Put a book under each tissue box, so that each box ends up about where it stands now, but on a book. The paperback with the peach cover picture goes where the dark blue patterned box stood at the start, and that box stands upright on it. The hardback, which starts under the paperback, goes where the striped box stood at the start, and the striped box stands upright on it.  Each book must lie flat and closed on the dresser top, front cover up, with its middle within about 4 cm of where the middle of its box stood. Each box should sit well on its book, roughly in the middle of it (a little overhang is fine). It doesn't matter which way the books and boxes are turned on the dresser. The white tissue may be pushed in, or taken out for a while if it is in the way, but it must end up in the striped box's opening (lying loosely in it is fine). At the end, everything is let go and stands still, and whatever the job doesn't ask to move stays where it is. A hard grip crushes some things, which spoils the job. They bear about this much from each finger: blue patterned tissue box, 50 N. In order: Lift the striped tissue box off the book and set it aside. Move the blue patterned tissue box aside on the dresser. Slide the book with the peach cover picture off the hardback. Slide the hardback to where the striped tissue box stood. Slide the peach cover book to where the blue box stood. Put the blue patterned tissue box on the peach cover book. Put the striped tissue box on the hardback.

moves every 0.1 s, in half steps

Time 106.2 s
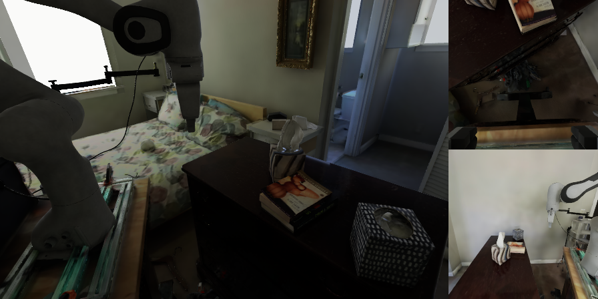C526 R475548390496600500520501402077e367459364

R516510511498496499500
R534520521498492499500
R560536537490466493500
R575540540484442489500
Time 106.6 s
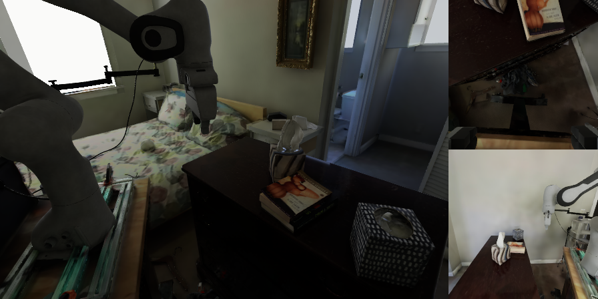C526 R483553395500600495538495408077e376456367

R572540543479432485500
R567536537478428487500
R563532532476428488487
R560532532475428490487
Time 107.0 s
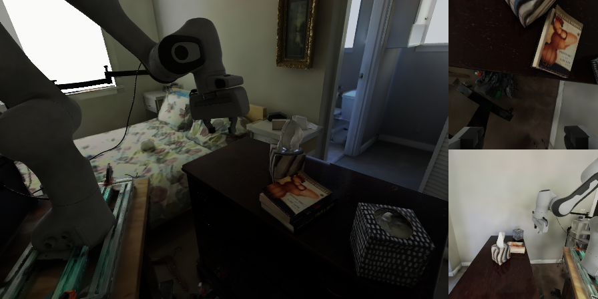C526 R497560403516597482579477444062e393454372

R559532531475428490488
R554530531474428489495
R554528528471428489483
R557528527471428489500
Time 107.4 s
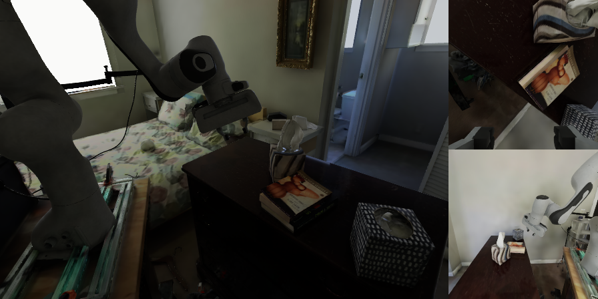C526 R508567410534591477594465500042e406454377

R558530529470430491484
R555530529468430490500
R556528532466432486490
R557528533464432485500
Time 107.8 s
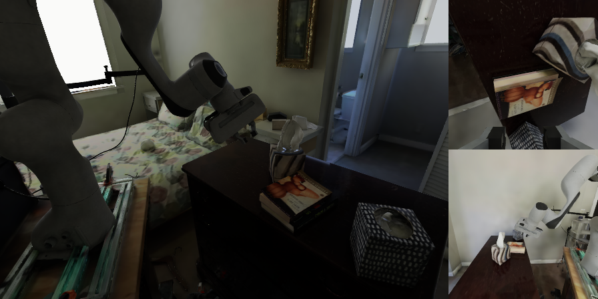C526 R519572417553582479575466557028e420457380

R560532532463434484500
R561534535463434484500
R566534539462436481500
R571536542462438478500
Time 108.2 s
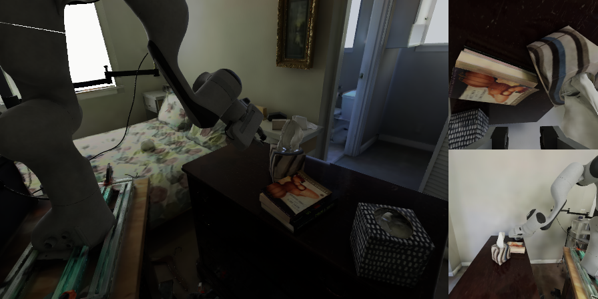C526 R532579424572569487533482593026e433464385

R577540547462442474500
R579544551464446475500
R565536540480468483500
R551528528495488494500
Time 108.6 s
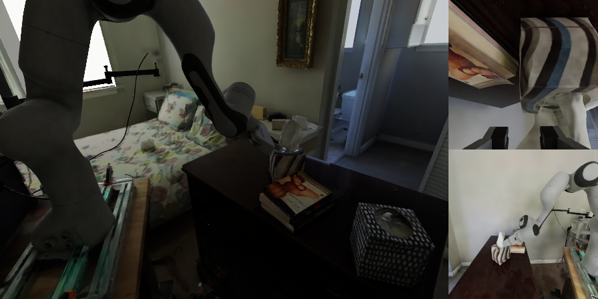C526 R546587433583556499502500600026e446473390

R525510513
R508502506
hold
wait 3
R508520496
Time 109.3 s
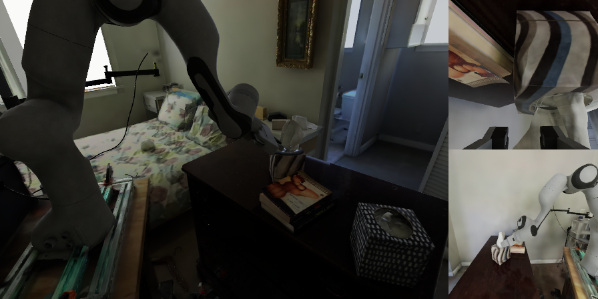C526 R548588434583556499501500600026e449476391

R517542493
R526556494
R529552501
R518524503501500498495
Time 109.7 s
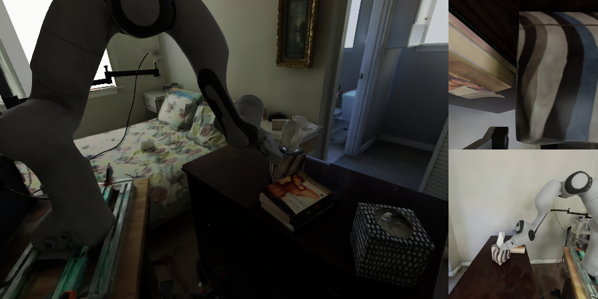C526 R552598433583556499501500600025e454481392

R506506502501500498495
R500496500500500500492
R500498500500500500493
R501502498500500500492
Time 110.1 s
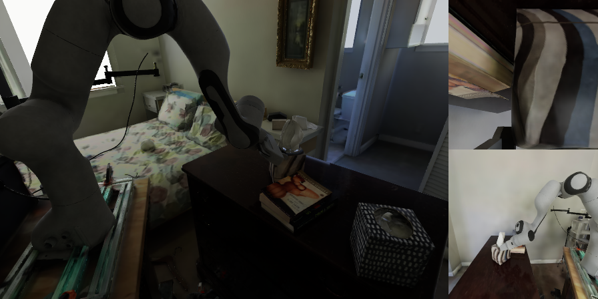C526 R552598434583556500501500600013e455482392

R501502498500502500495
R501502498500502500495
R501502498500502500495
R500490500500500500506
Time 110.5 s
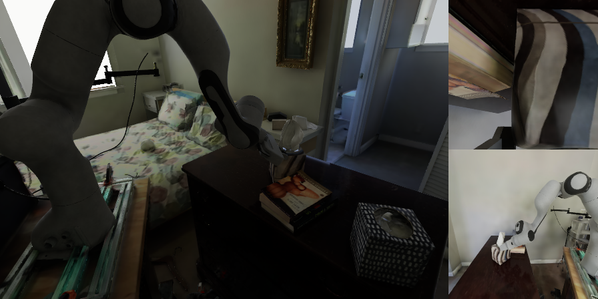C526 R552598434583556499501500600013e455482392

R500476500
R500466500
R500464497
R500484497
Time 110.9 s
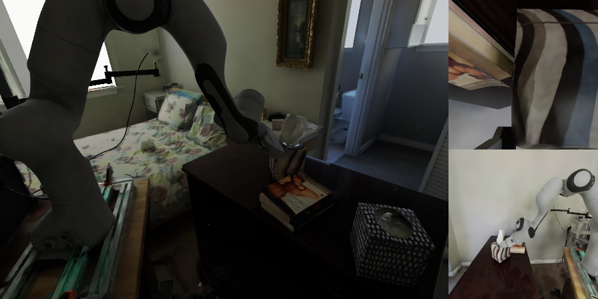C526 R552592434583555499501500600013e452479392

R500496500
hold
hold
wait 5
R489500519
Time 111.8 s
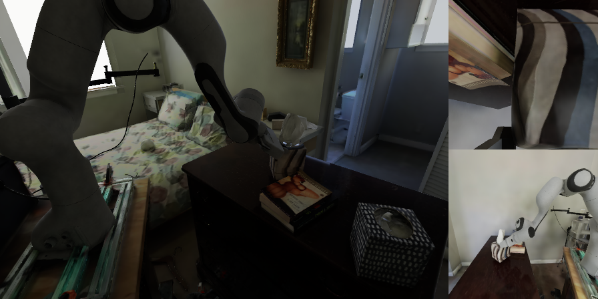C526 R552592434583556499501500600013e452479392

R476502537
R451502573498502499500
R437502590498504499500
R427500605500520500500
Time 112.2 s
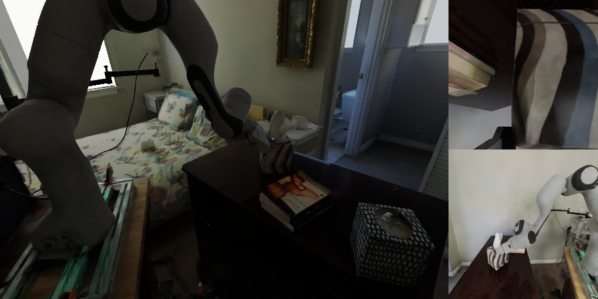C526 R542593450583556497504499600013e449479398

R427500605500534500500
R430506600497536500500
R436510599498534499500
R459514569498522499500
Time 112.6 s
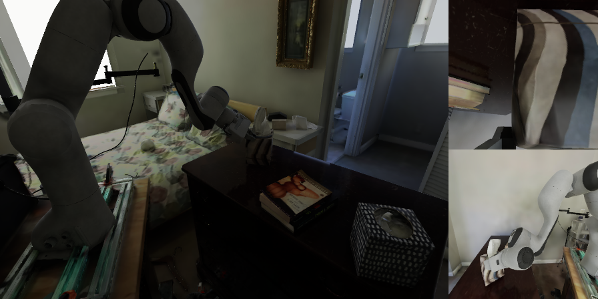C526 R527594471580555477528500596013e445482410

R473516549497510500500
R492520519
R500522503
R503512500
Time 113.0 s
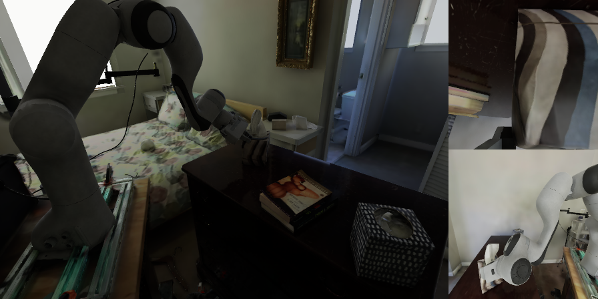C526 R525598476579555474531501595013e446486414

hold
R500504500503500500514
R500504500503500500512
R501504498500500500509
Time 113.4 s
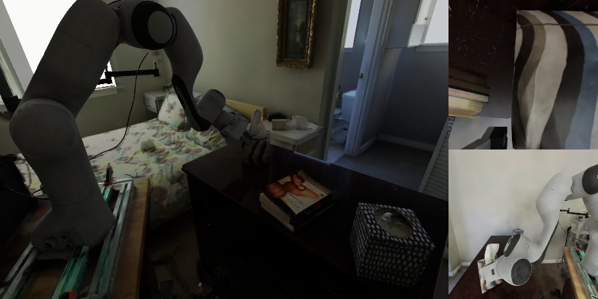C526 R524598476579555474531500595026e446486414

hold
hold
hold
hold
R493482503
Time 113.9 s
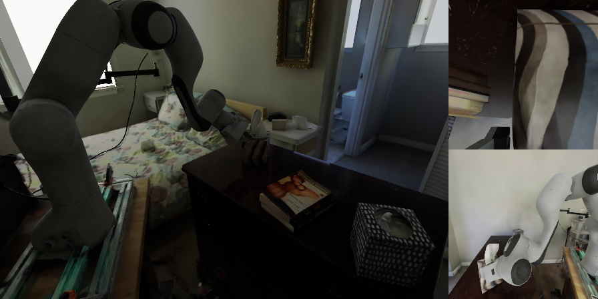C526 R525598476579555474531500595023e445485414

R485464507
R470460498497502500500
R460472484
R457482453492504504500
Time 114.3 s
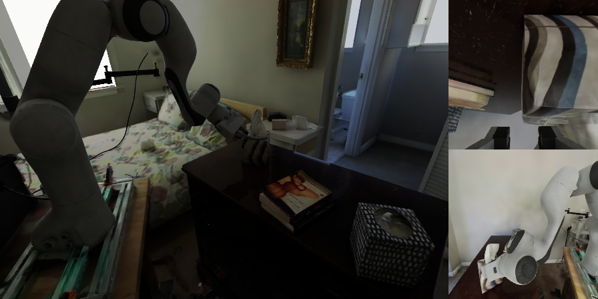C526 R519592474579555472532502595023e441480412

R458478431489506505500
R478478399488508506500
R497486383488508506500
R520496370487508508500
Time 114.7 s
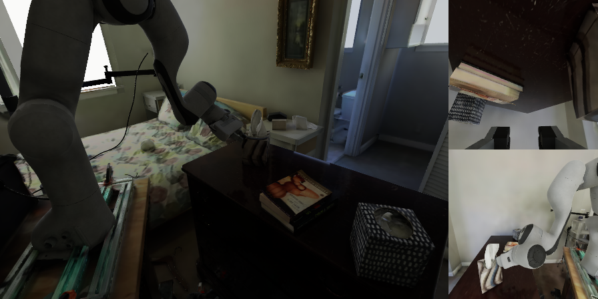C526 R516589453574555462537513592023e437472404

R527498377487508508500
R529498381493512510507
R531500383498516513507
R535500380513526516509
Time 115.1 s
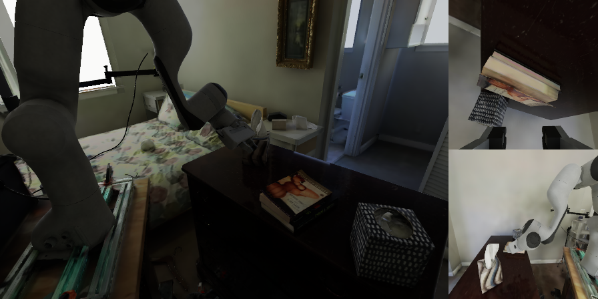C526 R523589427565559452546519587030e437469396

R534500382525536517506
R539500386535542517509
R544500389542548517506
R551502399547550516509
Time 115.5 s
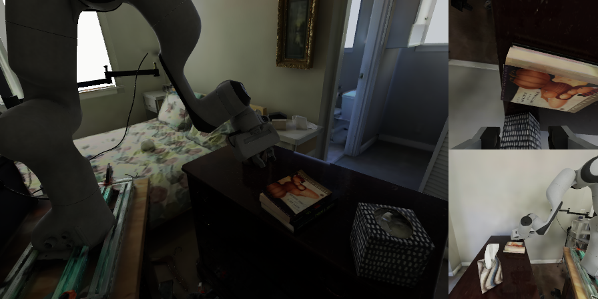C526 R532589402541579453572504569040e440467385

R555502404550552516505
R557504415552552512500
R560504422554550513500
R562502429555548512500
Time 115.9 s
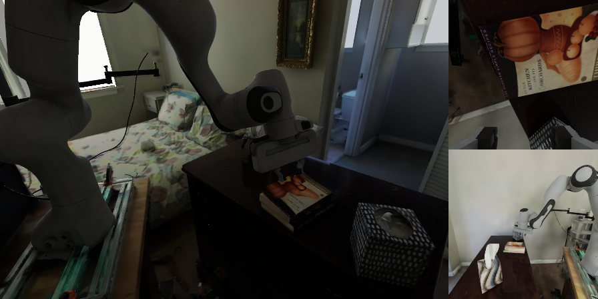C526 R545590383518595476594490534044e446470373

R564500430555548512500
R567500429556548510500
R569500429559548510500
R577498422560544508500
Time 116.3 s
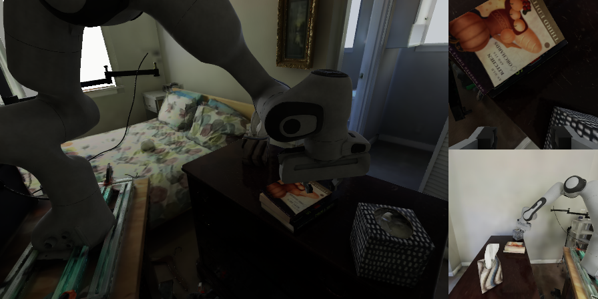C526 R559590366509599512599491492044e453479358

R580498417560542508500
R578498420548532504500
R573498427536524501500
R555498453518512498500
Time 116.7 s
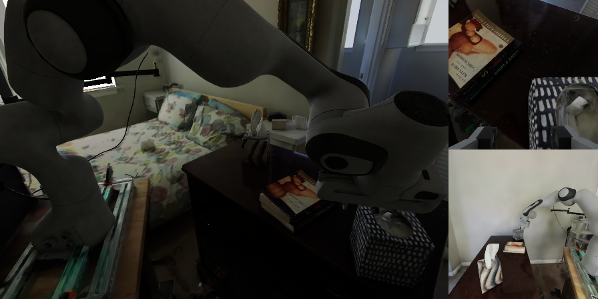C526 R574590349513591540595500468044e460492343

R540496464507502497500
R518496485
R505498496
hold
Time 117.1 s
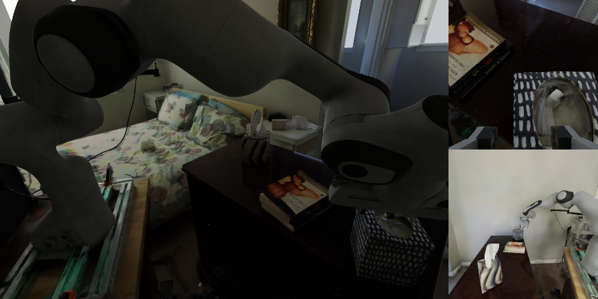C526 R577590346514590542595500468044e462497342

hold
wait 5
R503512507
R505524511
R507540517
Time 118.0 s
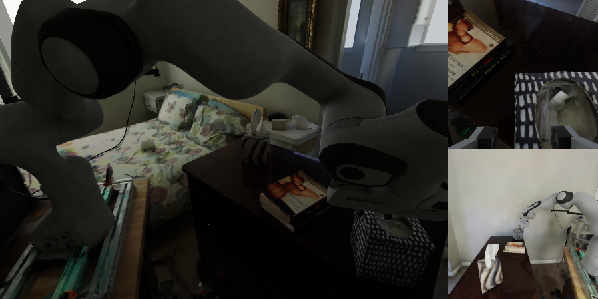C526 R577593347514590541595500468044e463498342

R509546519
R509538516
R509528511
R507512505500500500495
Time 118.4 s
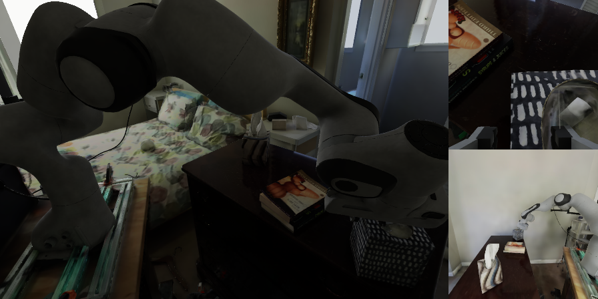C526 R579600350514590541595500468042e465502343

R504504501500500500495
R501500498500500500493
R501500498500500500493
R500500500500500500493
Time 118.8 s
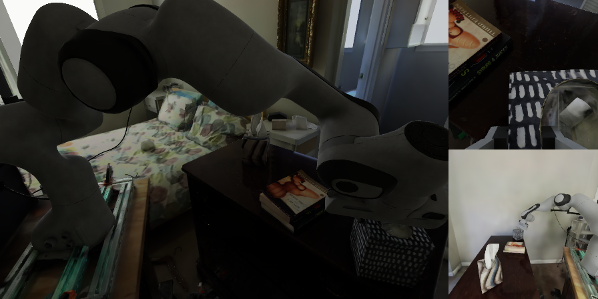C526 R579600350514590541595500468025e465502343

R500500500500500500493
R500500500500500500493
R500500500500500500493
R500500500500500500495
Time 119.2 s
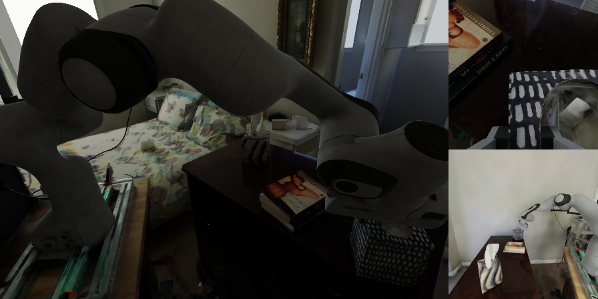C526 R579600350514590541595500468021e465502343

R500500500500500500495
R500488500500500500507
R500474500
R500464500
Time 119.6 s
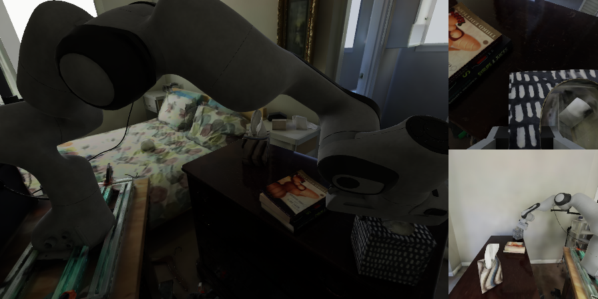C526 R579597350514590541595499468021e465501343

R500466500
R500484500
hold
hold
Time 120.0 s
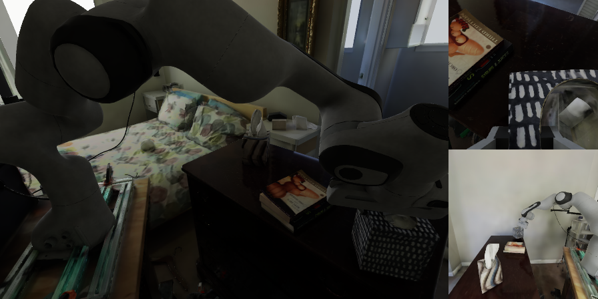C526 R579594350514590541595500468021e464498344

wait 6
R498478503
R497458505
R479432522499496502500
R464424538499492502500
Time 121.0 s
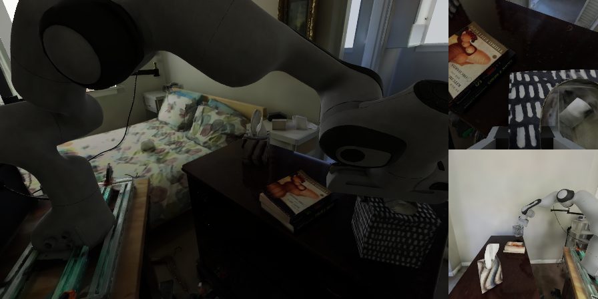C526 R577584353513590541596500470021e461493345

R439440570500486500500
R425458586500484500500
R414486598500480500500
R417494598498478499500
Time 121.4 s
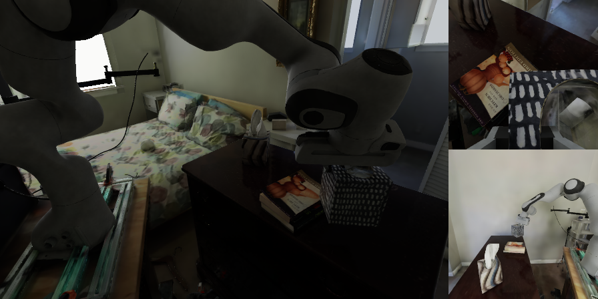C526 R562576372506590543599500485021e452479351

R415500597498476499500
R413500596498474499500
R414498598500474500500
R415498597500472500500
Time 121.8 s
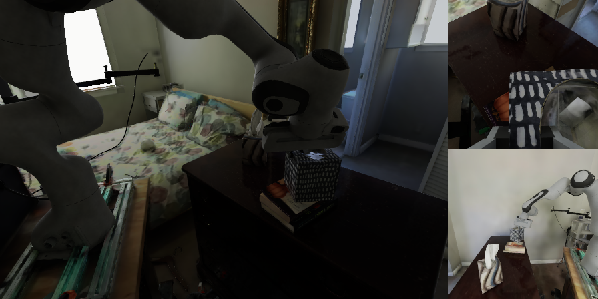C526 R544576394497590543600500506021e444470358

R415500594498470499500
R413500593498470499500
R410500591500470497500
R408498589501470498500
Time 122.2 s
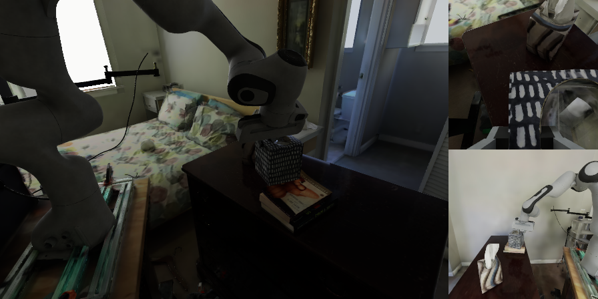C526 R526576415487590542596500529021e437465365

R404500584500470500500
R404500584498470499500
R402500580498472499500
R400498579500472500500
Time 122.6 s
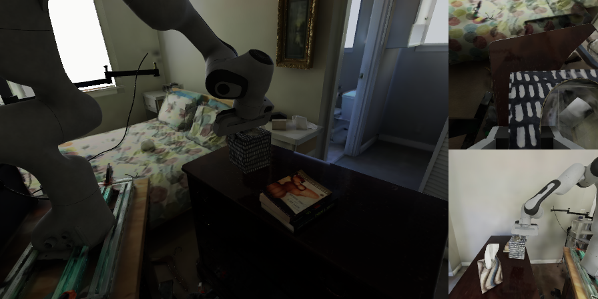C526 R505575433478590538586500551021e429460373

R400500579500472500500
R402500578500474500500
R400502579498476499500
R403506579498478499500
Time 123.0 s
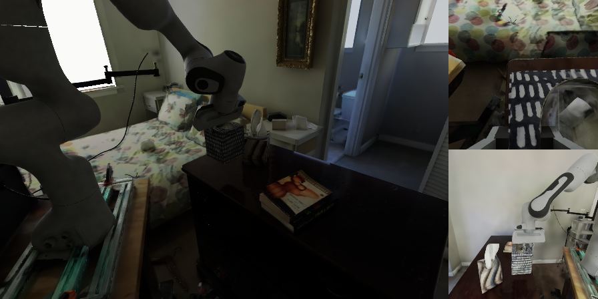C526 R484575451471590532574500568021e423458380

R412528573498480499500
R421548564500484500500
R445578544500488500500
R464592531500490497500
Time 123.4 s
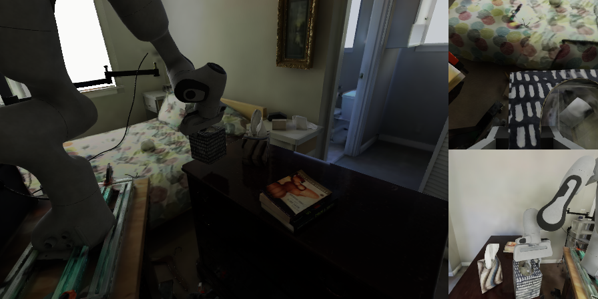C526 R468587464467590529565500576021e429461383

R486582512
R497564505
R503536500
R502528501
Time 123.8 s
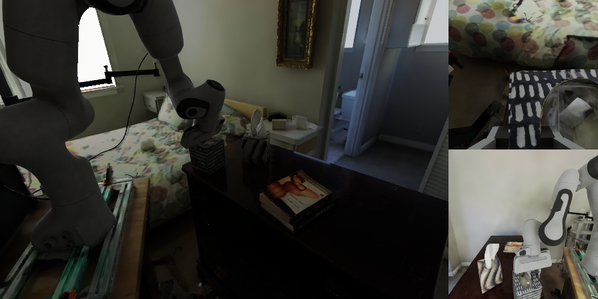C526 R467598465467590528564499577021e441468384

R500516500
R501506498
R501500498500500500519
R501502498500500500519
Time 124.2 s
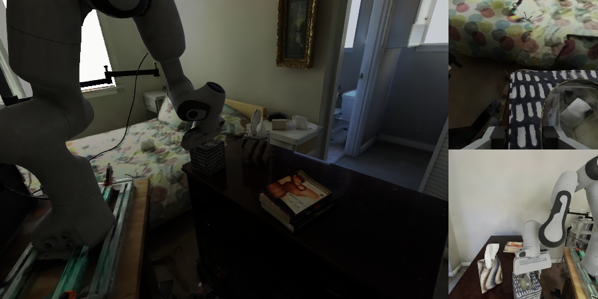C526 R467600465467590528564499577034e443469384

R500502497500500500512
hold
hold
hold
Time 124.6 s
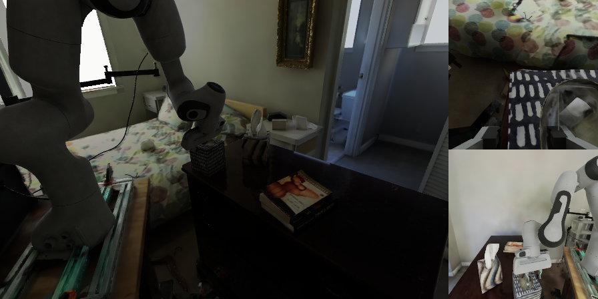C526 R467600465467590528564499577037e442468384

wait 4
R506482495
R512466489
R519456484
R520460485
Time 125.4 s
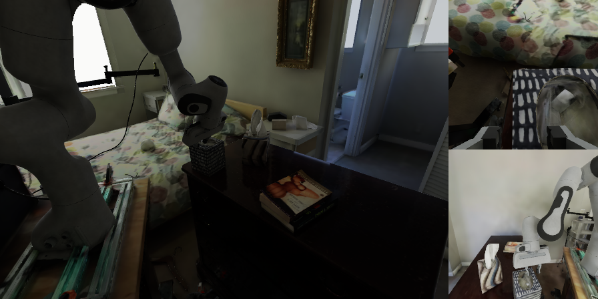C526 R470593463468590528564499577037e438465382

R544478472496506492500
R569492458491510484500
R591510439480516473510
R599522435472520470510
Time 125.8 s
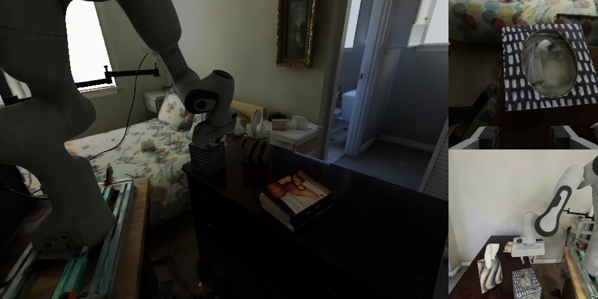C526 R486593452483596522571497571045e435464382

R605526434464522468523
R606528435463524469518
R610530438463522472523
R608532437467518474511
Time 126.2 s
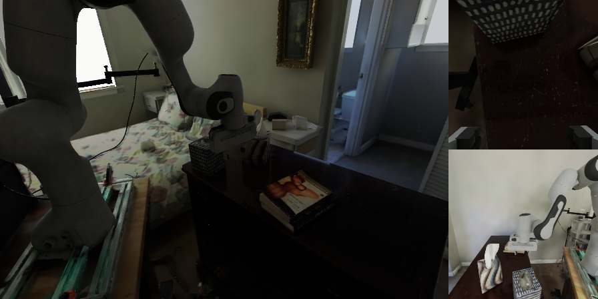C526 R508598438506600497581497559075e440468386

R609528435476512486507
R606526435487506494500
R602524438494504501500
R595524442
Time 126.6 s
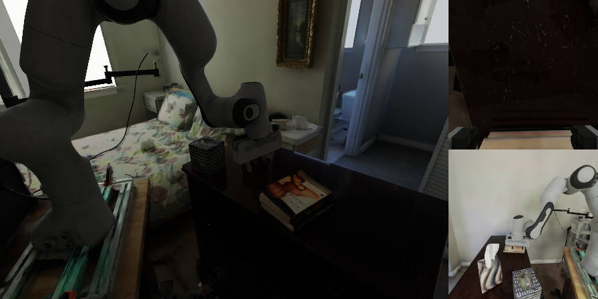C526 R529604424510599488583498555077e450475386

R567516464
R548510477499500502500
R519502491
R508498499
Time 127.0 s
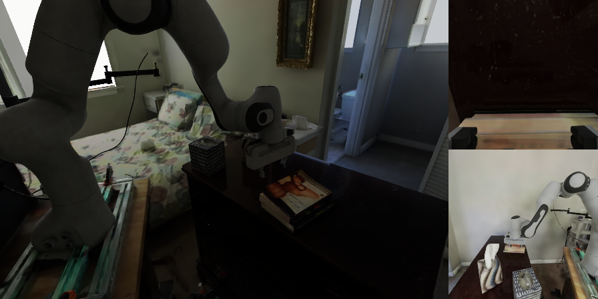C526 R537606419509599488583499555077e455480385

hold
hold
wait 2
R502520497
R505542493
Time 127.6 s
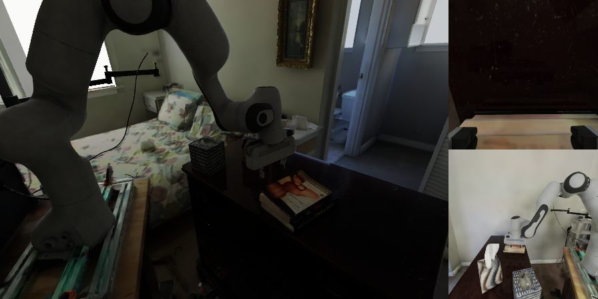C526 R537608419508599488583500555077e456481385

R509570494
R511578495
R516552484
R521524473
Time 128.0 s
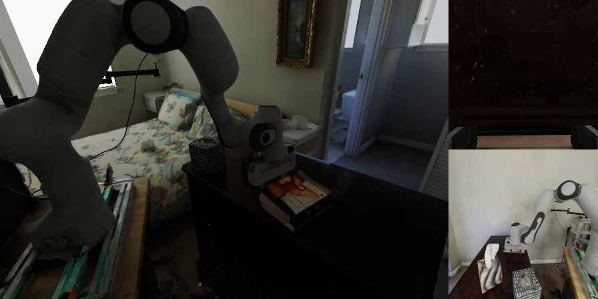C526 R539621417508599488584500555077e462489386

R523500460498492499500
R516500460500482500500
R517502451500476500500
R523502443500472500500
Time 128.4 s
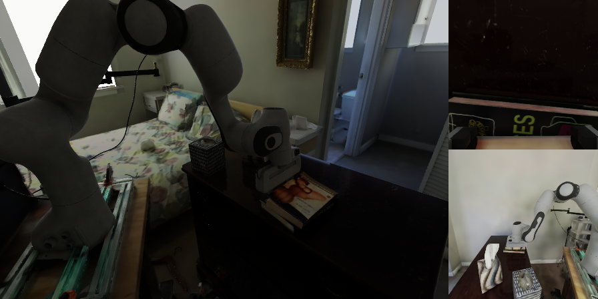C526 R543621407510599488575500566077e463489381

R529502437500472500500
R533504443501472498500
R538504446501472498500
R540504447500474500500
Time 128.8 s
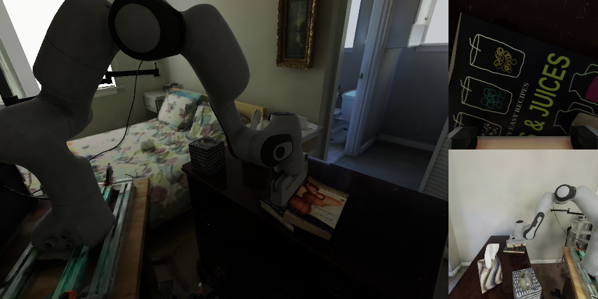C526 R550621395513599491559500580077e465491373

R548502453500482500500
R553500459500490500500
R557502464
R557502467
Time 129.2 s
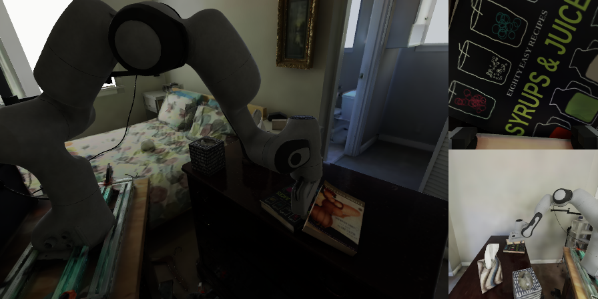C526 R560621386513599491554500584077e468496367

R560502466
R559502465
R555502467
R551502470
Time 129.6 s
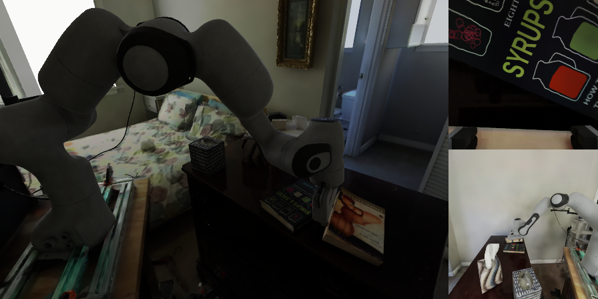C526 R572621378513599491554500584077e471503364

R539502479
R533502484
R516502494
R507502497
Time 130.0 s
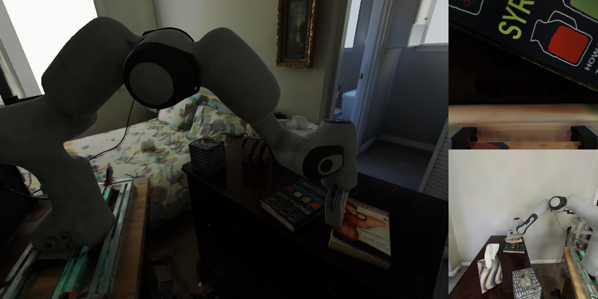C526 R577621376513599491554500584077e473508363

hold
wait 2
R491494506
R481488509
R460480501506516502500
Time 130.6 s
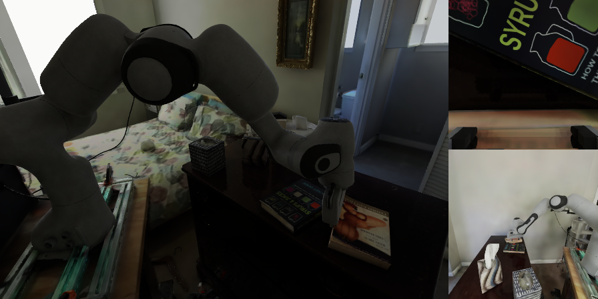C526 R574620377512599492556500583077e472505362

R449478489509532504500
R435482481514552508500
R428486484516568509500
R424490486515568510500
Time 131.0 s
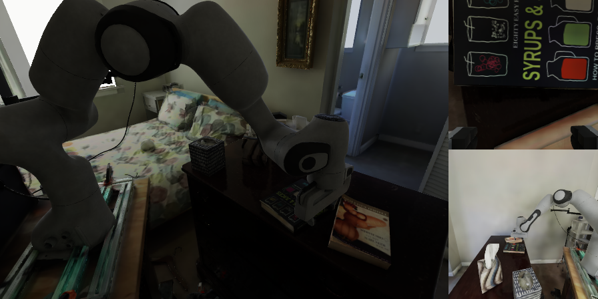C526 R561616373504600499585497552077e467495360

R425490484514566512500
R437494485510546510500
R448494488505528506500
R472496495502514501500
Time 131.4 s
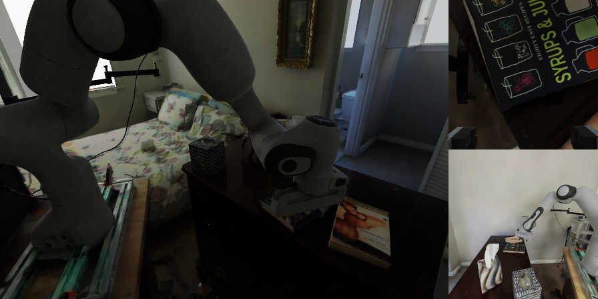C526 R549615370499600504597500524077e462488358

R491498499
hold
hold
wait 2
R502520504
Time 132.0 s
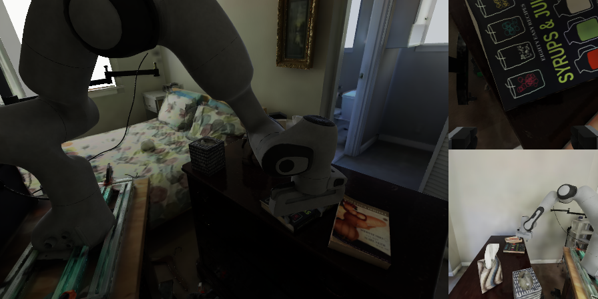C526 R549615370499600505597500523077e462488358

R501538508
R502558511
R504562508
R506540519
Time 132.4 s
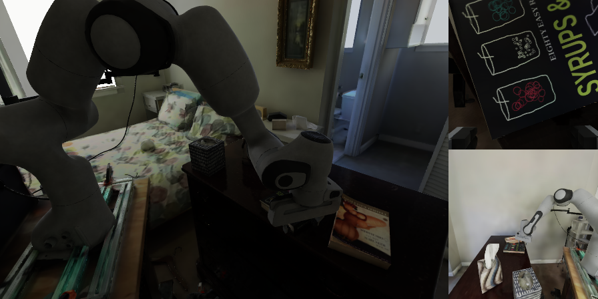C526 R549627373499600505597500523077e466494359

R509518533
R507498542
R503496541
R503498548
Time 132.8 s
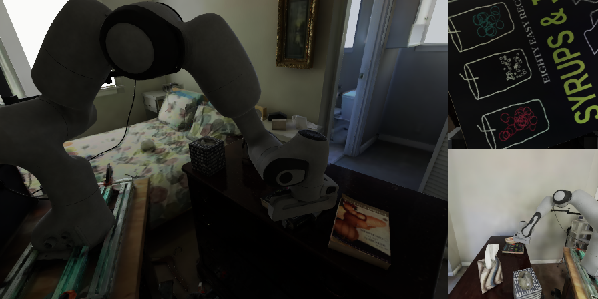C526 R550627381499600504597500523077e468496363

R502498560
R503496566
R502498563
R502498560
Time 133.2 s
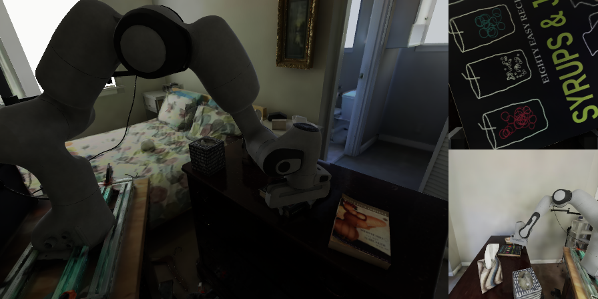C526 R550627394499600504597500523077e469497369

R502498563
R503498566
R502498563
R502498563
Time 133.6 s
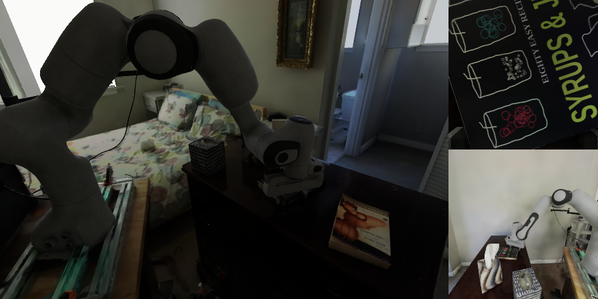C526 R551626407499600504597500523077e469498375

R502498563
R502498560
R504500554
R504498539
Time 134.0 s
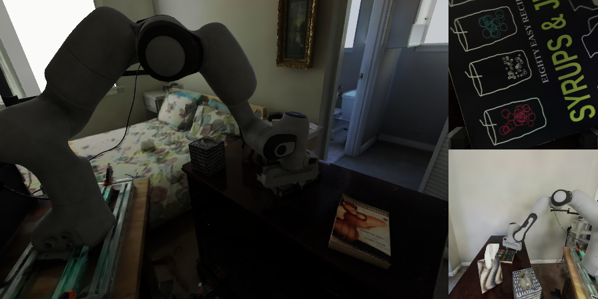C526 R551626418499600504597500524078e470500380

R503498531
R500500517
R500500507
hold
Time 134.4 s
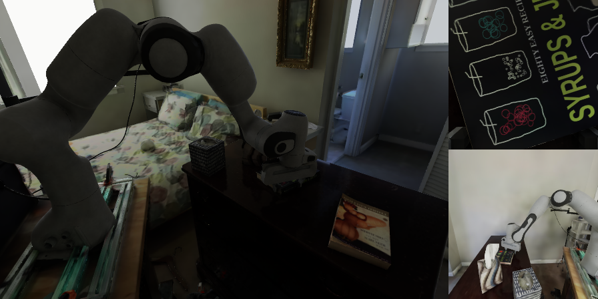C526 R551626421499600504597500523078e470500382

hold
R499494492
R497488483
R509472477
R521462481
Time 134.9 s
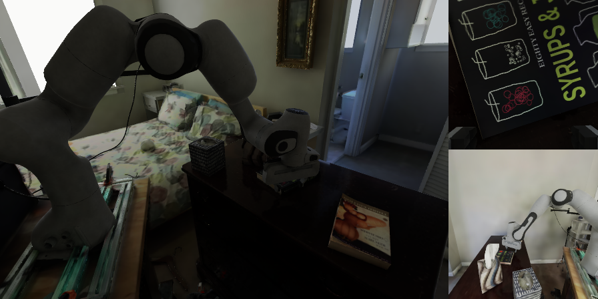C526 R553622418499600504597500523078e469499380

R553458469498498499500
R578462455498496496500
R599472440489488488500
R604478439481480479500
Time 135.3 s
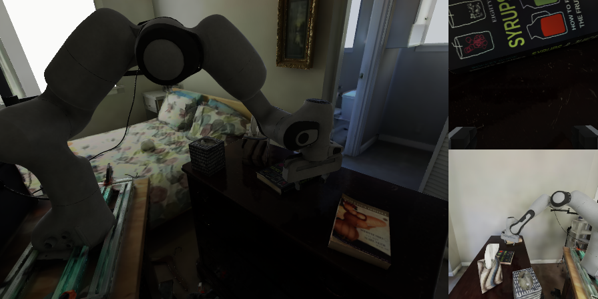C526 R570614407506600499595494530078e471502377

R597484448476480478500
R592484452477484481500
R568490459485490490500
R548492473493496495500
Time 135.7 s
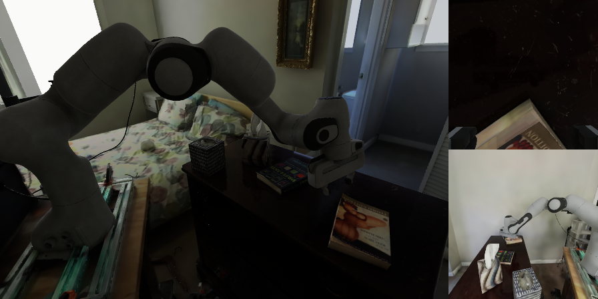C526 R586612398518598488591488540078e474510379

R520496489
R508496496
hold
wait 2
R500518500498498499500
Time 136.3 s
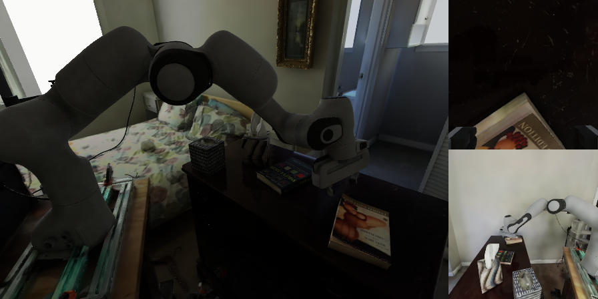C526 R588612397518597487591488540078e475513379

R500538497
R502564494
R505572493498498499500
R507552483
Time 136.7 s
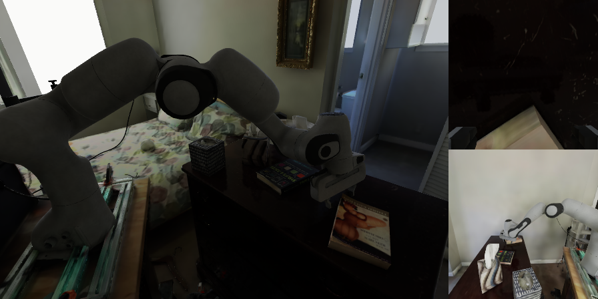C526 R588624396518597487590489542078e476520379

R510528472
R509504462
R505498462
R499498456
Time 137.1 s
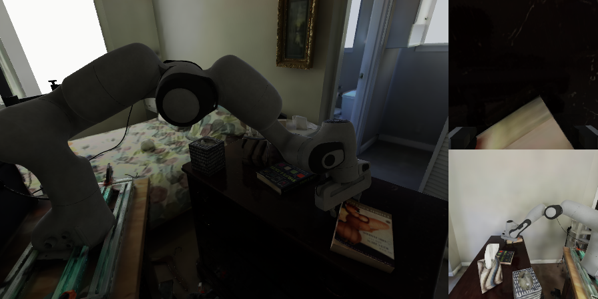C526 R590626388519597486590488542078e477523376

R496496446
R496496436
R496496439
R496496446
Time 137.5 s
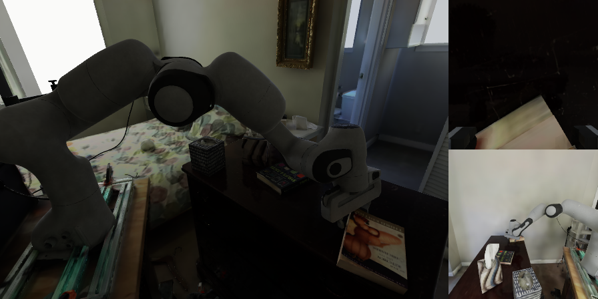C526 R589625376519597486590488542078e477520371

R496496451
R498496462
R497496469
R498498486
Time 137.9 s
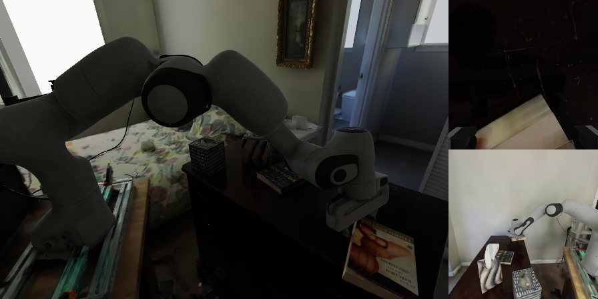C526 R589624368519597486590488542078e476519367

R498500496
hold
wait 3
R496490512
R490482525
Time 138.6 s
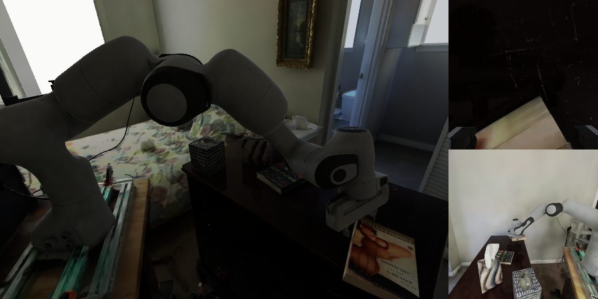C526 R589624368519597487590488542078e476519367

R471470545502498501500
R454468556504498501500
R431468574510492502500
R416468588515488506500
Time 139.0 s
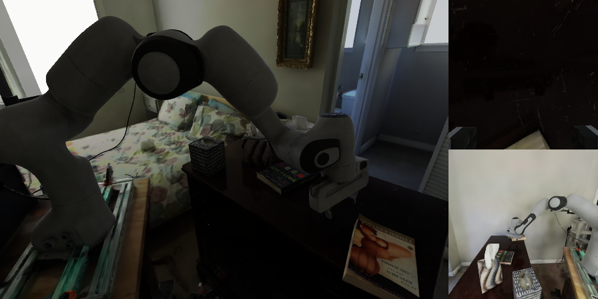C526 R578617384518598493588487545078e472505369

R408468597520484509500
R412468594522482511500
R413470593524480512495
R413472596522478513495
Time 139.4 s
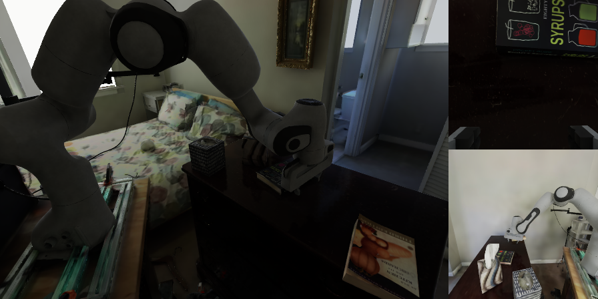C526 R562612402511599508583487554072e467494368

R409470595523478516493
R408468592523478519493
R403468586522478518493
R400468579522478518495
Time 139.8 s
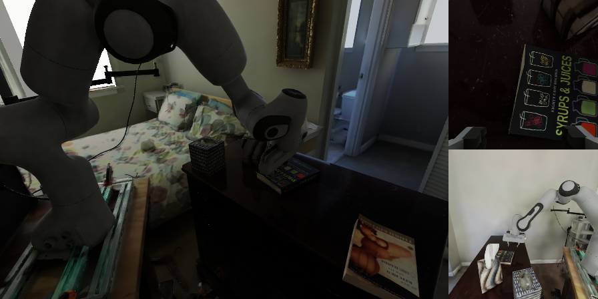C526 R543605423496597525575487565062e462487365

R391470575519480518493
R390466570516482519493
R389466561511486515500
R385468559510488514494
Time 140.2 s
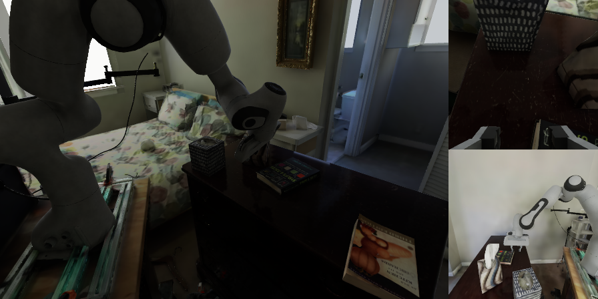C526 R517598440478591535566488574042e456480363

R382470554502492511506
R383470552496496509500
R383468555491498506500
R382470557494498505500
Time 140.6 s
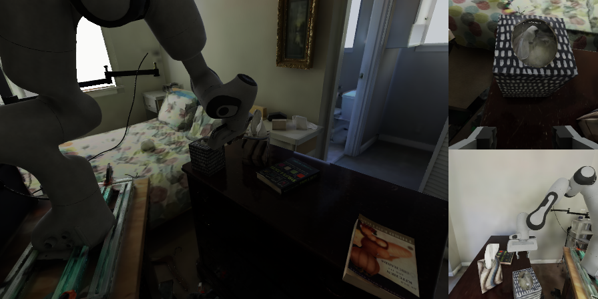C526 R492592452470590532564494577045e447472368

R390476552494500505500
R396480547494500505500
R425492533
R448504525496500502500
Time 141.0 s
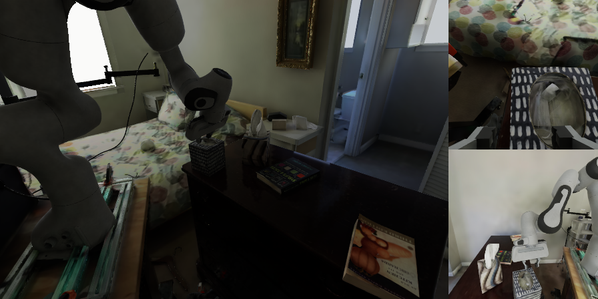C526 R473589462467590528563499577045e440466373

R480508508
R496504502
R504500498
hold
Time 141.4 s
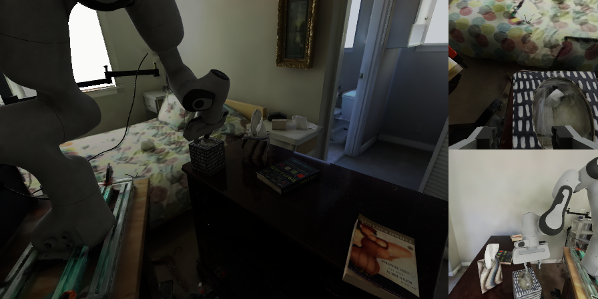C526 R471589462467590528564500577045e440466374

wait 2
R491522506
R484544513
R480558518
R484552516
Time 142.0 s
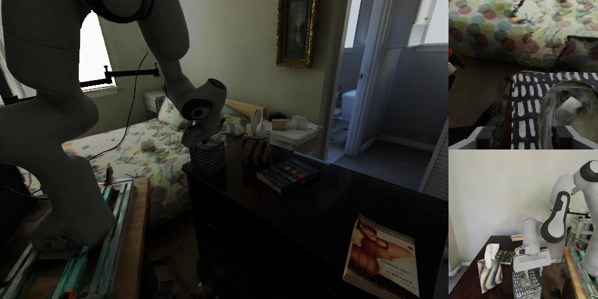C526 R467598465466590527563500577045e446470376

R495526507501502498495
R500508503501502498495
R504498498498500499493
R500498497498500499493
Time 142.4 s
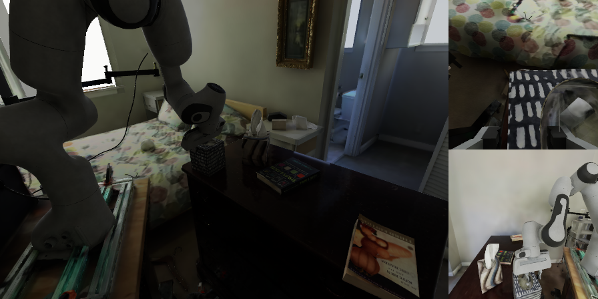C526 R467600465467590528564500577030e448472378

R500498500500500500495
R500500500500500500493
R500500500500500500493
R500500500500500500493
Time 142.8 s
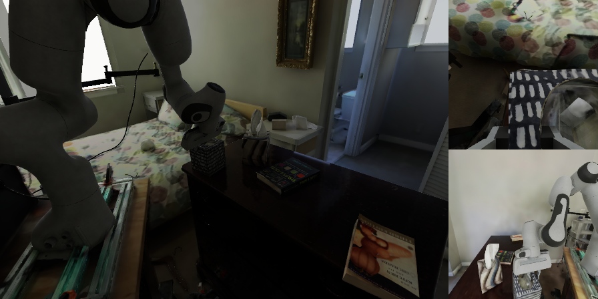C526 R467600465467590528564500577020e448472378

R500500500500500500493
R500500500500500500495
R500500500500500500495
R500480500500500500507
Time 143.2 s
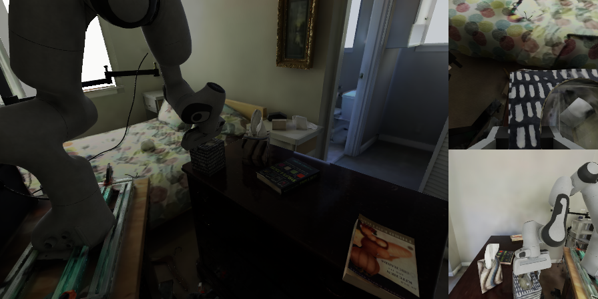C526 R467600465467590528564500577020e447471377

R500460500
R501446498
R500448497
R498472499
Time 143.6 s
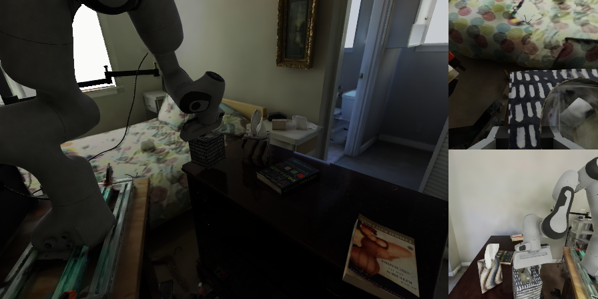C526 R467590465467590528564500577020e441467376

R500492497
hold
hold
hold
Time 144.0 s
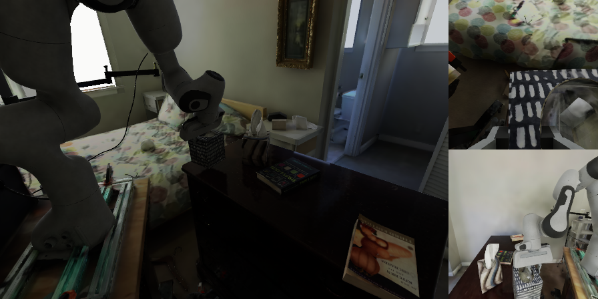C526 R467590465467590528564500577020e441466375

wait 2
R515498486
R531496470
R560494439500508500500
R577492422500516500500
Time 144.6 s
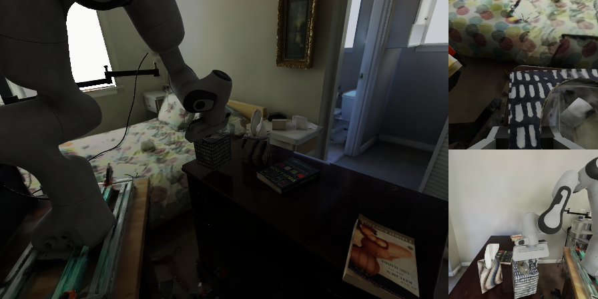C526 R476589457469590529567499574020e440466371

R586492409500522500500
R588490410499526502500
R589490411499532502500
R590490409500534500500
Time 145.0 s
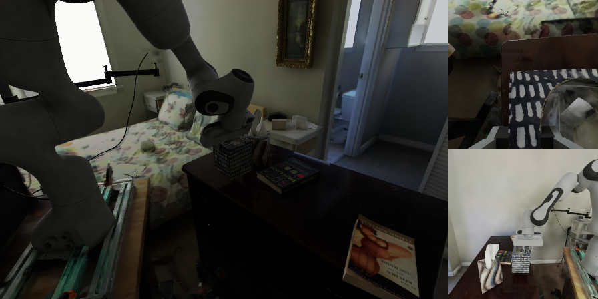C526 R496588437476590536582500557020e438465364

R589492408500538500500
R590490409500540500500
R591490412500542500500
R591492412500542500500
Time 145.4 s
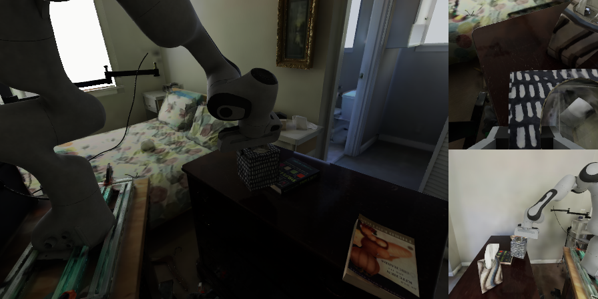C526 R515586417488590541596499529020e438466359

R592494411500544500500
R592494411500544500500
R592492411500544500500
R592492413502544501500
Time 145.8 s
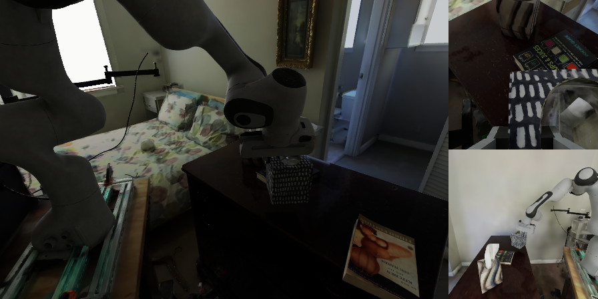C526 R535584397503590543600499495020e442470353

R595494413500542500500
R594494412500540500500
R594494412499538502500
R595494410499536502500
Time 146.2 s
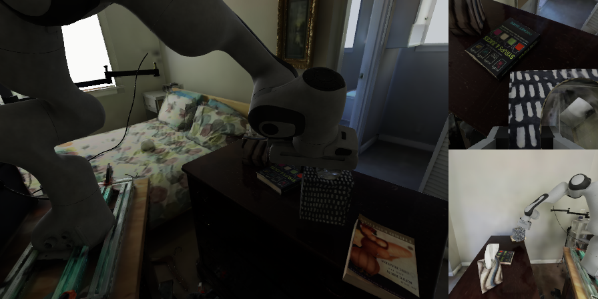C526 R555582378516590541594500465020e447476349

R596496408499534502500
R595498410500530500500
R587512417499524502500
R580526424499520502500
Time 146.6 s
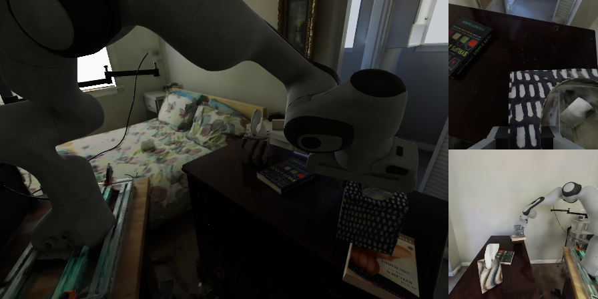C526 R572583361523590537585499447020e455484346

R553540452499510502500
R530544475
R509534491
R505524496
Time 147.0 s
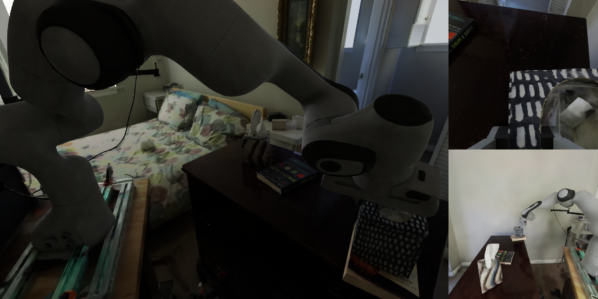C526 R579592354524590536583500444020e461494344

R501512498
R501504498
R501498498500500500519
R500500497500500500519
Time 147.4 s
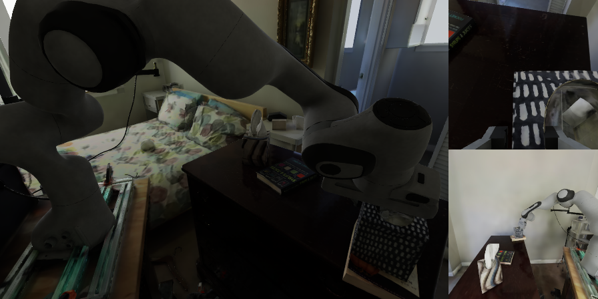C526 R579593354525590536582500443034e462495344

R498500499500500500512
hold
hold
hold
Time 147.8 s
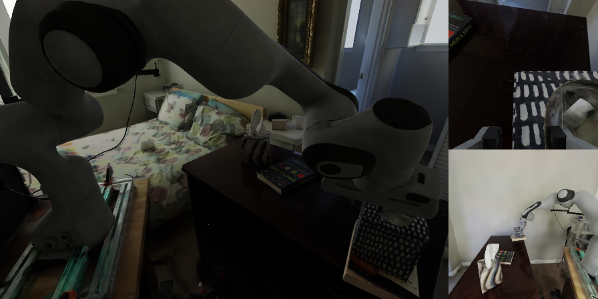C526 R579593354525590536582500443037e461494344

hold
R494484491
R490466486
R482460497
R480470515500498503500
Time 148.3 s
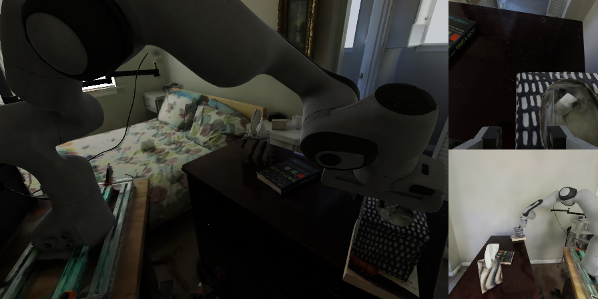C526 R577587353524590535583500444037e458490344

R462486547490490503500
R450490565480484503500
R433492585460470498500
R428496592445458495500
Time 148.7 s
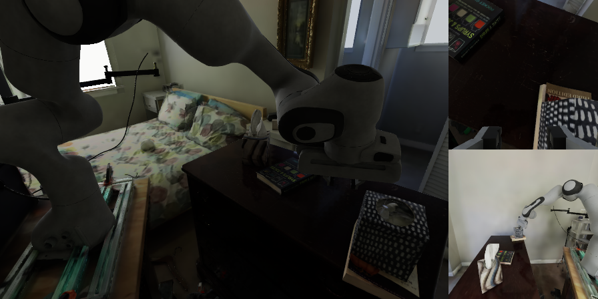C526 R566584368519596520592490462037e454480354

R429502587439454494500
R436502577440452495500
R444502566443452494500
R447500565443450494500
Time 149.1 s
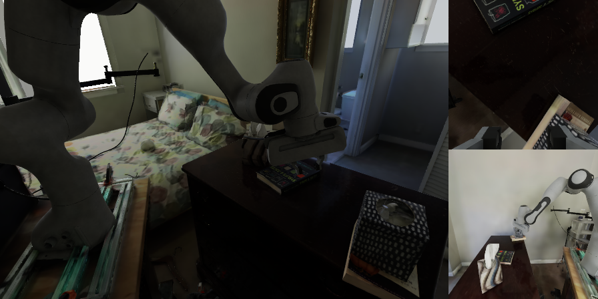C526 R553585385521597486598479508037e447471371

R447498568444448493500
R446496567443448494500
R448496571446448494495
R449496576446448494495
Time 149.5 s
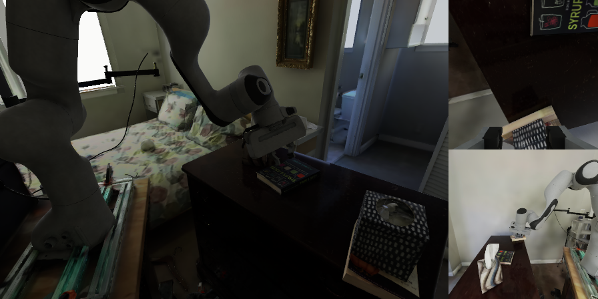C526 R541584402536584460584489554031e441468383

R447496585447446492494
R447494590447446492500
R446494601452448491500
R447494607458452490500
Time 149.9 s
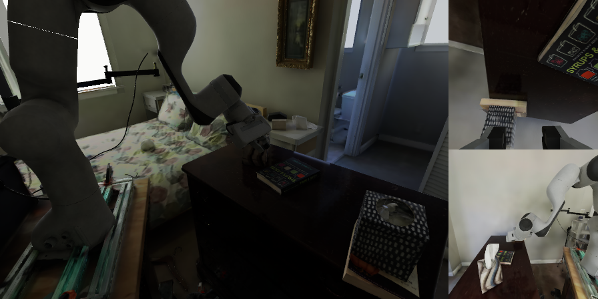C526 R529583423559565452555512583029e436467393

R451496612472460488500
R454498612482468487500
R455498613498480489500
R454498614510490490500
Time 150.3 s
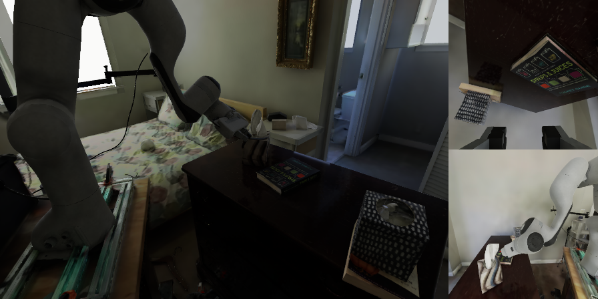C526 R518583448573556461537516592029e434469401

R463502618514494490500
R471506619514494490500
R498516604512494494500
R521518585511496495500
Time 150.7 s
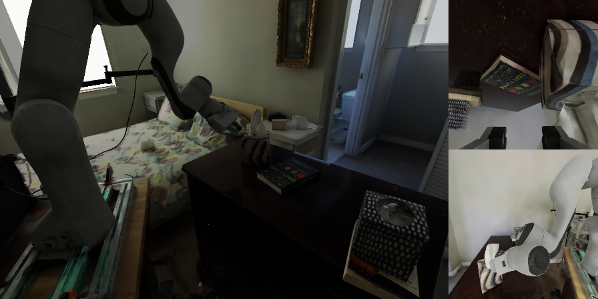C526 R513585471578556470533505594029e435473409

R544518553510496497500
R545518537508496496500
R526510511
R509502504
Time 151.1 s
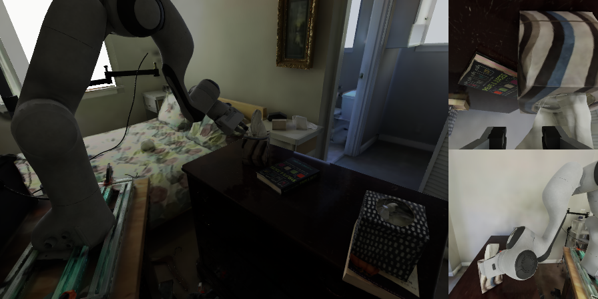C526 R520588477579556474531500595029e439479412

hold
R502496501
hold
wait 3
R511522495
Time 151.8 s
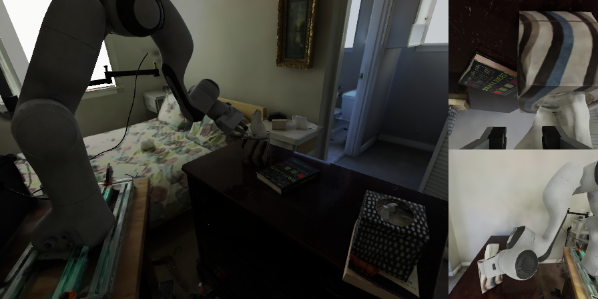C526 R520588477579555474531500595029e440479413

R520542489
R526556491
R525548496
R514522500500500500495
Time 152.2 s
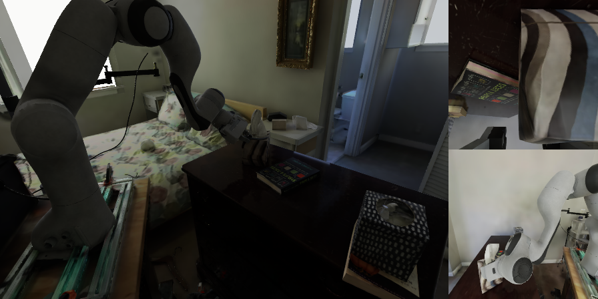C526 R524598475579555474531500595027e444485415

R504504501500500500495
R499496502500500500492
R499498502500500500492
R498500499500500500495
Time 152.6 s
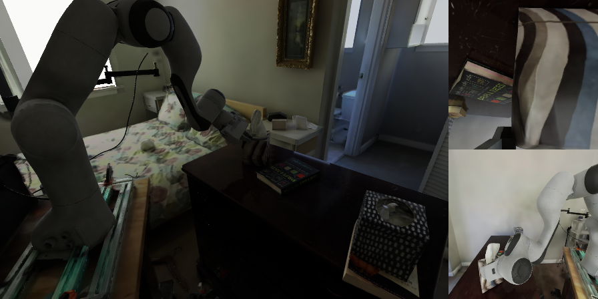C526 R525598475579555474531500595013e444485415

R500500500500500500495
R500500500500500500495
R500500500500500500495
R500500500500500500506
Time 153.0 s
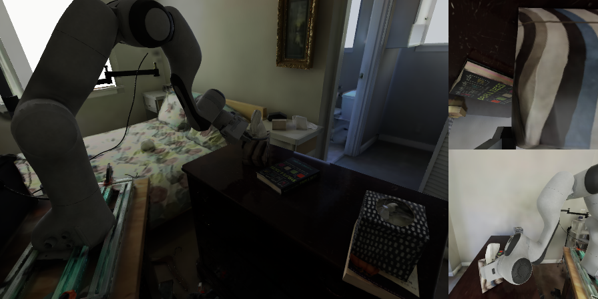C526 R525598475579555474531500595013e444485415

hold
R500480500
R500460500
R498444499
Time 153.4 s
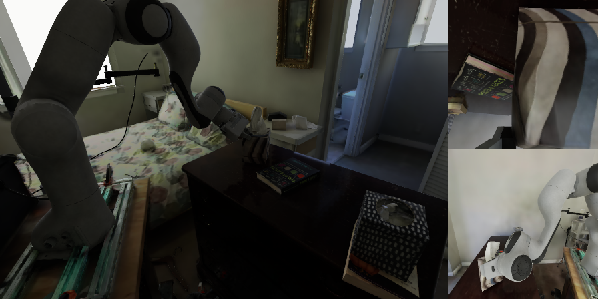C526 R525595475579555474531500595013e443484414

R497446498
R497474498
R498492499
hold
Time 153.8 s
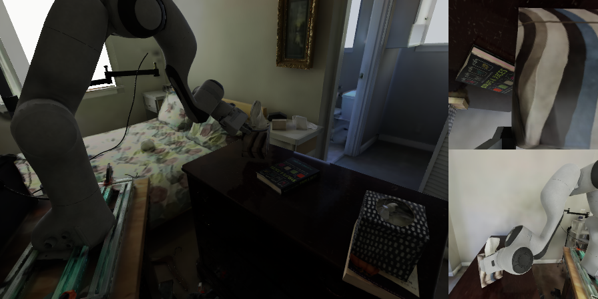C526 R524588475579555474531500595013e441480412

hold
hold
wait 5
R510492485
R521484471
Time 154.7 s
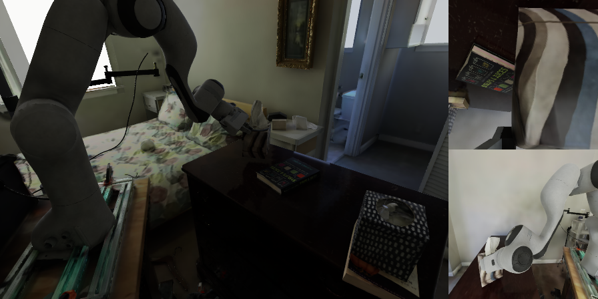C526 R526587473579555473532500595013e441479411

R544486441502508501500
R558494421502514501500
R560504415500542500500
R553506425500566500500
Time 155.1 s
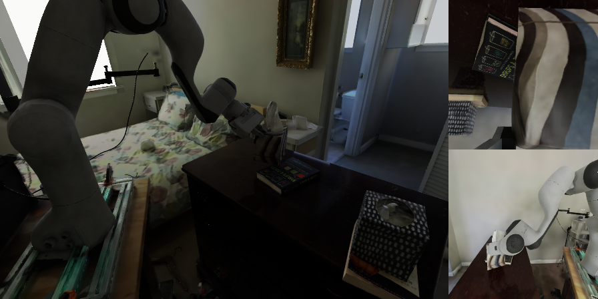C526 R537585455571555457553499585013e444479407

R546508442497574500500
R547512443499568502500
R543514445499548502500
R536518459500528500500
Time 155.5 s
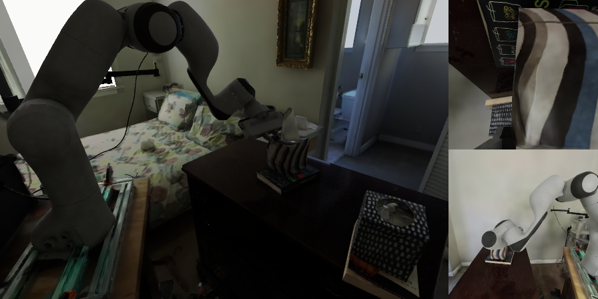C526 R545587444547556431582500557013e451489411

R514522483500510500500
R505524496
R502514504
R503504502
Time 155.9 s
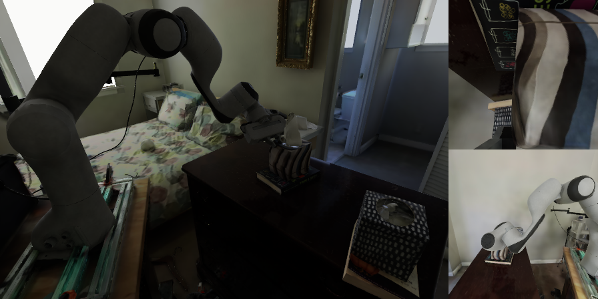C526 R547591442544556429585501553013e453492411

R502502501500500497514
R502502501500500497513
R502502501498500499509
hold
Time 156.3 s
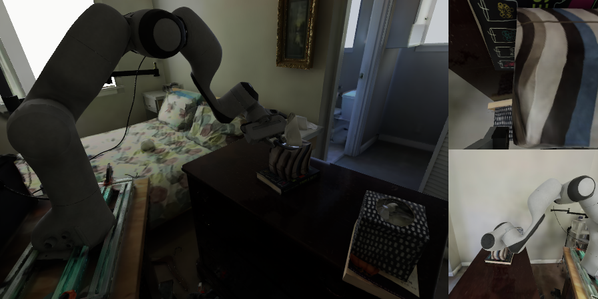C526 R547591442544555429585500553024e453492412

hold
hold
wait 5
R494482508
R490464515
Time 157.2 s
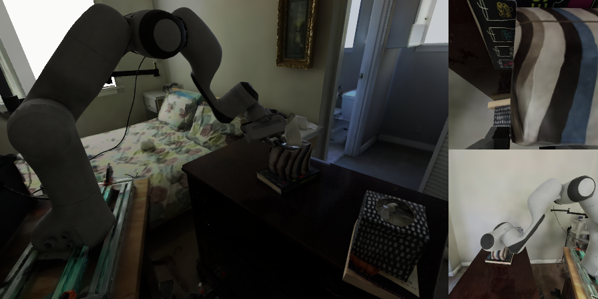C526 R547589443544555429585500553023e452491412

R470436528
R453426536
R429434538502500501540
R416448536502500501540
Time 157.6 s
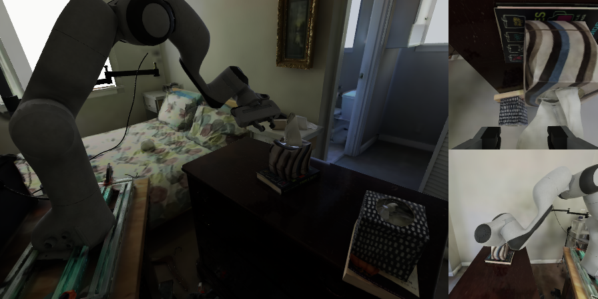C526 R536575451544555429585500553049e446484412

R431468525500500500540
R451474517500500500518
R481490506502502501506
R494498498
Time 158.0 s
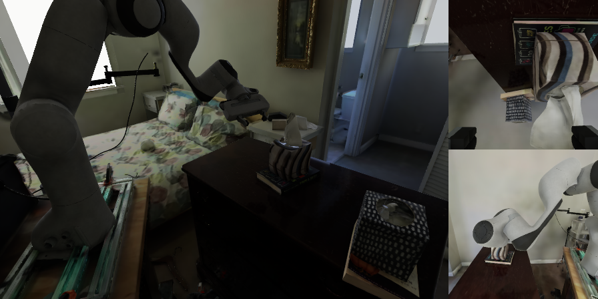C526 R528571454544555429585500553078e441479411

hold
hold
hold
hold
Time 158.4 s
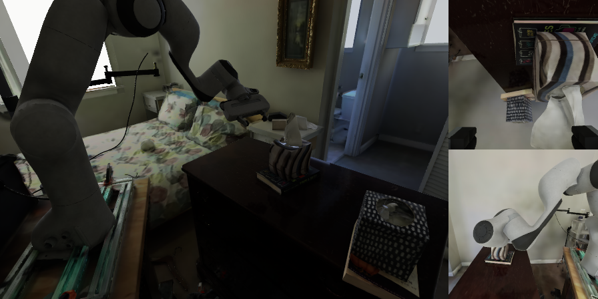C526 R528571454544556429585500553078e441479411

hold
hold
hold
hold
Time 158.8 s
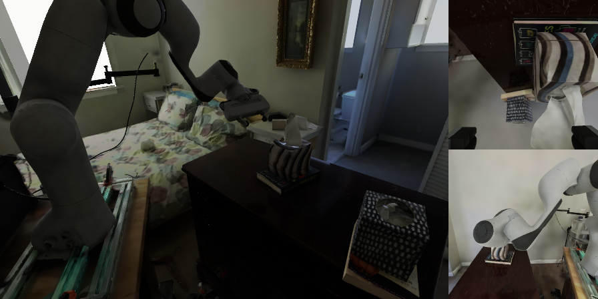C526 R528571454544556429585500553078e441479411

hold
hold
hold
hold
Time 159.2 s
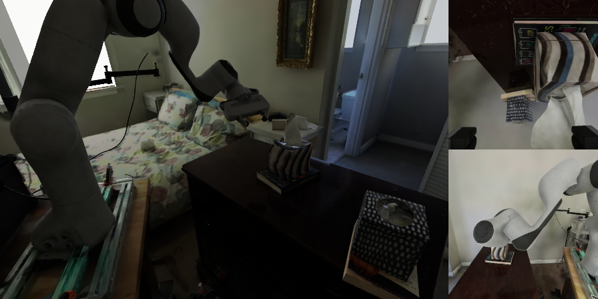C526 R528571454544556429585500553078e441479411

hold
hold
hold
hold
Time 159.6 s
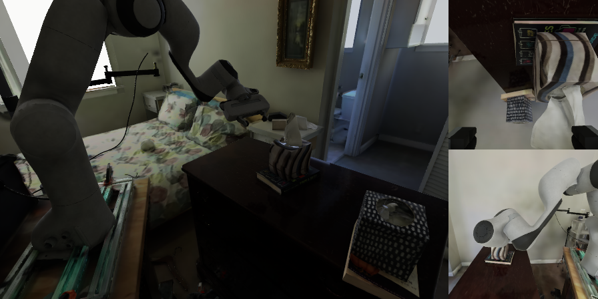C526 R528571454544556429585500553078e441479411

done
